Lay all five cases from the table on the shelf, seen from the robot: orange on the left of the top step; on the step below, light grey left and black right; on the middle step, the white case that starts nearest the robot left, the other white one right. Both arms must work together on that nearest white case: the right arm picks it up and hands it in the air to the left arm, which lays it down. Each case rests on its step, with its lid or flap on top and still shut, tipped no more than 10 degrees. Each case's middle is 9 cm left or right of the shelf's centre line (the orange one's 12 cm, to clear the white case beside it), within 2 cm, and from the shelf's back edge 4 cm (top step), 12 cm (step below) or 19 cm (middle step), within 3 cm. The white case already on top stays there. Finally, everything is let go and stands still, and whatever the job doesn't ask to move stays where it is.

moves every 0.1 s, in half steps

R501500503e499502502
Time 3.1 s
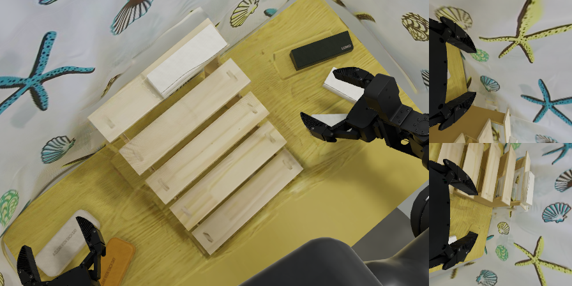C578 R548720324437557553562496579106e628647223 L418721256453527584587502549105e493670138

R505502509503494497500e497508503
R511506520510488493500e491518505
R519508531513484491500e486526507
R525514531512480488500e482532512
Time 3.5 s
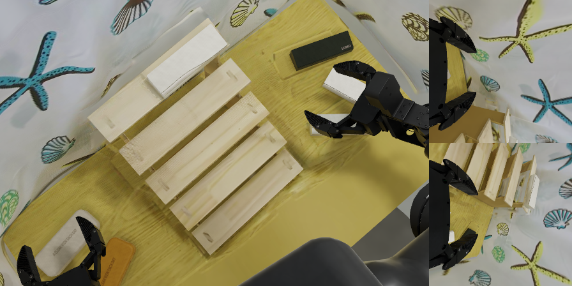C578 R551722327434557549552487584106e626650224 L418721256453527584587502549105e493670138

R534522533512478483500e480536515
R543534530509476480500e477540518
R553544524504474476500e471542520
R562552517500474471500e470544522
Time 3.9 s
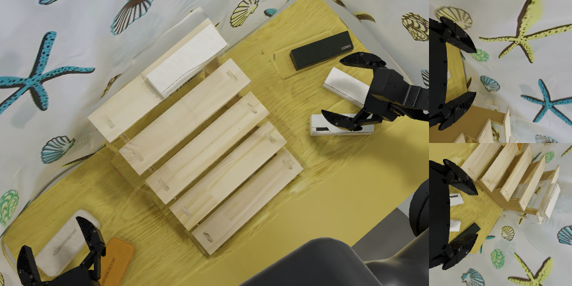C578 R560731330436567538530477592106e622658228 L418721256453527584587502549105e493670138

R569558507493476471500e468542523
R574564496489480471500e467540525
R576564488484482471500e467538525
R574562476480484471500e467534525
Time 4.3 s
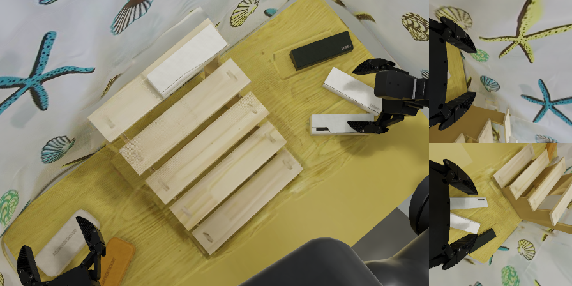C578 R576745327449584520509482598106e615665233 L418721256453527584587502549105e493670138

R569554474478486475500e470530524
R560546470479490479500e472526523
R550536472481492485500e477520518
R535526476485494489500e483516514
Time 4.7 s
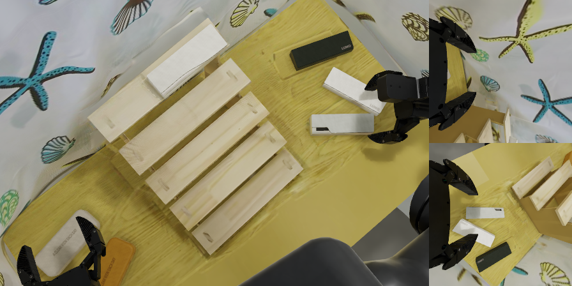C578 R588754320461592502498497600106e611670237 L418721256453527584587502549105e493670138

R521514487492498494500e490510508
R504504495e495504502
hold
hold
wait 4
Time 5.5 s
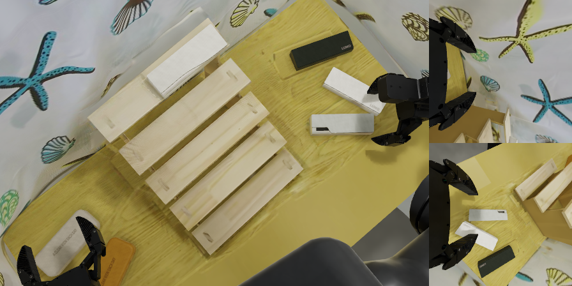C578 R590755319462593500498500600106e609671238 L418721256453527584587502549105e493670138

R493518501500500500460
R487536501500500500460
R477548498500498500465
R478546499500498500480e509498519
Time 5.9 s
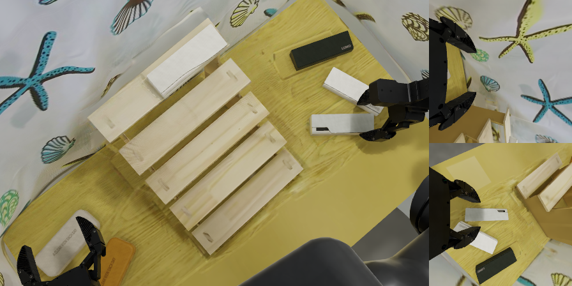C578 R587762319462593500498499600069e608672239 L418721256453527584587502549105e493670138

R480538500499498502494e513494519
R494522495
R493518497
R490518502
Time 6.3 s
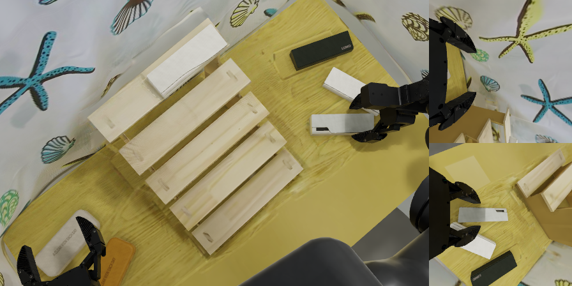C578 R585767319462593499498500600066e609672242 L418721256453527584587502549105e493670138

R491518500
R493516501e512492512
R496514500e517490512
R498514495
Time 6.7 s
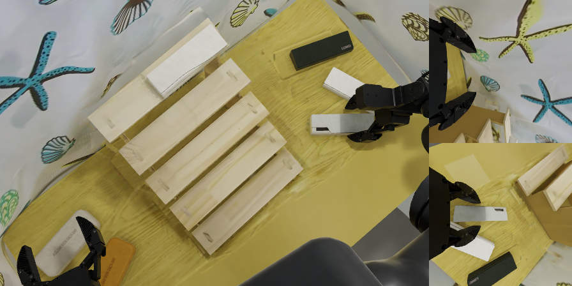C578 R583770319462592500497499600066e610671244 L418721256453527584587502549105e493670138

R498514495
R498510499
R497508501
R497504501501500498460
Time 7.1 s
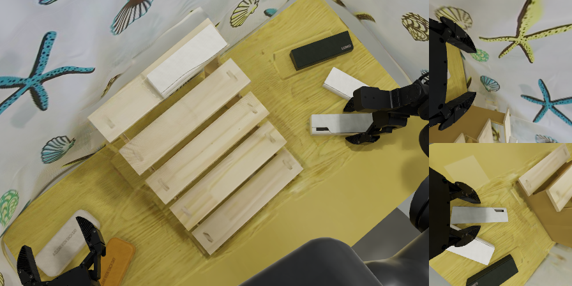C578 R583772319462593499498500600062e610672244 L418721256453527584587502549105e493670138

R499502502500500500460
R497502501500500500460e512492508
R498502499500500500460e511492505
R499502497500498500460
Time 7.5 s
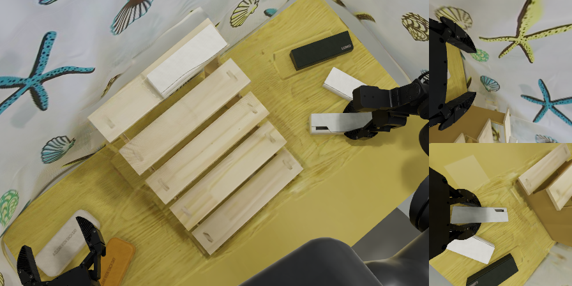C578 R583771320462593500498499600045e611671245 L418721256453527584587502549105e493670138

R499502497500498500460
hold
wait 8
R499482497
R499462497
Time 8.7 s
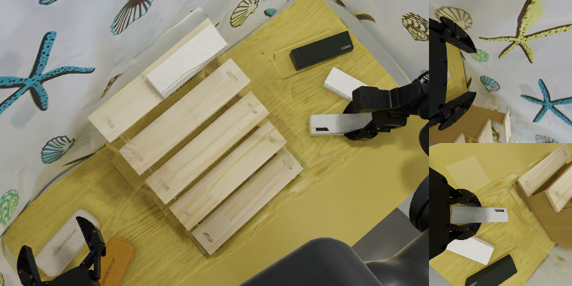C578 R582770319463593499497500600045e612670244 L418721256453527584587502549105e493670138

R497436501
R497424501502498501490
R478416490502486501490
R460410478502476501490
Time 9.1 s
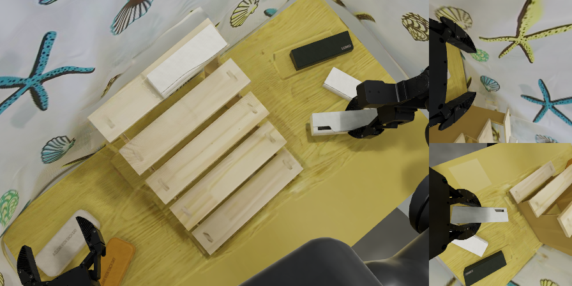C578 R579755316463593496490501600045e615667239 L418721256453527584587502549105e493670138

R443408470502470501490e530472487
R440410467502468501490e531472494
R438412463503464499490
R436414462502464501490
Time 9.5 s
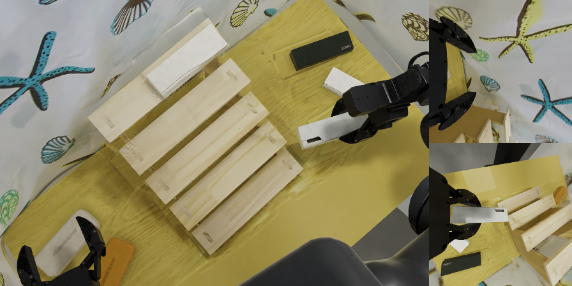C578 R567737308464593487467500595045e620663238 L418721256453527584587502549105e493670138

R431418463502466501490
R425422462502466501490
R426442469502474501490e524482544
R431460478502482501490e524482550
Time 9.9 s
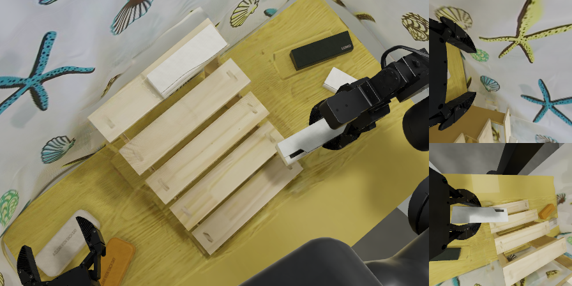C578 R552724301467593481450500587045e622661243 L418721256453527584587502549105e493670138

R438468472501482498490
R459478484502488501490
R453484488501492503490e508492541
R442488483500492500490e505494557
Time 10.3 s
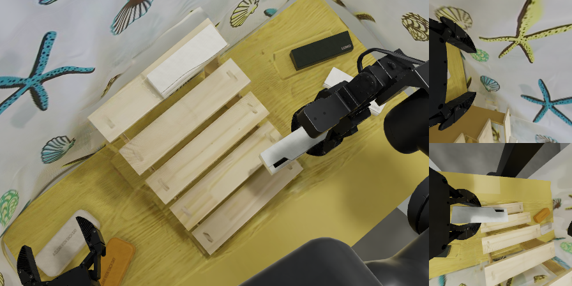C578 R543721297469593479444500583045e623660251 L418721256453527584587502549105e493670138

R430484475502486501490
R454488486502490501490
R453492488502494501490
R440496486502496501490e481508557
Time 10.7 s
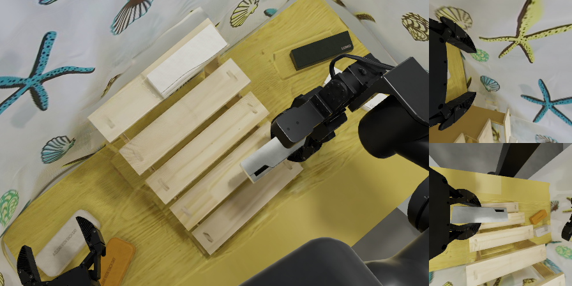C578 R532720294470593478440500580045e620663259 L418721256453527584587502549105e493670138

R425494477499492502490e472510568
R453494488500494500490
R451496487501494503490
R440500486e460518546
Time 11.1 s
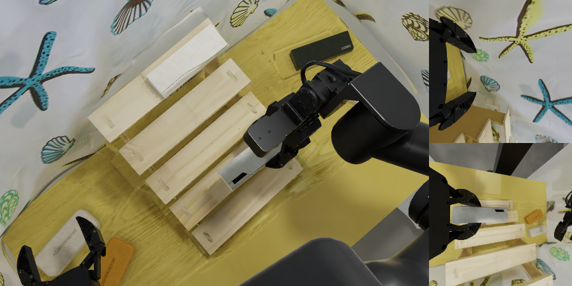C578 R521720290471593477438500578045e614665268 L418721256453527584587502549105e493670138

R432498480499496502490e451520550
R454496490
R460498491502496501490
R462498492
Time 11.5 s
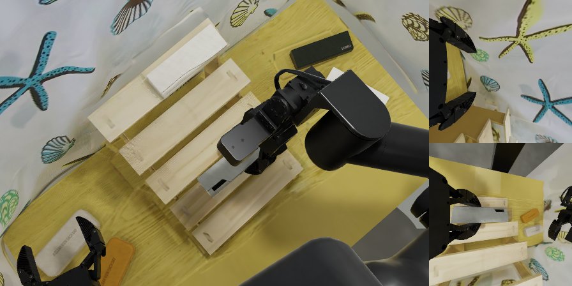C578 R511720288471593477436499577045e607669274 L418721256453527584587502549105e493670138

R463498490e470504533
R469498495500498500490e477498536
R478498499
R481496498
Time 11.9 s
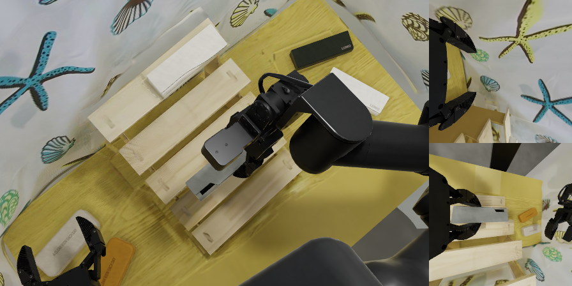C578 R506721286472593476435500576045e602669279 L418721256453527584587502549105e493670138

R482496496499498502490
R484496497e491492525
R486498498e491490529
R488496503
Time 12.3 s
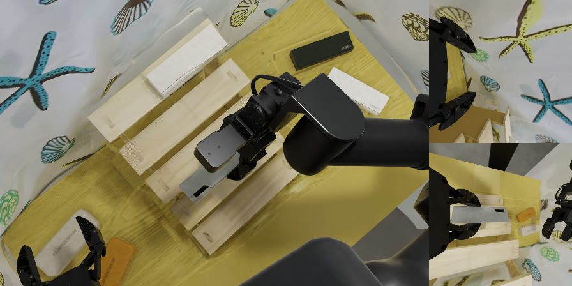C578 R503721285471593476435500576045e600669282 L418721256453527584587502549105e493670138

R489496500
R495498502
hold
R499496502
R497496501
R497496501
R499496502
hold
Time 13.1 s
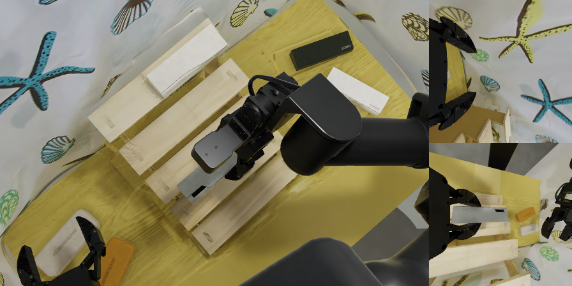C578 R502721285471593476435499576045e599669282 L418721256453527584587502549105e493670138

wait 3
L505498504500502500500e500500500
L516494518499510502500e495502502
L536486538499522502500e489506504
L550478555498532504500e484508506
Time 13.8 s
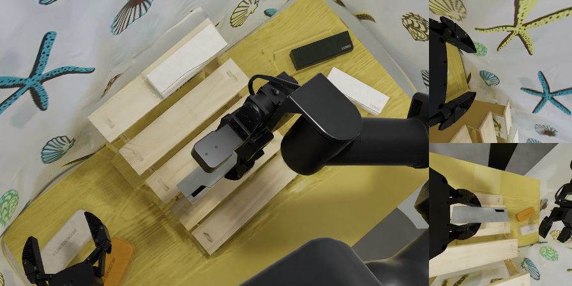C578 R502720285471593476435499576045e599669282 L423720261462528588592503539105e491670139

L564472562498538505500e479510508
L577468563496544505500e476512509
L588468559495550506500e473512512
L593466551492552507500e468512512
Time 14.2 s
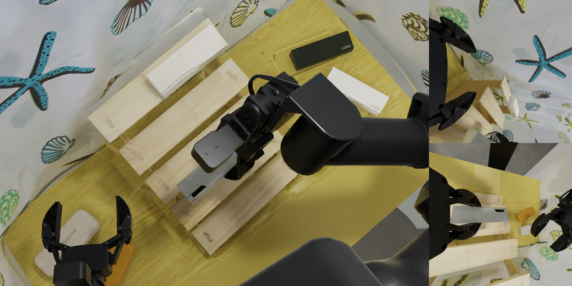C578 R502720285471593476435499576045e599669282 L443714274497532595600507501105e486673141

L597472537490554507500e466512513
L596470526488554508500e465512515
L588476509485552509500e465512515
L583474496486550507500e465510515
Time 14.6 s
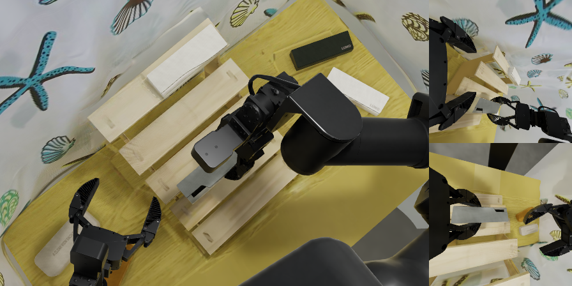C578 R502720285471593476435499576045e599669282 L461711276528542587593509466105e480675144

L572480482484546506500e465508515
L562480473481542507500e467508516
L551478468481538507500e467506514
L543476467485532504500e470504513
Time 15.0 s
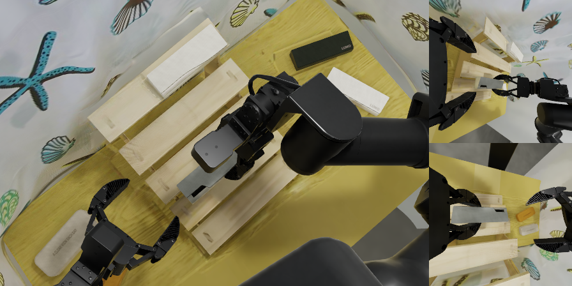C578 R502720285471593476435499576045e599669282 L473708269550554568578506438105e473676146

L533480465487528505500e474504510
L526482466488524503500e476502509
L517484472490518502500e481502509
L512488479492512503500e486502507
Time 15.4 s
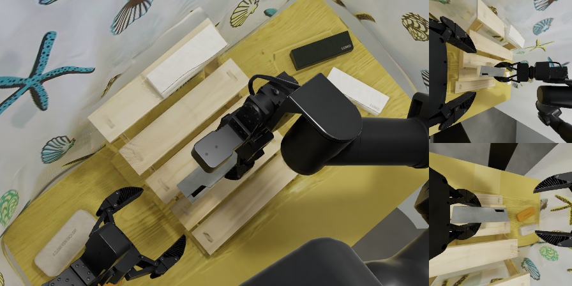C578 R502720285471593476435499576045e599669282 L478705262558561554568501427105e469677148

L508492488495506502500e491500505
L503494497e497500503
hold
hold
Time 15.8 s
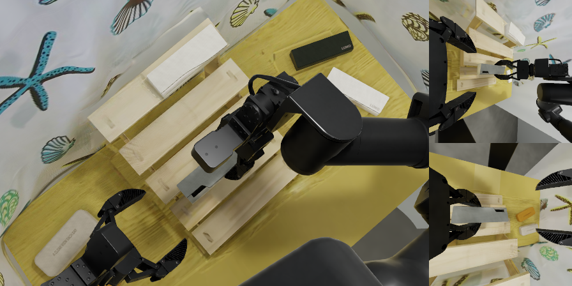C578 R502720285471593476435499576045e599669282 L479704261559562552567500425105e468677149

hold
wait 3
L507512514500502500463
L515524526500502500463
L522534538500500500467
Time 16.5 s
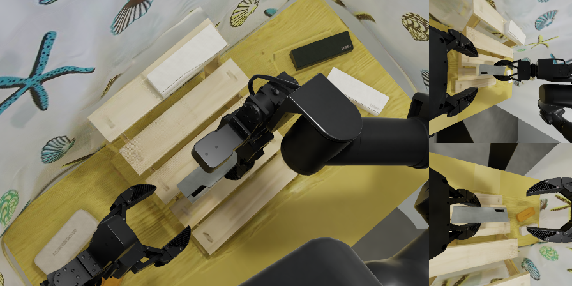C578 R502720285471593476435499576045e599669282 L481707265559562552566500425081e468678151

L525538542500502500480
L519524526500502500494
L517520521
L519524522
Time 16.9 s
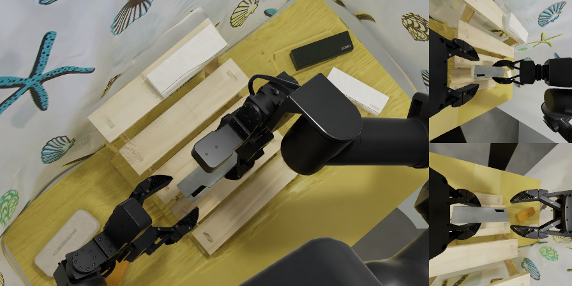C578 R502720285471593476435499576045e599669282 L485712270559562551566500424068e468680156

L521524522e489504515
L512514512e483500508
L510512507
L511514509
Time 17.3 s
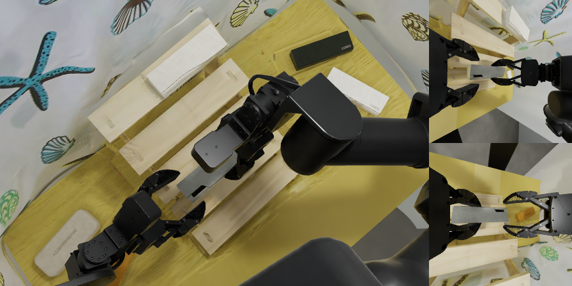C578 R502720285471593476435499576045e599669282 L488715273559562551565500424068e467680157

L511514509
L509512509
L509510509
L508510510e488500508
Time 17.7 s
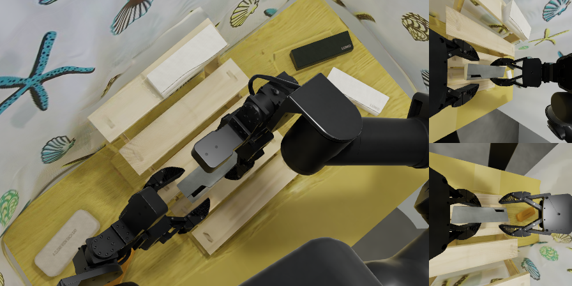C578 R502720285471593476435499576045e599669282 L490718275559562551566500424068e468681159

L506506507e485500504
L504506502
L505506504
L503506503498500499460
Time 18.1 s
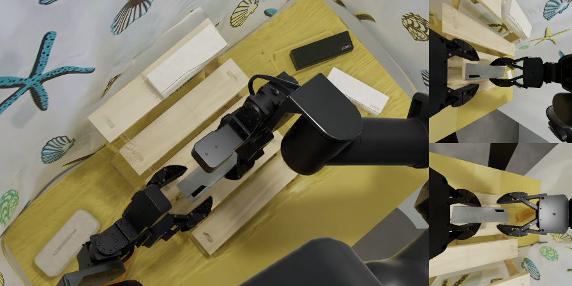C578 R502720285471593476435499576045e599669282 L491719275559562551565500424064e466681159

L501504503500500500460
L500502500500500500460
L500502500500500500460
L500502500500500500460
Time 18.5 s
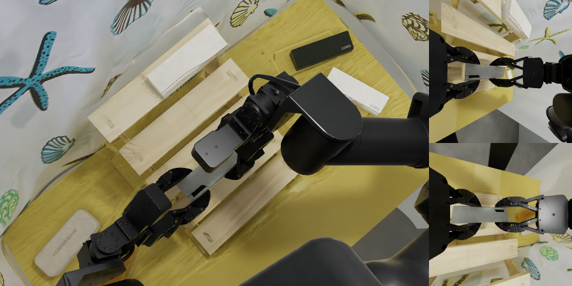C578 R502720285471593476435499576045e599669282 L491719276559562551565500424045e466681160

L500502500500500500460
R498500499500498500521
R498500499500498500521
R503484503500500500518
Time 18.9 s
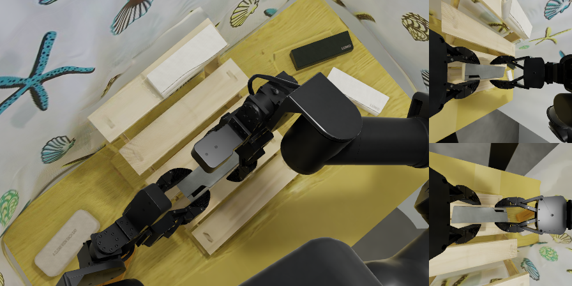C578 R502720285472593475434500575060e599669283 L491719276559562551565500424045e466681160

R509470509500500500508
R512458516e510472535
R513452519e512466542
R530456531 L478502490e482492487
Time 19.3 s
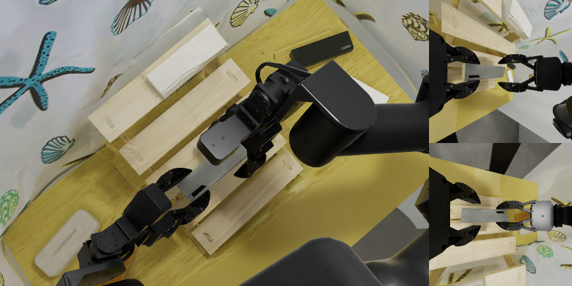C578 R505712287471592475434500575064e602664288 L490719275560562551565500424045e466681159

R546464538 L454504481e473488477
R554482542 L432514476500496500490
R548494539e553456500 L436516478
R531500523e535466505 L457516483
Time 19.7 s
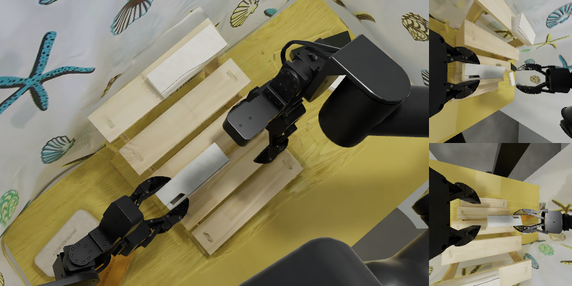C578 R514708293471592475434500575064e611657288 L479721272559561552566500425045e461679155

R527498523 L468518494
R527498519 L472524498
R524500520 L474520499
R521500516 L481518503
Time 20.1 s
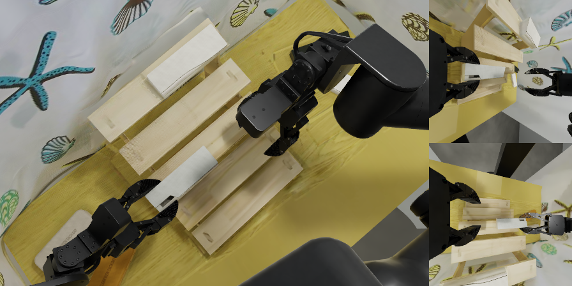C578 R519708296471592475434500575064e616653287 L475725271559561552566500425045e460678156

R519500515 L487518505
R517500516 L489514506
R514502513 L493506506
R513502510 L498504505
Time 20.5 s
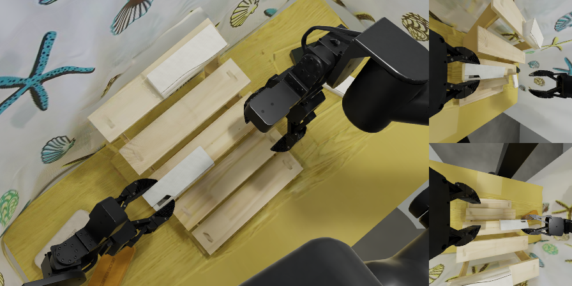C578 R522708298471593475434500575064e619651286 L473728272559562552566500425045e459678157

R513500510 L498504504
R512500512e511484500 L501502503502500501514
R512500512 L499500502502500501509
R512500512 L500500500500500500507
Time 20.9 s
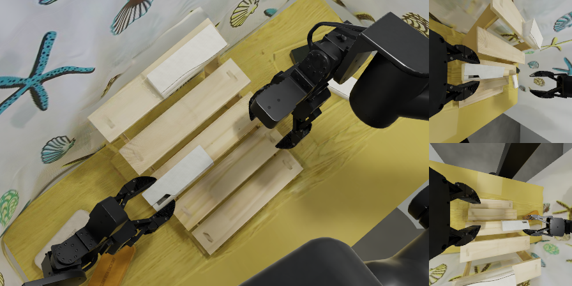C578 R524707300471593475434500575064e621649286 L473728272559561553566501425052e459678157

R506502507
R502502505
hold
hold
R518514513501510498500 L493492492
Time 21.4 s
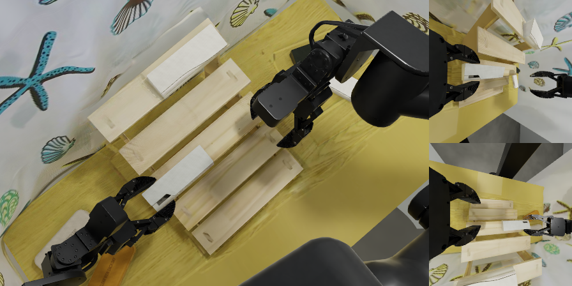C578 R525708300471593476435499576064e622648285 L472727272559561552566501425053e459678156

R536528523501520498500 L484484486
R549538527498526499500 L476478480
R556542527498528499500 L475476478
R545534522499522497500 L481482485
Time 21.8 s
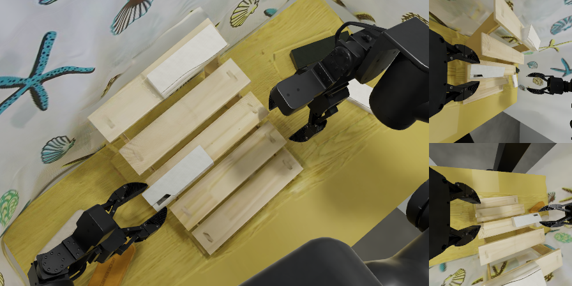C578 R534715306468593481448500585064e627648276 L468723268559562552566500425053e457677154

R543532521501522498500 L479480484
R549536528500528500500 L477474479
R548536524498526499500 L474476480
R548536526501524498500 L472482479
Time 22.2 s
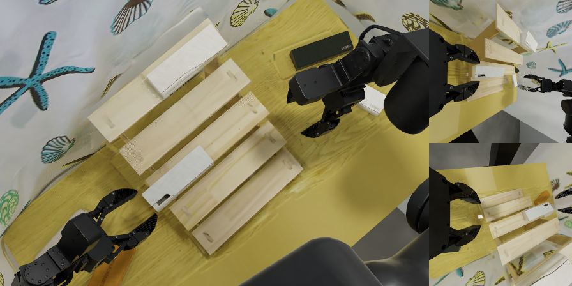C578 R543721311466593487463500593064e629650267 L464719265559561552566500425053e456675151

R550538529501526498500 L467484476498498504500
R548536526498524499500 L470488480
R548536526500526500500 L465512486499496508540
R550538529500528500500 L457538489496496514540
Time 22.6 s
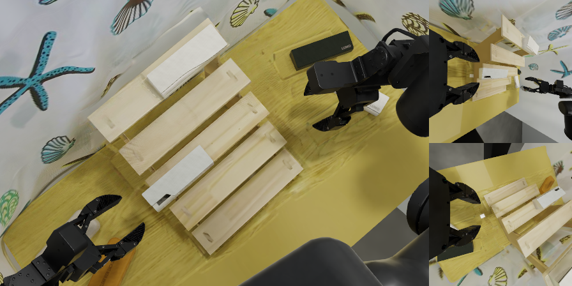C578 R552729316464593493480500598064e630651259 L457720261555565553567503426070e454673148

R548536524498524499500 L458542490494494513532
R548534526501524498500 L460542491495494511514
R550538529501528498500 L458546492496494514500
R546536525498526499500 L460544491494496513500
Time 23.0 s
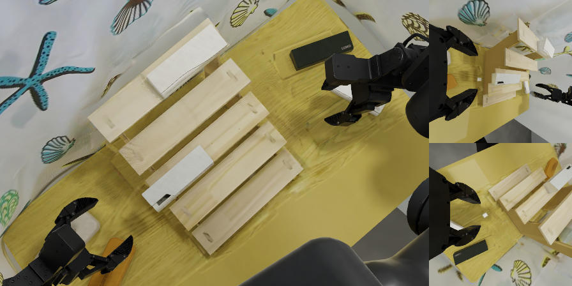C578 R562736321465593499498500600064e629654254 L449729259547571552570506429094e453672147

R548536526500526500500 L462542492494496513500
R551536532500526500500 L454546495495494515500
R545534527500524500500 L460542495497496512500
R543532530501524498500e479524484 L461542494497496512500
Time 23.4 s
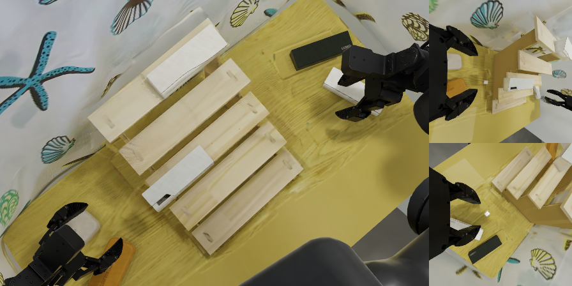C578 R572743327466594505515500599064e626657251 L441738258538577551572510431094e451672148

R549538528500528500500 L453546492495494515500
R545534527500526500500 L461542494494494513500
R545534527500524500500 L460540495494494513500
R545534531500526500500 L459542495496496514500
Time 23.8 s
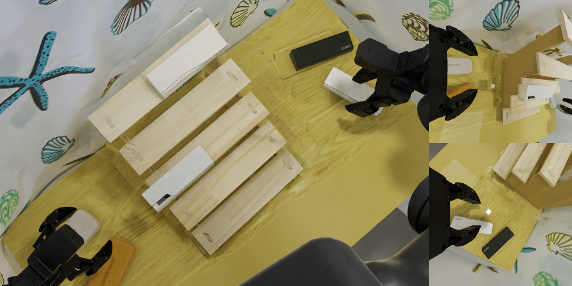C578 R581750332467594511532500595064e623661249 L432747256528582550573515434094e450672149

R543532526500524500500 L463540494497496512500
R524518515500514500500 L477524496497498507500
R518514513500512500500 L480516500498498505500
R519516515502512501500 L478518501499498506500
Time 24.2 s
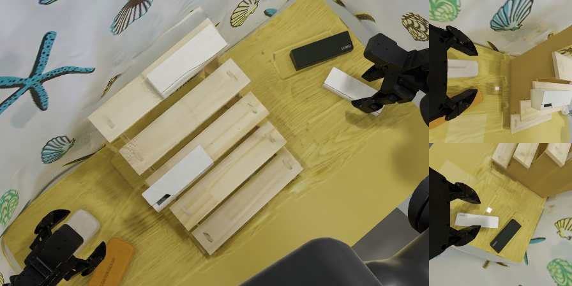C578 R587755336469594515542500591064e620663249 L427752255523584549574518435094e450673151

R522516514500512500500 L478520499499498506500
R517514510500510500500 L485516500498498505500
R513510510500508500500 L487512501
R510510507500508500500 L488508501501498503500
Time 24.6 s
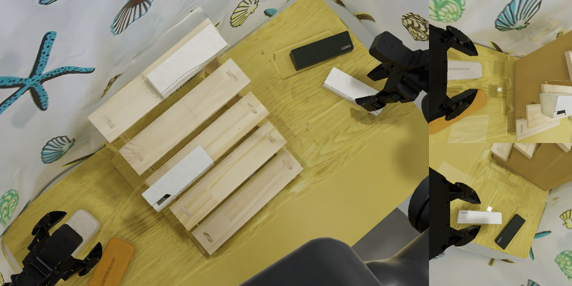C578 R590757338470594516548500588064e619664250 L424755255520586548574519436094e449673152

R509508509500508500500 L488508501500498504500
R510508507500506500500 L491508500
R512508508502506501500 L491510500498498504500
R508506506 L490506502
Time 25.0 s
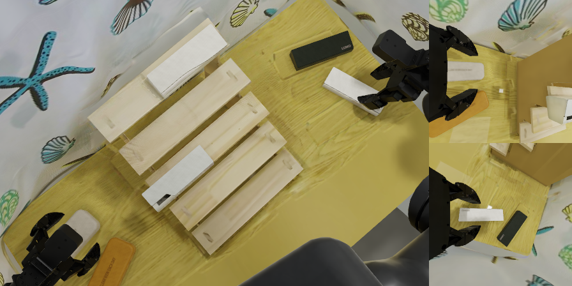C578 R592759339471594518551499586064e618665250 L422757254517587547574520436094e449673152

R503504503 L497502503
L497500503
hold
hold
hold
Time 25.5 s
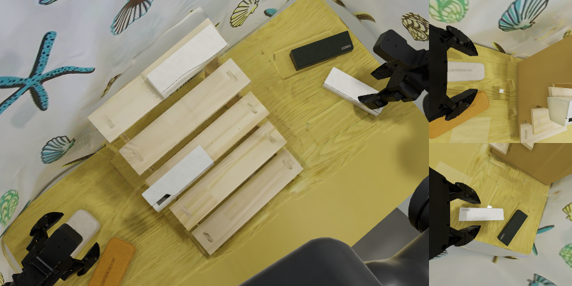C578 R593759339471594518551499586064e618666250 L422757254517587547575520436094e449673153

hold
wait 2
R495514502 L497514503
R489528504 L495528506
R484536502 L495536506
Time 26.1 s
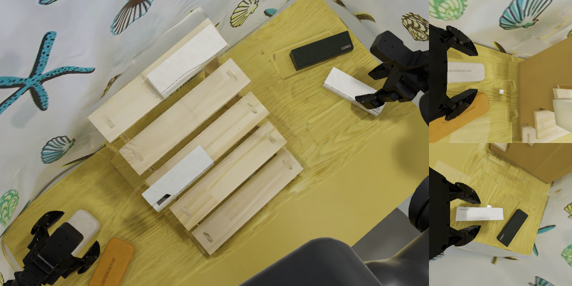C578 R591762340471594519552499586064e617667252 L421761255517586547574521436094e449674154

R486536502 L495532506
R490528502 L496526505
R492522503 L497520503
R492520503 L497518503
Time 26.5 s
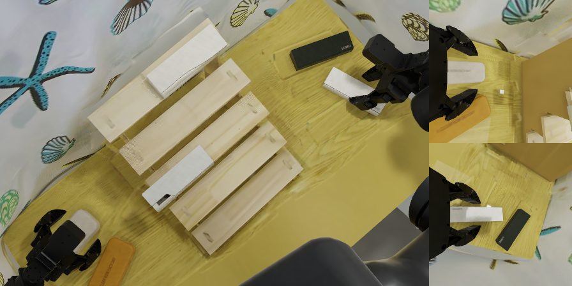C578 R590767341471594519552499586064e614669254 L421766256517586547574521436094e448675158

R493518501 L497516503
R496516500 L497514503
R496514500 L497514501
R496514500 L497512501
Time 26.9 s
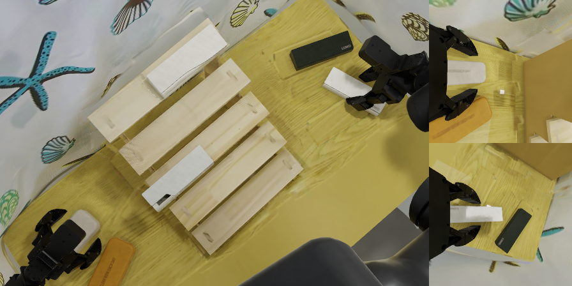C578 R589770342471594519552499586064e613669255 L420769257517587547574521436094e448676160

R496512500 L497510501
R498510499 L497508501
R498506499498500499460 L500504500500498500460
R499504497498500499460 L500502500500498500460
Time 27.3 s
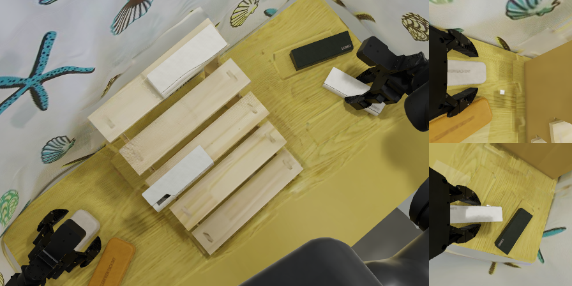C578 R588772342471594518552500585051e612670256 L420770257516586548575521437080e448676160

R499502497498500499460 L500500500500500500460
R501502498498500499460 L499500497500500500460
R501502498500498500460 L501500498500500500460
R501502498500498500460 L501500498500500500460
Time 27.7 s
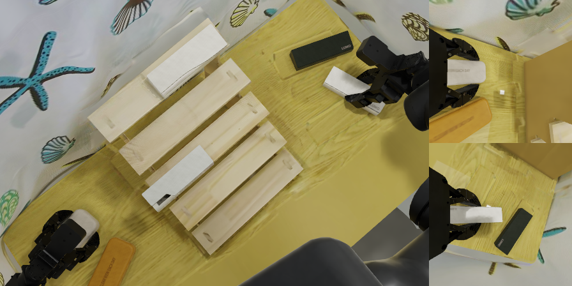C578 R588772342470594518552500586046e612670256 L420770257516586548575521437070e448676160

L501502498500500500460
hold
hold
R501480498 L499480497
R501460498 L501462498
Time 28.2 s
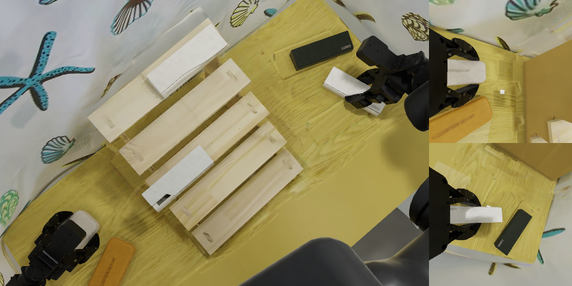C578 R588770341470594517552500586046e613669255 L420768256516587547575520437070e448675159

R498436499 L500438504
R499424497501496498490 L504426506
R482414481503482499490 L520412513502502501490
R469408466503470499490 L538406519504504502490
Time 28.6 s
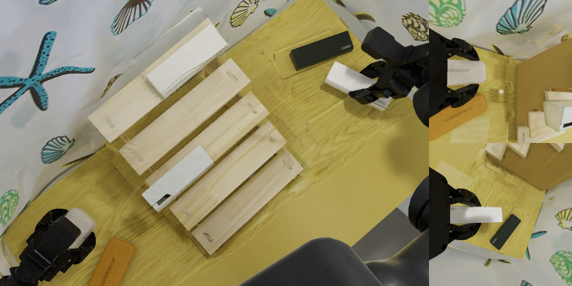C578 R584754338469594515545500590046e619665251 L423753258516587547574520437067e449674154

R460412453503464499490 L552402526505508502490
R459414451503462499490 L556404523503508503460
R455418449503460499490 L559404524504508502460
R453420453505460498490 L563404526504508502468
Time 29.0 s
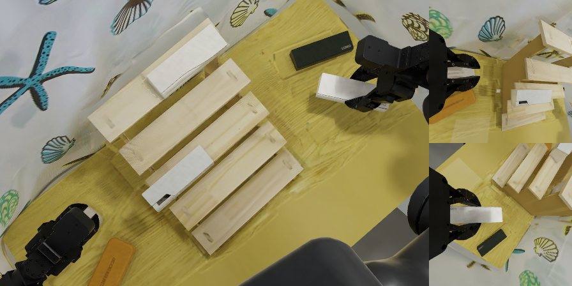C578 R575737328465593508519499598046e626657248 L434734262517586548571523433013e450673151

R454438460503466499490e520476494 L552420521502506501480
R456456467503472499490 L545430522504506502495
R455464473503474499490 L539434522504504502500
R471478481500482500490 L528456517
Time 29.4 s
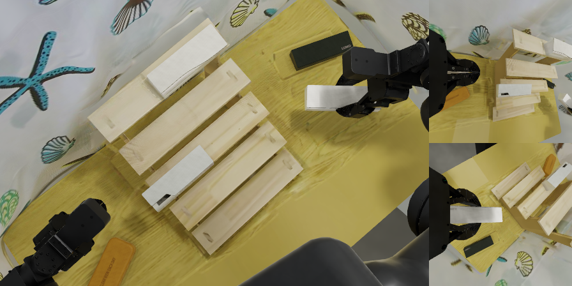C578 R566728322465593503500497600046e629653248 L442721265518586548569524431000e449674153

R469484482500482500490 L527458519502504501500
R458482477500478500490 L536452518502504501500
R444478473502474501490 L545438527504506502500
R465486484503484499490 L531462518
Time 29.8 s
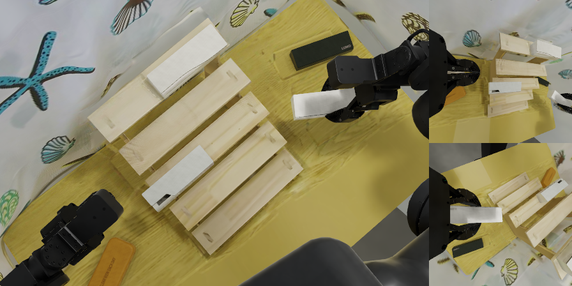C578 R558725318464593499486496599046e630652252 L448712268518586548567525430000e448675158

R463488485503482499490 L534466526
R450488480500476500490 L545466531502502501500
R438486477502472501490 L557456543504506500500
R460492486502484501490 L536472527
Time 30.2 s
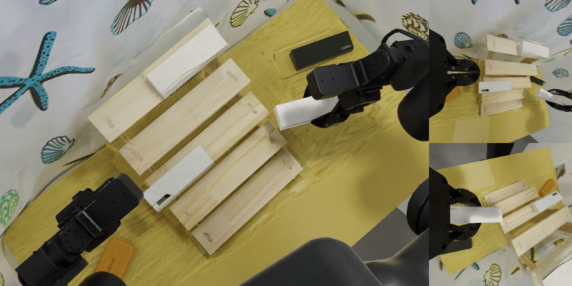C578 R549723315465593494472495596046e630651259 L457706274519586548565526429000e448678167

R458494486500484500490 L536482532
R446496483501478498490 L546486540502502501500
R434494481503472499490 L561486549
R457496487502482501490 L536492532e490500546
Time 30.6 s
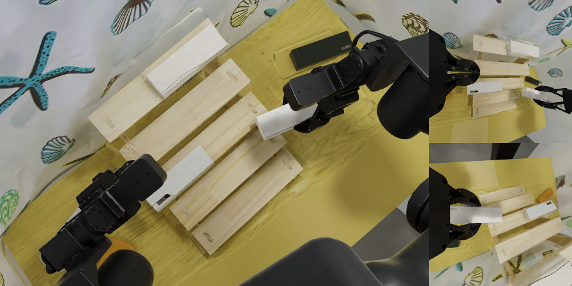C578 R539722311466593490459495591046e627652268 L465703281519585549565526429000e450680177

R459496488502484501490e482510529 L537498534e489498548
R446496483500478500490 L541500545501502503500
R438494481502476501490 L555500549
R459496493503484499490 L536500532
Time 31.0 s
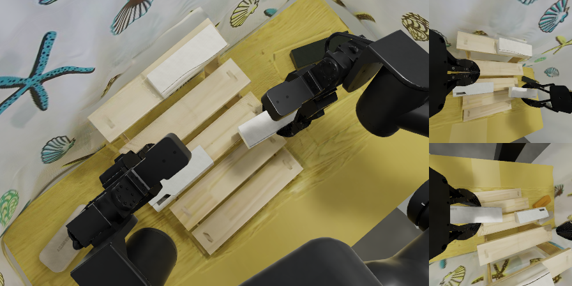C578 R529722308467593486447494585046e622654275 L473704289519585549564527428000e451680187

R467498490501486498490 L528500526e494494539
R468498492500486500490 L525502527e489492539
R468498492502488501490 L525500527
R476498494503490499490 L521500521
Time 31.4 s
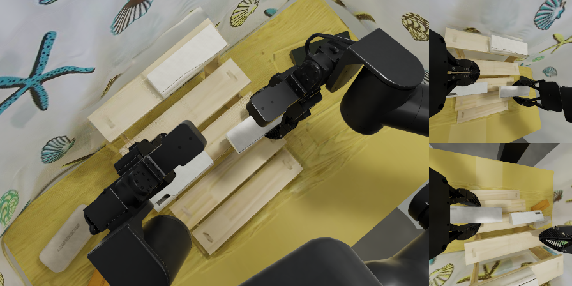C578 R522721307468594484440493580046e618656280 L479704293519585549564527428000e451679193

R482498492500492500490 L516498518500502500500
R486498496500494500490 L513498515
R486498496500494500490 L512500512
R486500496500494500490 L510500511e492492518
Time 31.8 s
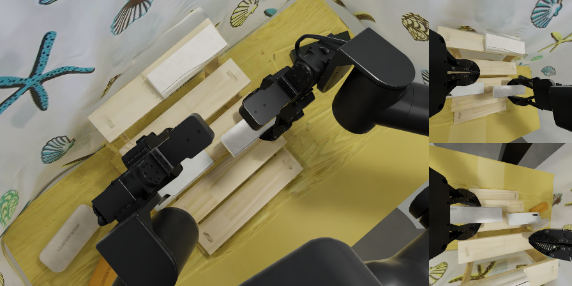C578 R520721306469594483437493577046e616657282 L481705296520585549563527427000e453679196

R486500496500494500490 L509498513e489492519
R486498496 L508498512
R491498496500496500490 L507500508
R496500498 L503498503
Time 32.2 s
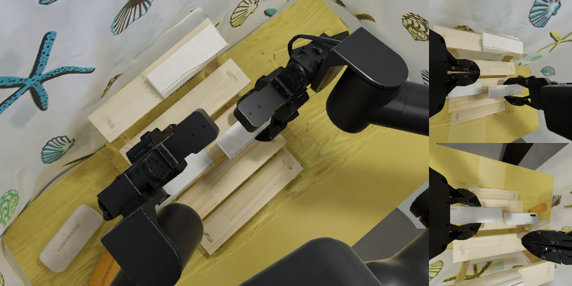C578 R517721305469594482435493575046e614658283 L483705297520585549563527427000e452678198

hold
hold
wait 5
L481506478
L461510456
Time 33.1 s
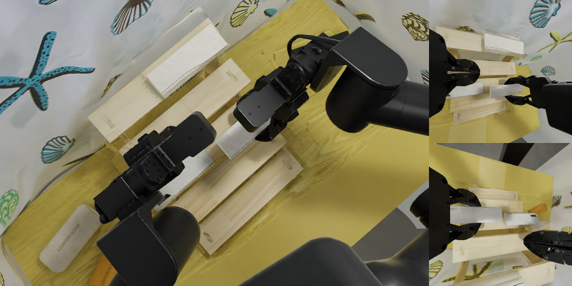C578 R517721305470594482434493575046e614658283 L480705295520585549563527427000e451678196

L469510466
L471510467500496500500
L463512455
L454518446498498499500
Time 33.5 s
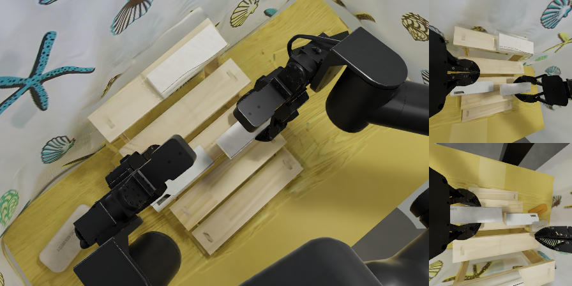C578 R517721305470594482434493575046e614658283 L473707287519585549564527428000e447678185

L451522452498496499500
L449526453498494499500
L450530451
L467520470
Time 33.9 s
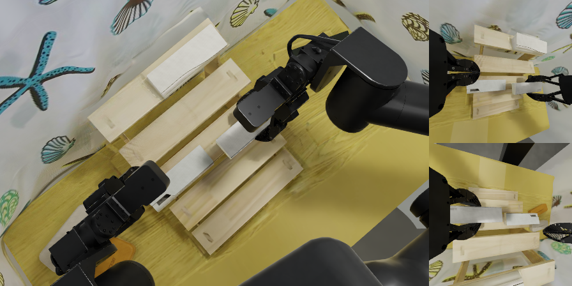C578 R517721305470594482434493575046e614658283 L464712278518585549566526429000e445677171

L467524472497496501500
L457532468498496499500
L446540458496494498500
L462528472496494500500
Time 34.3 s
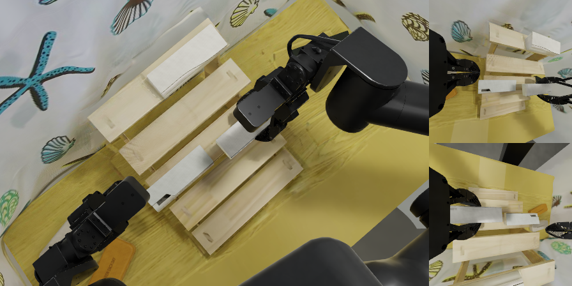C578 R517721305470594482434493575046e614658283 L456718272518586548568524431000e444675162

L465530476497496501540
L458540472498496499540
L447550463496492498540
L465532476496494500540
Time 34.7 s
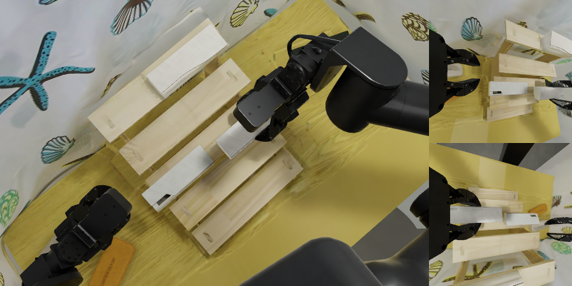C578 R517721305470594482434493575046e614658283 L448725268517587547570523433043e445673156

L467534476496496500540
L459542475498496499540
L447554467496494498531
L466536478497496501518
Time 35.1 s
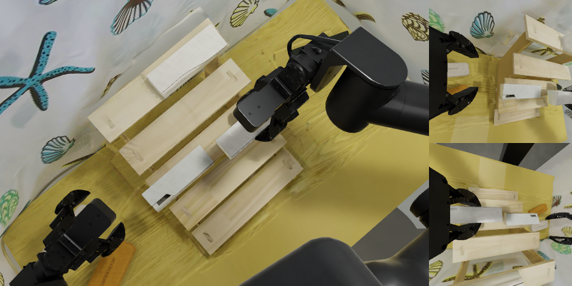C578 R517721305470594482434493575046e614658283 L441733263516587546572522434088e445671152

L465534480497494501508
L460542478498494499500
L449554468496494498500
L466534478
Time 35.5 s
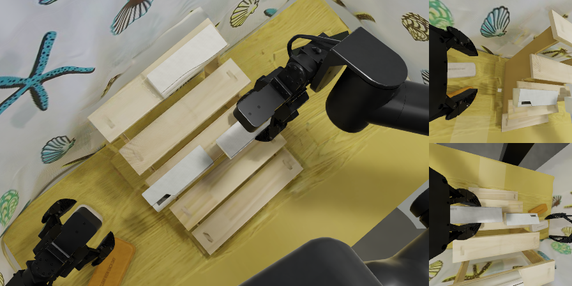C578 R517721305470594482434493575046e614658283 L433741259515588545574520436093e445670150

L466534478496494500500
L460542478498494499500
L453548472498494499500
L466534478
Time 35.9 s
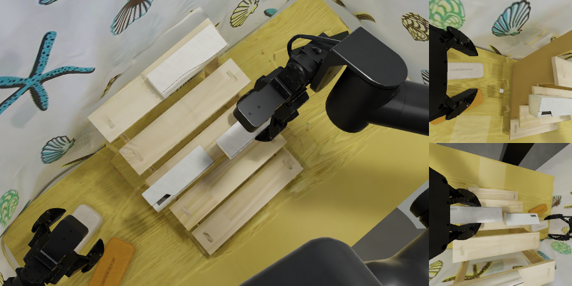C578 R517721305470594482434493575046e614658283 L426749255514588545576519438093e444669149

L472528483497496501500
L474526484
L475524487498496499500
L478518490
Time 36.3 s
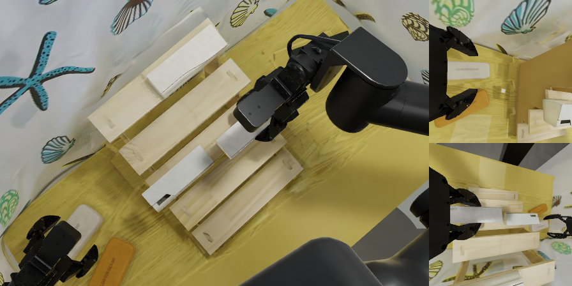C578 R517721305470594482434493575046e614658283 L421754252513589543578518440093e444669150

L481512494
L485510495
L485510495
L486508496500498500500
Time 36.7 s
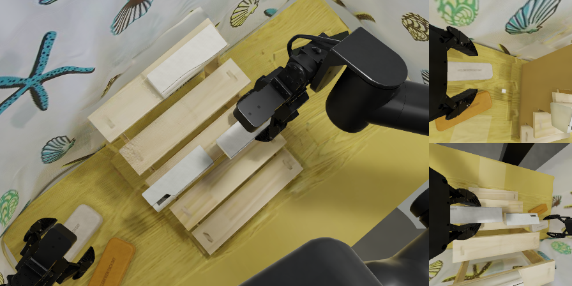C578 R517721305470594482434493575046e614658283 L419757251513589543578518440093e443669150

L486508496
L486508496
L490504498
L494500499
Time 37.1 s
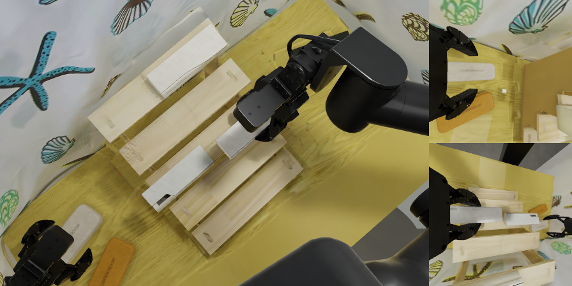C578 R517721305470594482434493575046e614658283 L417758250513589543578517440093e443669150

L495498502
L496498500
hold
hold
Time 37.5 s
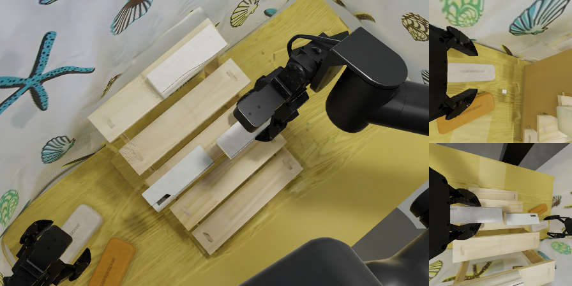C578 R517721305470594482434493575046e614658283 L417758250513589544578518441093e443669151

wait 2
R497508503 L499514502498498499500
R496516505 L498528504
R494524508500504500490 L498536505
R493526510 L496536505
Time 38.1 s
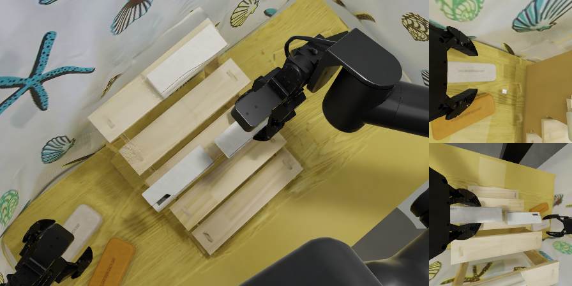C578 R516724306470594482435493576046e613659283 L416763251513589543579517441093e443671153

R495522506 L497528503
R497514507 L498522504
R498510505 L498518504
R496510505 L498516504
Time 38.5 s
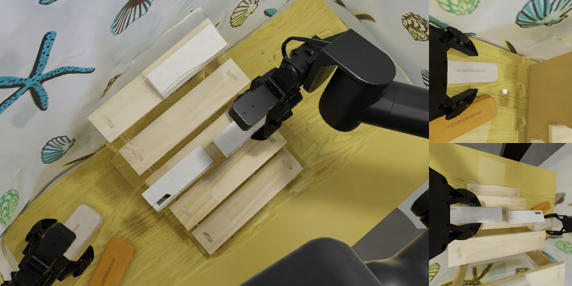C578 R516727307470594482435493576046e612660283 L416767251513589543579517441093e444672156

R497510503 L497516501
R498508504 L497516501
R498506504 L499514502
R498506504 L500510504
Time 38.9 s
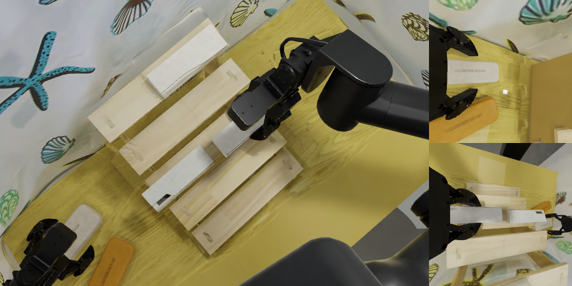C578 R515728307470594482435493576046e611661283 L415770251513589543579517441093e444672157

R498506504 L499508502
R498506504502502501514 L499504502500500500460
R499504502502502501508 L499504502500500500460
R501502498500500500506 L501502503500500500460
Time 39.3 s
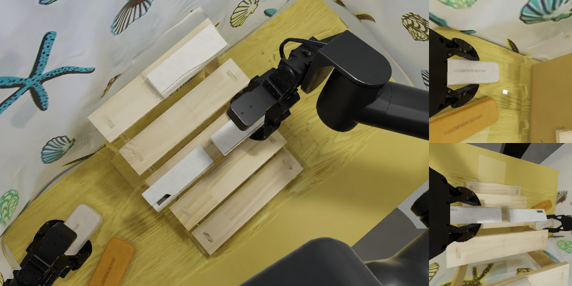C578 R515729308469594483435492576053e611661283 L415771252513589543579517441069e444673158

L502502501499500502460
L502502501499500502460
L502502501500500500460
L502502501500500500460
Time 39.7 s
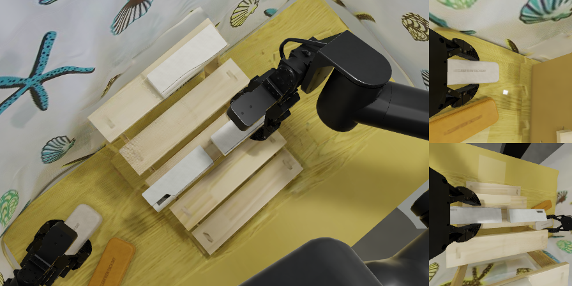C578 R515729308469594483435492576053e611661283 L415771252512589543579517441069e444673158

hold
R505486502 L502482501
R511470505 L502462501
R516452514 L502438501
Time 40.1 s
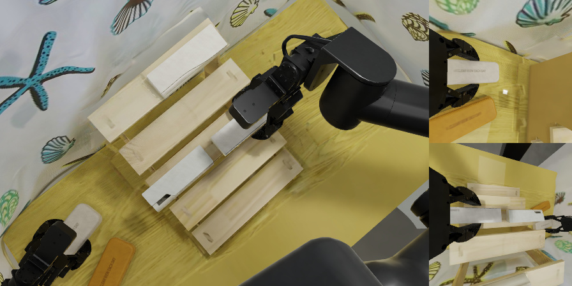C578 R516725308469593482435493576053e612659283 L415766252512590543579517441069e443672156

R519444515 L502428501
R532456525501502498500 L513426506
R546472534 L522430510502504501490
R548482535503504497500 L526436510502506501490
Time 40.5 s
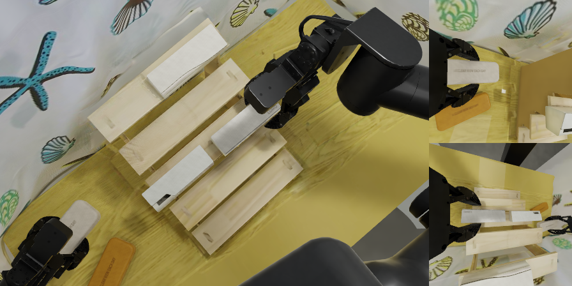C578 R523718312470594483436493576053e617654284 L419752253513589543578517440069e443669151

R552492541504506495500 L528438510501506503490
R554498540 L532436512503506503490
R561500545502504496500 L535434514504506502490
R540500529 L521460507
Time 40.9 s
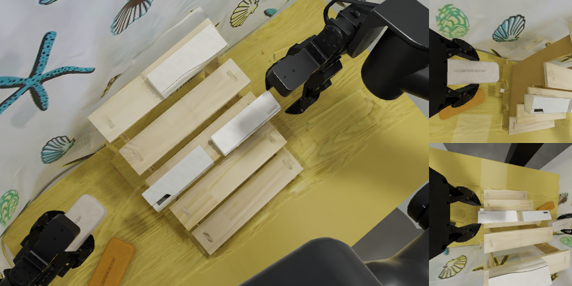C578 R533717319471594484437494578053e622649283 L425740255514589544576519438069e442668148

R534508531502504495500e505498494 L520458509501504503490
R541516540502506495500e505498494 L527446508499506502490
R550520549502508495500 L536434516502508501490
R531510529502504496500 L519458511
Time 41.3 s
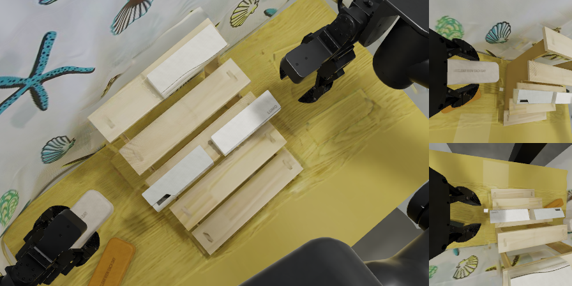C578 R541720326474596486440495580053e623648282 L430731257514589543574519436069e441667149

R528516530502506495500 L521456512504504502490
R534526542502508495500 L528446510501504503490
R541534551503508493500 L536432516503508503490
R524520530502504495500 L521456512504506502490
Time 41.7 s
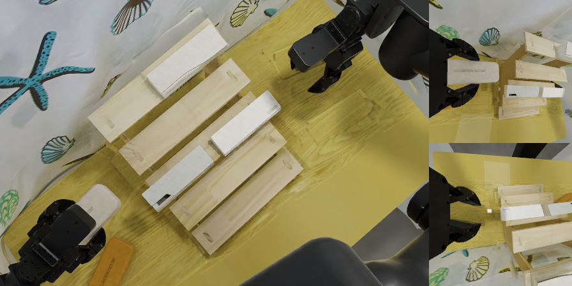C578 R547725334477597489443496582053e623648283 L436721259515589544572521433069e440667150

R522522530502506495500 L522460514
R527532543503508493500 L532450517499504502490
R533538550504508491500 L543436526504508502490
R519520531502504495500 L525460518504506502490
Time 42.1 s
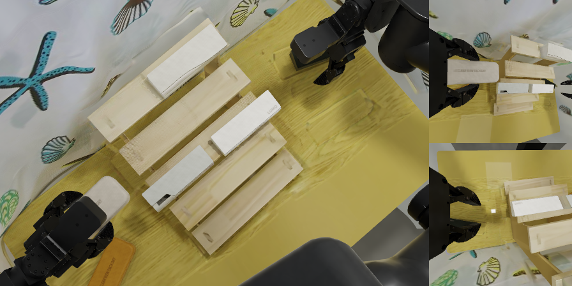C578 R552732340481598491447498585053e621649285 L442712262515589544570522432069e437668155

R517524530502506495515 L530468522
R523536541503508493515 L543464530502504501490
R527544547503508493511 L556454541504508502490
R525544546503508493500 L555468542502506501490
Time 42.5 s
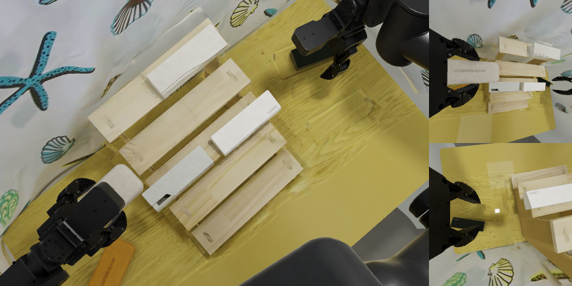C578 R558739348486599494451499587067e617651288 L450706268516589544568523430069e435670164

R523544546504510491500 L559478550
R522544545504510491500 L559486550502504501490
R521544547503510493500 L557492550
R523544547503510493500 L556498551
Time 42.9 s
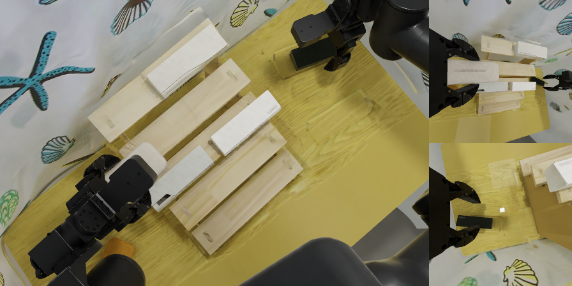C578 R563749357492600497458499591067e611655291 L461704278516588544567524429069e436673179

R522540543503508493500 L551502547500504500490
R512526527502506496500 L533500530
R509520524502506496500 L524500524
R510520526502504496500 L524500524
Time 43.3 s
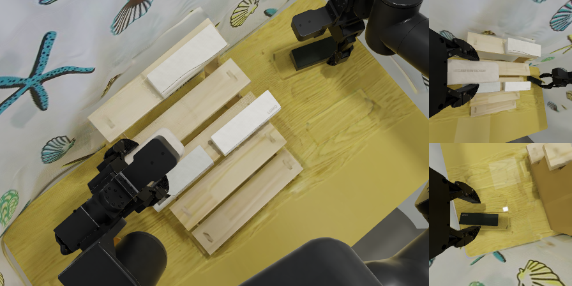C578 R567755363496600499462500592067e606657293 L468704284517588544566524428069e439674189

R509520524502504496500 L524500524
R507516519 L518500519
R502512514501502498500 L515498515
R505510513 L512498512e517508510
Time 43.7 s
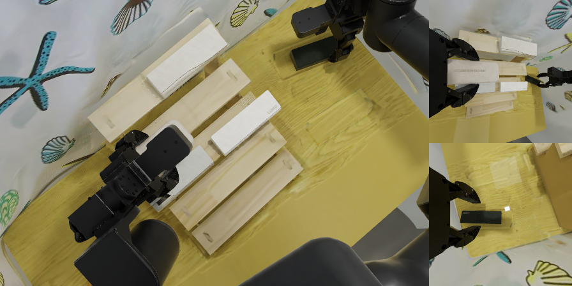C578 R568758366498600499463500593067e602658295 L472704288516588544565524428069e442675194

R501508512501502498500 L510498511502502501490e516508507
R504508511 L511502509
R501508512501502498500 L509502509
R503508512 L511500509
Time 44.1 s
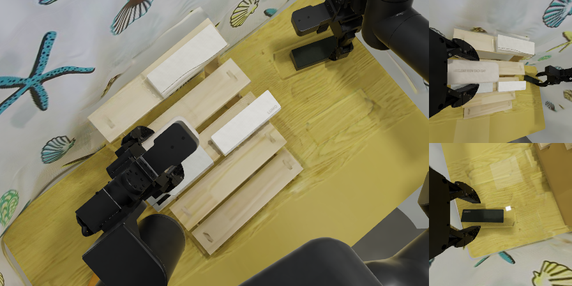C578 R570760368500600499465500594067e599659297 L475705290517588544565524428069e444676195

R499504508 L503498508
L500496504
hold
hold
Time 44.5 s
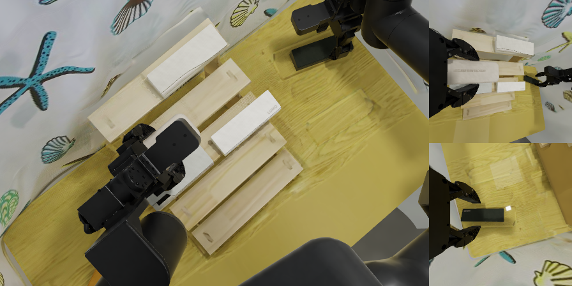C578 R570760369500600500465500594067e598659297 L475705291517588545565524428069e445676196

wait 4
R498514499 L498508504
R498528499501502498500 L496518505
R498536495 L493528506
R499534497 L493528506
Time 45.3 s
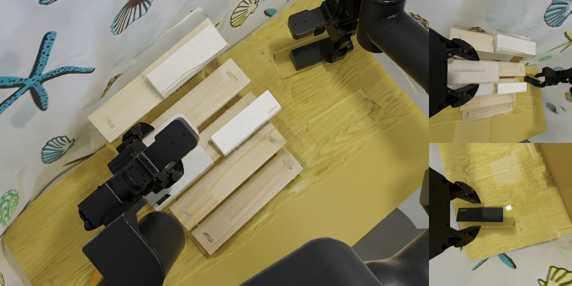C578 R569766369500600500465500594067e595660298 L474708292517588545565525428069e446677195

R500524500 L494522504
R500518500 L497516503
R500518500 L497512503
R500518500 L497510501
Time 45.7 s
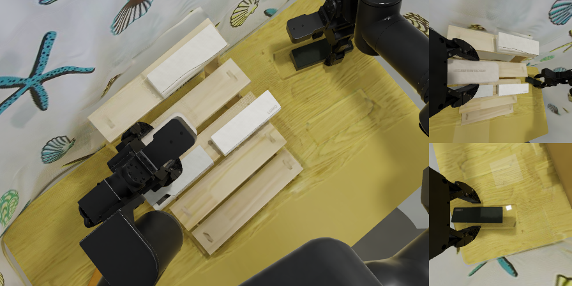C578 R569770369500600500465500594067e591661298 L473711293517588545565525428069e447677194

R500514500 L497510501
R500512500 L499512502
R500510500 L499510502
R500508500 L500508500
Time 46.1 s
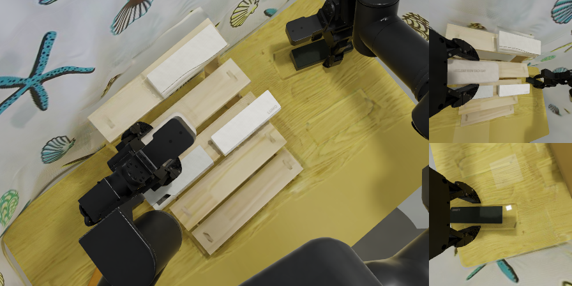C578 R569772369500600500465500594067e589662299 L473712294517588545565525428069e447678193

R500506500 L497508501
R500504500500500500460 L498506499500502500514
R500502500500500500460 L498504499500502500510
R500502500500500500460 L499504497500500500508
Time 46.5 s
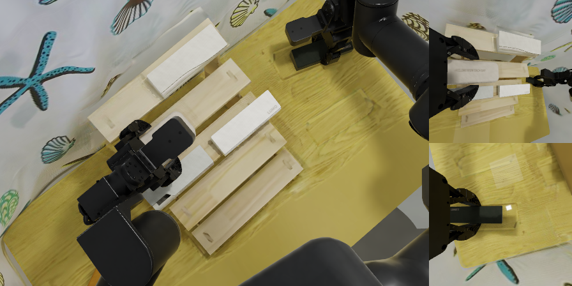C578 R569773369500600500465500594047e588662299 L472713294517588545564525427076e447678193

R500502500500500500460 L501504498
R500502500500500500460 L501504498
R500502500500500500460 L501504498
hold
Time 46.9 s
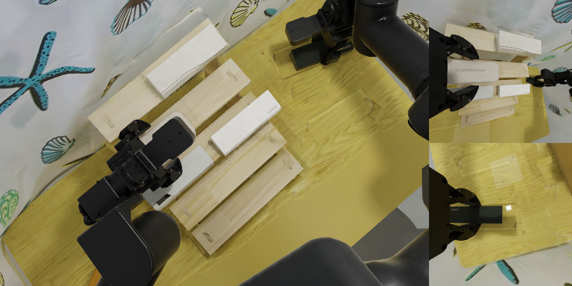C578 R569773369500600500465500594047e588662299 L472713294517588545564525428077e447678193

hold
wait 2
R500480500 L495484491
R500460500 L491468485
R504438502 L485446485
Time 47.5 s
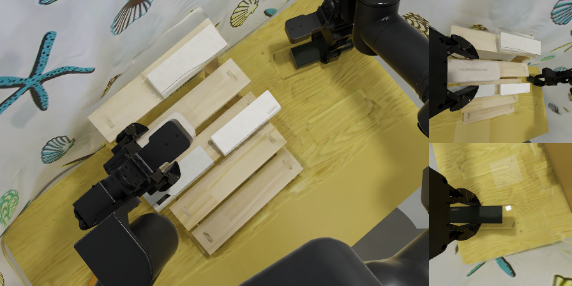C578 R568768368500600500465501594047e592661298 L471709291517588544565524427077e445677192

R503426499 L485438480
R489426491502496501490 L494452464502498501500
R479432484502492501490 L508472449500498500500
R475438478502492501490 L517484442499498497500
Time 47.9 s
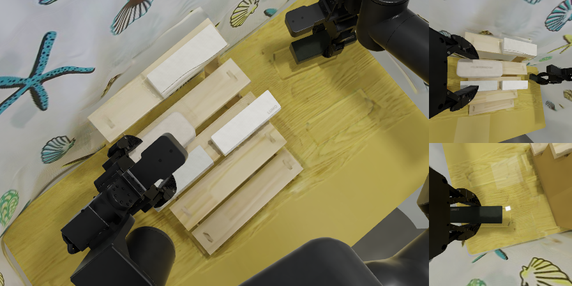C578 R565754366500600500462500593047e602658295 L471701283516588544566524429077e440674190

R475438478502492501490 L514494440499496497500
R471438476500490500490 L514508434497496497500
R469438477500490500490 L516514430498494495500e524516432
R482460487502494501490 L512510455e533520445
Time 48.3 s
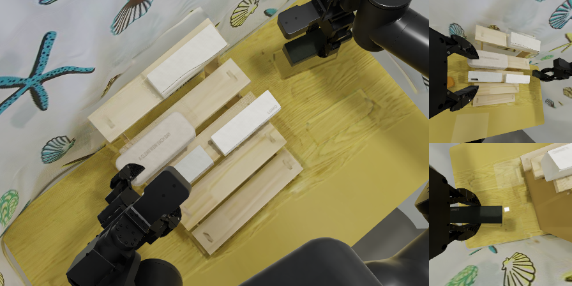C578 R559743361500600500456499590047e607655294 L473702271516588545569522431077e441675180

R484458486502494501490 L499524458498496495500
R479448479500492500490 L481534454498492495500
R468436479502490501490e512492497 L480542443496490494500
R480458487e508496497 L489524462497494497500e534504434
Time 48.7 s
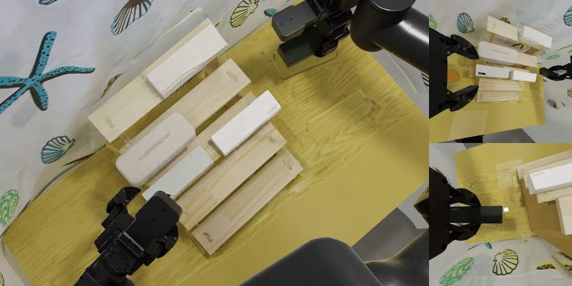C578 R554733357500600501451499587047e610653294 L470709262517588544573519434077e445675165

R479460484502496501490 L484528467497494497500e540502435
R476448476500492500490 L474542464498490495500
R469436477502490501490 L468550455496490494500
R483458490 L476530470497494497500
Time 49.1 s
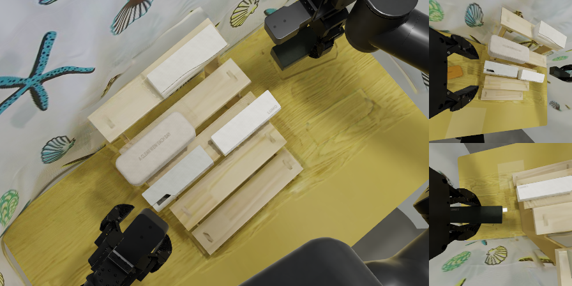C578 R548724353499600501447499585047e611651294 L466717255518588543577515438077e451674152

R477460488502494501490 L473530472499492497509
R472450479500492500490e504472520 L469542471499492497509e533486447
R461440474502490501490e504466526 L462554459495490496507
R478460486503494499490 L474534475497492497500
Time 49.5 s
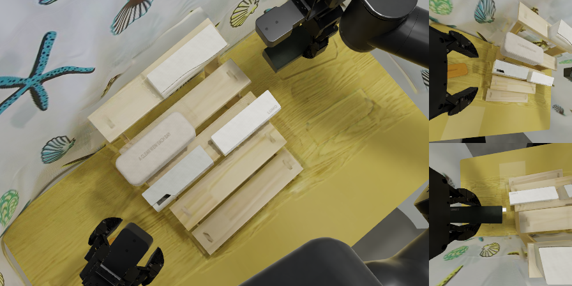C578 R543715348499600502443498582047e611648297 L461725250518588544580513442086e456671143

R470470478502494501490 L471534476497492497500
R462468468500494500490 L468544473498492495500
R448460459500492500490e482486525 L458554461495490496500
R465474476e491476525 L472534474498492499500
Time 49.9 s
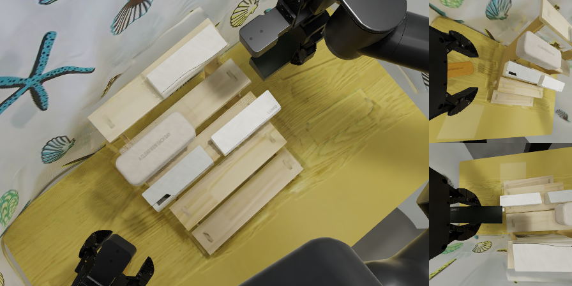C578 R535709342498600501439498579047e609647300 L455733244518588543583509446086e460668137

R468482475502494501490 L474534475498492499500
R455486464 L471544472498492495500
R441488450500494500490 L459554464496490494500
R460492467e478492521 L471534476497494497500
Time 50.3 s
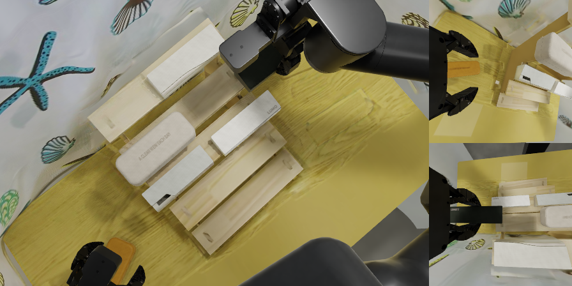C578 R526707335498600502437497578047e603649303 L449742239519588543586506450086e462667135

R461498469e477488522 L474534475498494499500
R457498468503498499490 L468542473499492497500
R444502453 L465550465495490496500
R461502465497496501490 L473534477497492497500
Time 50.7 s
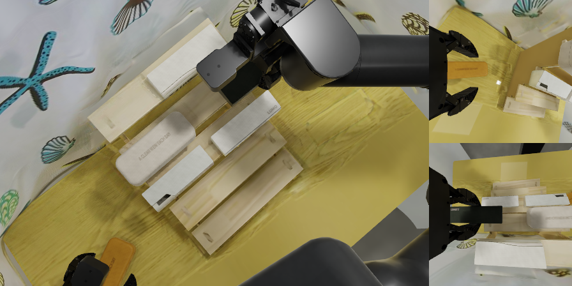C578 R518707328499600503436497577047e597650306 L444750234519588543589503455086e464666133

R468500473e476490520 L480526482499494497500
R473500477e477484522 L479526484
R476498480 L481526483499496497500
R478500481500498500490 L484520486
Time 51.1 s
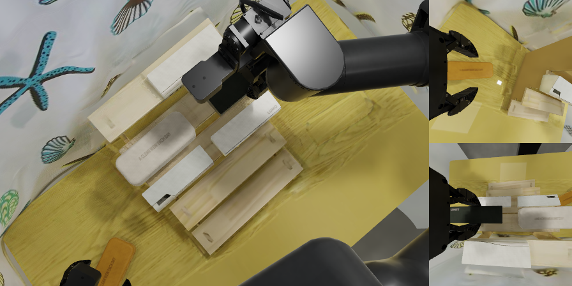C578 R512707324498600502435497576047e592649309 L440755230519588543590501457086e464666133

R481500483 L484514491498496499500
R486500487e487480518 L487512494
R489500491e488472521 L488508497
R493496497503498499490 L490508498501498498500
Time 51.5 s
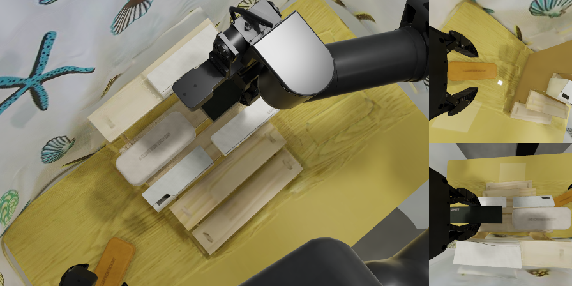C578 R509707321498600502434497575047e588647311 L439758229519589542591500458086e464666134

R492498494 L490508498
R490500489 L488508497500496500500
R493500492e491478516 L492504499
Re496476514 L495500502
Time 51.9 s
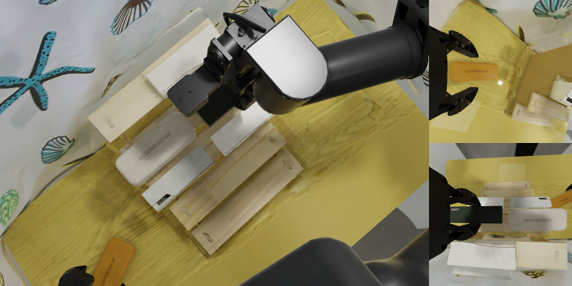C578 R507708319498600502434498575047e586645313 L437759228519589542592500460086e464667134

R504494506
R504498502
L497498503
hold
hold
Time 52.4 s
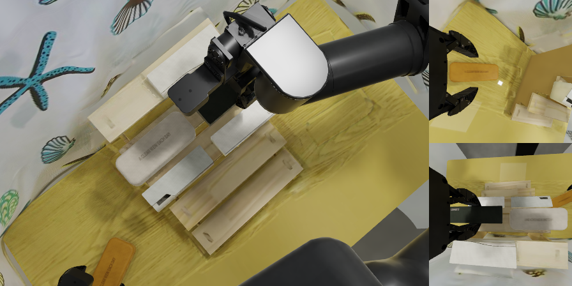C578 R507707320498600502434497575047e586644314 L437759228519589542592500460086e464667134

hold
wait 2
R498508504 L503514508
R495516506 L507528514
R493524506 L510534517
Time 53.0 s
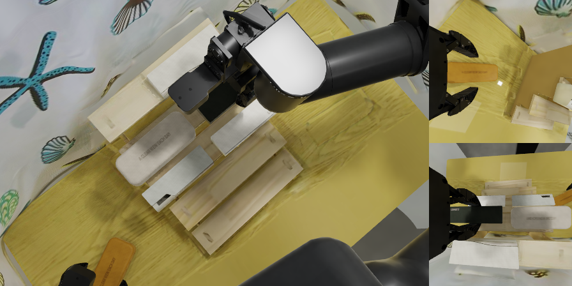C578 R507709321498600503434497575047e586644313 L437763230519588543592500460086e464668136

R491526505e493492506 L508534517
R494522504e494486508 L507526514
R497512507 L506522511
R498510505 L504518511
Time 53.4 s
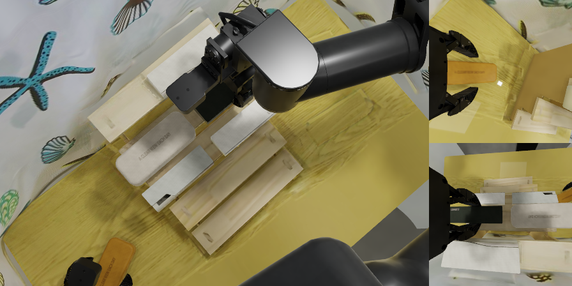C578 R506713322498600503434497575047e585643314 L439768232519588543592500460086e464671140

R497510501 L505516509
R496508498 L503514508
R495508498 L504514506
R495508498e495490506 L504512506
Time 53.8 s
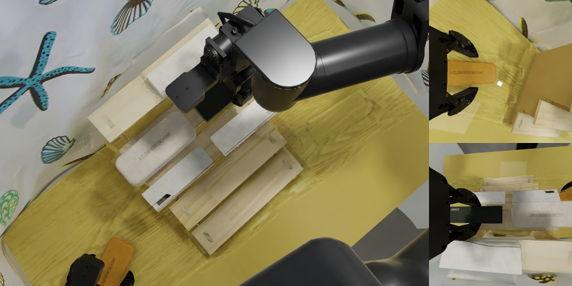C578 R506714322498600502434497575047e585643314 L439771234519588543592500461086e464672142

R495510498e497488507 L505510504
R498506504 L503508503
R501504503500498500514 L501504503502500501460
R500504500500498500509 L501502503502500501460
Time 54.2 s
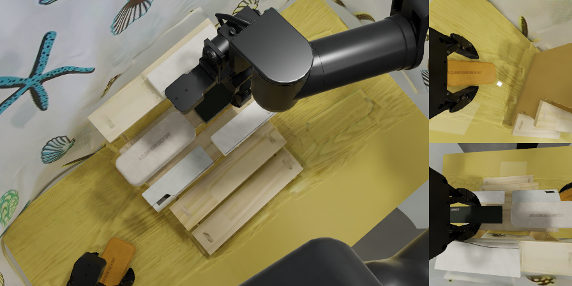C578 R505715323498600502434497575051e584642315 L439772235519588543592500460073e464673142

R500504500500500500506 L501502498500500500460
L501502498498500499460
L501502498498500499460
L501502498500500500460
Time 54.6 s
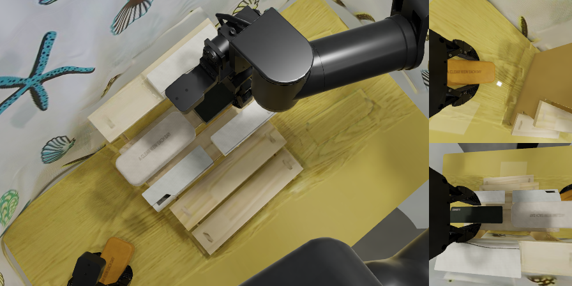C578 R505715323498600502434497575054e584642315 L439772235519588543592500460066e464673142

hold
L502502496
L502502496
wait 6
R500484500 L501482498
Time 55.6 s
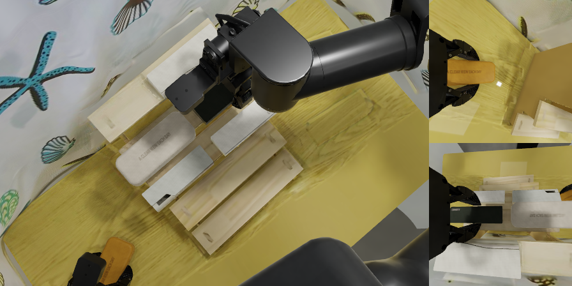C578 R505715322498600502434497575054e584642315 L440771234519588543592500461066e464673142

R500470500 L501462498
R499454502 L497436507
R503448503 L494422513
R507444503499500502500 L491410531501506503490
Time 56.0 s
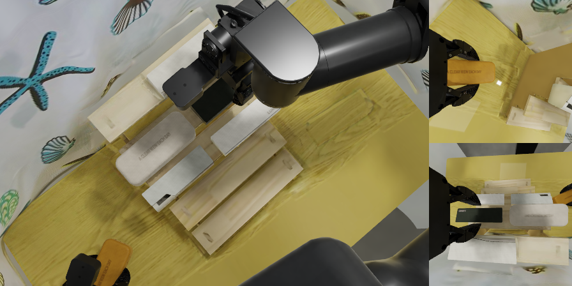C578 R506707322498600501434498575054e585639317 L440760234519589542592498461066e463670139

R513444501498500505500 L487404549501508503490
R515456500497500507500e531464505 L484410561505508502490
R516470498495500506500e531468503 L486422555505506502490
R516474503498500505500 L487430549504506502490
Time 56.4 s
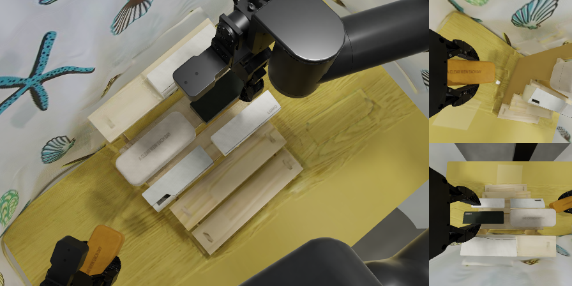C578 R508699321494600498434498575054e590633317 L438745242521589541590498457066e458671142

R507484503 L490452537504506502490
R506490501498500504500 L488452536504506502490
R510488498497498503500 L491442540
R513484499497500503500 L485428553505506504490
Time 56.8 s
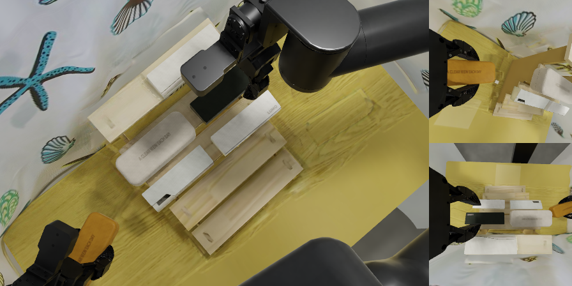C578 R510697321492600496434498575054e594632316 L436735248522589540589498454066e452672147

R509490500 L490452537503506503490
R506492501499500502500 L491452535504506502490
R507490499498498504500 L491442540502506501490
R509488500e521482498 L486428551504506502490
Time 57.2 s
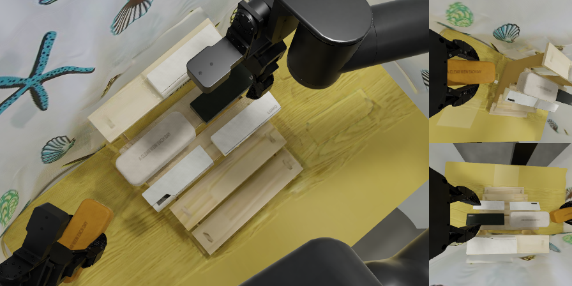C578 R511695320490599494434497575054e596631316 L435726255524589540587498452066e445672153

R508492501e513484499 L491450535504504502490
R505496504 L490452533503504503490
R502500501 L492442538502506501490
L486426551505508502490
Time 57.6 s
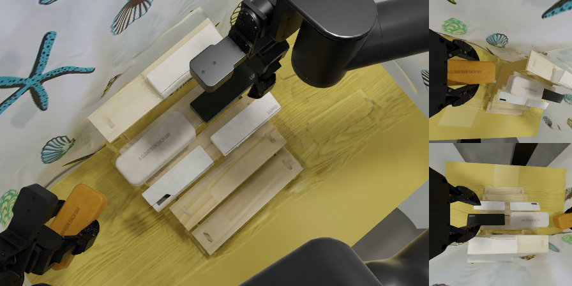C578 R511695320489599494434497575054e597629316 L433716261525588539586498449066e438670161

L489452534505504504490
L493454534503504503490
L499444541502508501490
L490430552503508503490
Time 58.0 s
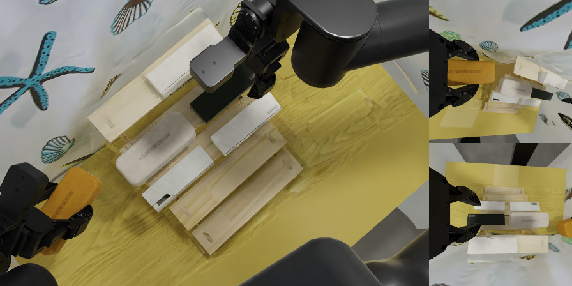C578 R511695320489599494434497575054e597629316 L432707268526588539584499446066e432668169

L492454533
L503460537504506502490
L516458547502510501490
L519446561504512502490e458464569
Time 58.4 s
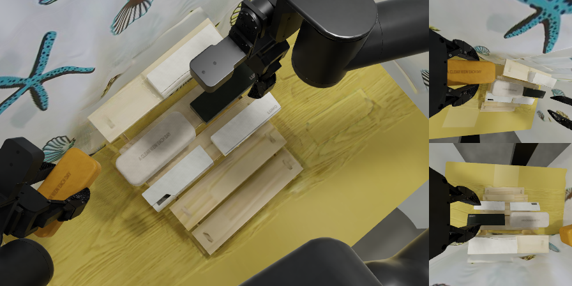C578 R512694320489599494434497575054e597629316 L434699276528588538581499442066e427665178

L511462540502508501490e466468542
L514470537501508503490
L536476547501510503490
L545472560504514502490
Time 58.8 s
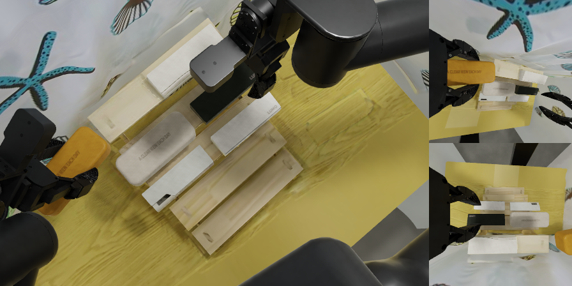C578 R512694320489599494434497575054e597629316 L439695284530588536578499437066e423661189

L527480538502510501490
L530486535502508501490e491482540
L544488544502510501490e497480551
L550484551502514501490
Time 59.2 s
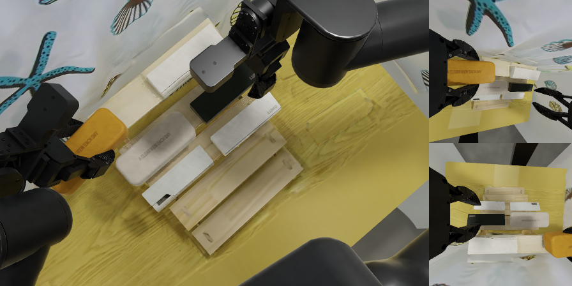C578 R512694320489599494434497575054e597629316 L447693292533588534573499432066e423659198

L532488536502510501490
L526490529502508501490
L525490527502506501490
L525490527502508501490
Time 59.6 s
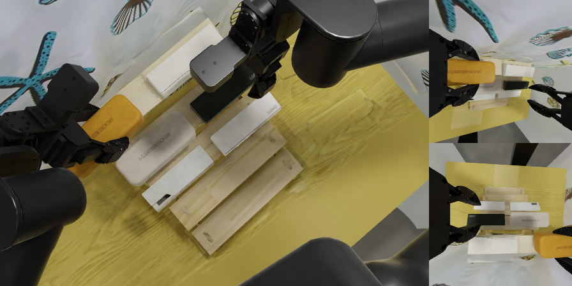C578 R512694320489599494434497575054e597629316 L453692298535588533570499429066e424658205

L519490522501506503490
L516490518
L514490517502504501490
L511492514
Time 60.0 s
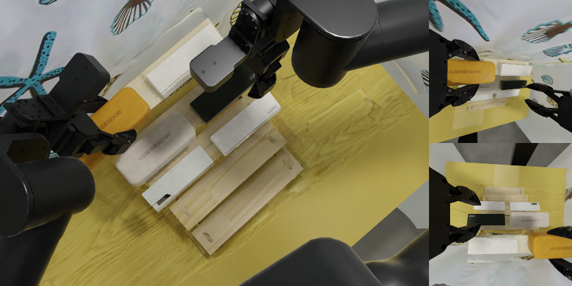C578 R512694320489599494434497575054e597629316 L456692301535588532568499427066e425657208

L509492513
L511492514502504501490e494486513
L509490513e494486513
L502490510
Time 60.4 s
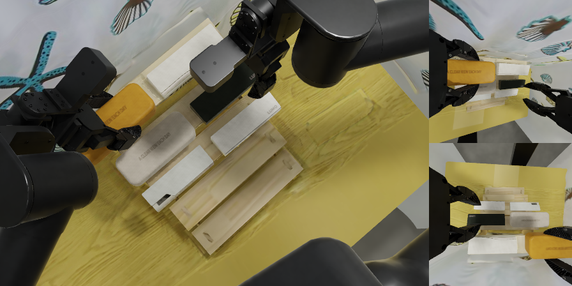C578 R512694320489599494434497575054e597629316 L458692303535588531567499426066e425656210

L502492505
L503492503
L500492504
L500492504
L500492504
L501494503
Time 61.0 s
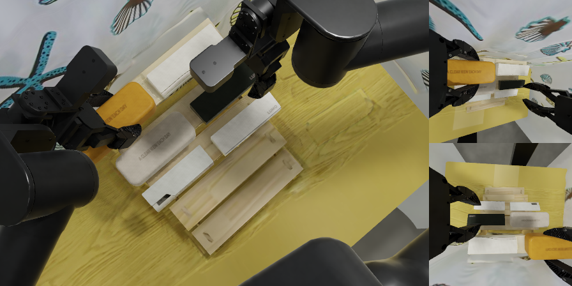C578 R512694320489599494434497575054e597629316 L458692303535588531567500426066e425656211

L502494501
hold
hold
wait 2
L497510503
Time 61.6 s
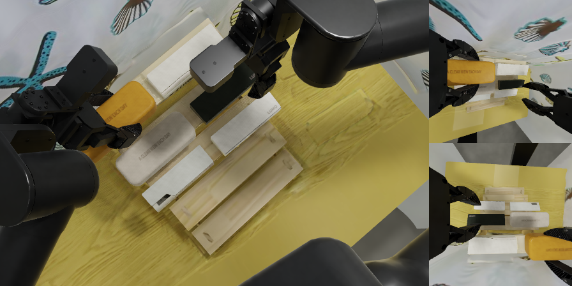C578 R512694320489599494434497575054e597629316 L458691304535588532567500426066e426656211

L493518506
L491526505
L494526504
L497524503
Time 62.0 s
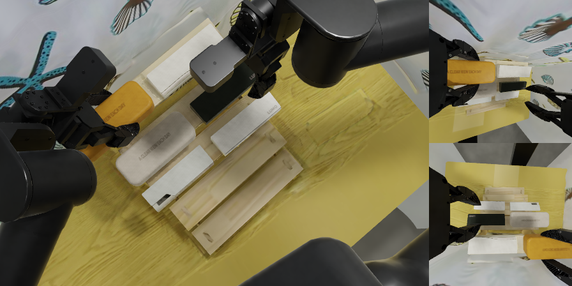C578 R512694320489599494434497575054e597629316 L457695305535588532567501426066e426657210

L497514501
L497512501
L497514503
L497518503
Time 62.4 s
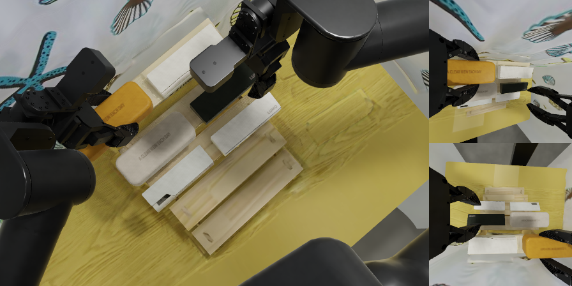C578 R512694320489599494434497575054e597629316 L456697305535588532567501426066e427658210

L499514502
L499510502
L499510502
L500508500500500500514
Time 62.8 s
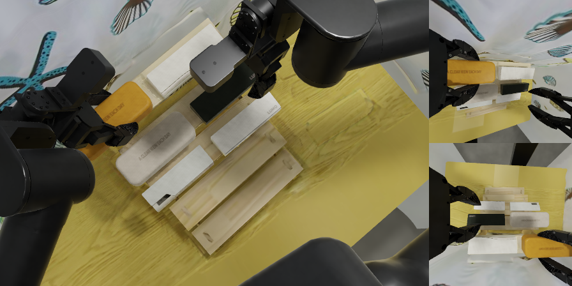C578 R512694320489599494434497575054e597629316 L455699306535588532567501426066e427658210

L500506500500500500514
L500504500501500498512
L501504498499500497506
L502506496
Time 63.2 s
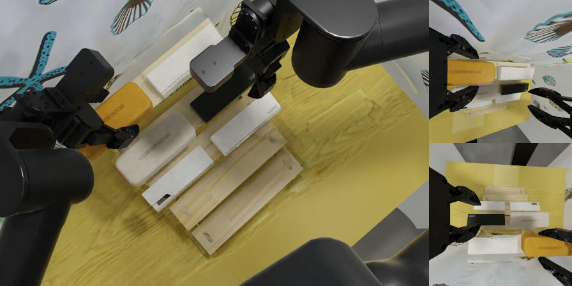C578 R512694320489599494434497575054e597629316 L455699306535588532567501426079e428659209

L501506498
L501504498
hold
L494486493
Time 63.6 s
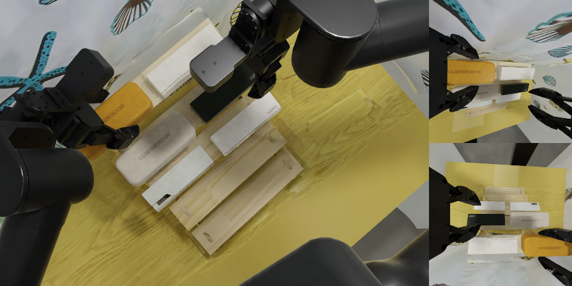C578 R512694320489599494434497575054e597629316 L455699306536588531567500426079e427658209

L486468487
L476446485
L472436483
L479434478507500499500
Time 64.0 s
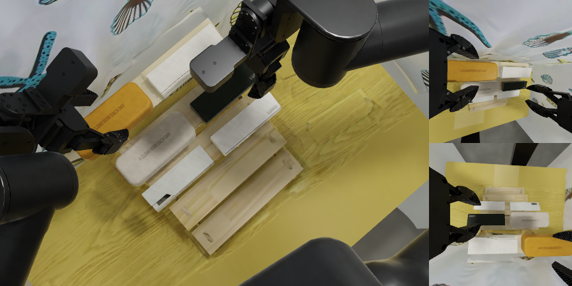C578 R512694320489599494434497575054e597629316 L452689302536588532567499425079e423655207

L488438473510500493500
L498444466512500488500
L503450464513498486500
L502472477508498493500
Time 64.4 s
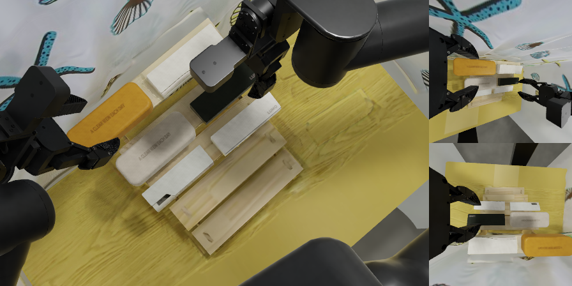C578 R512694320489599494434497575054e597629316 L452679295542582538567500426079e421655200

L499490493e492494488
Le493492497
L497496501
hold
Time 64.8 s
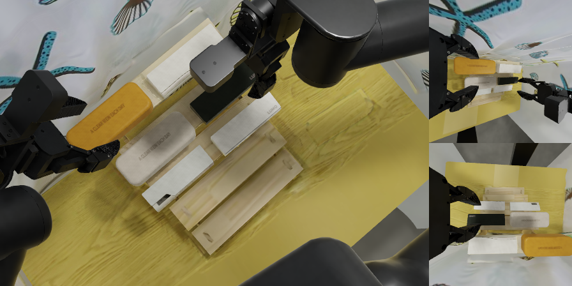C578 R512694320489599494434497575054e597629316 L452678295543582539567500426079e420655199

hold
hold
hold
hold
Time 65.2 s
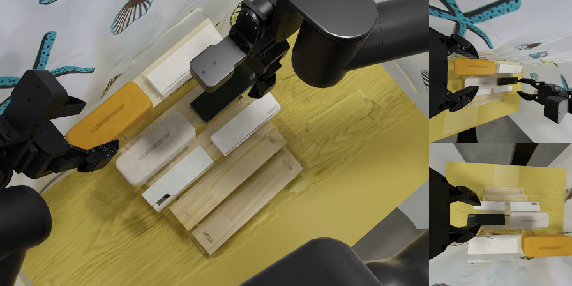C578 R512694320489599494434497575054e597629316 L452678295543582539567500426079e420655199

hold
hold
hold
hold
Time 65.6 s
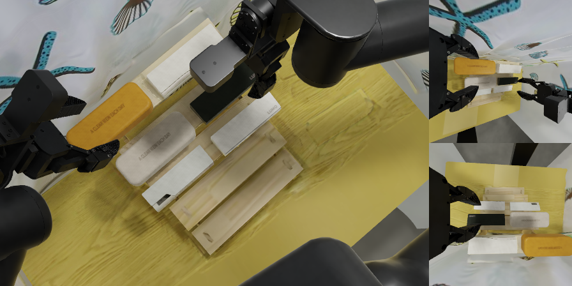C578 R512694320489599494434497575054e597629316 L452678295543582539567500426079e420655199

hold
hold
hold
hold
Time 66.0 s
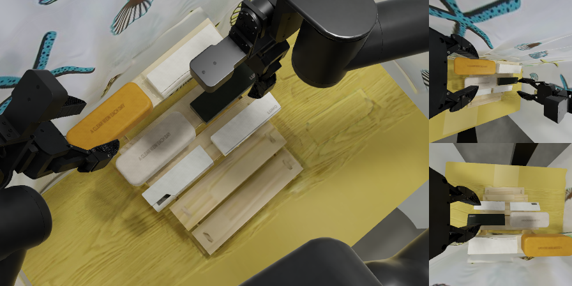C578 R512694320489599494434497575054e597629316 L452678295543582539567500426079e420655199

done
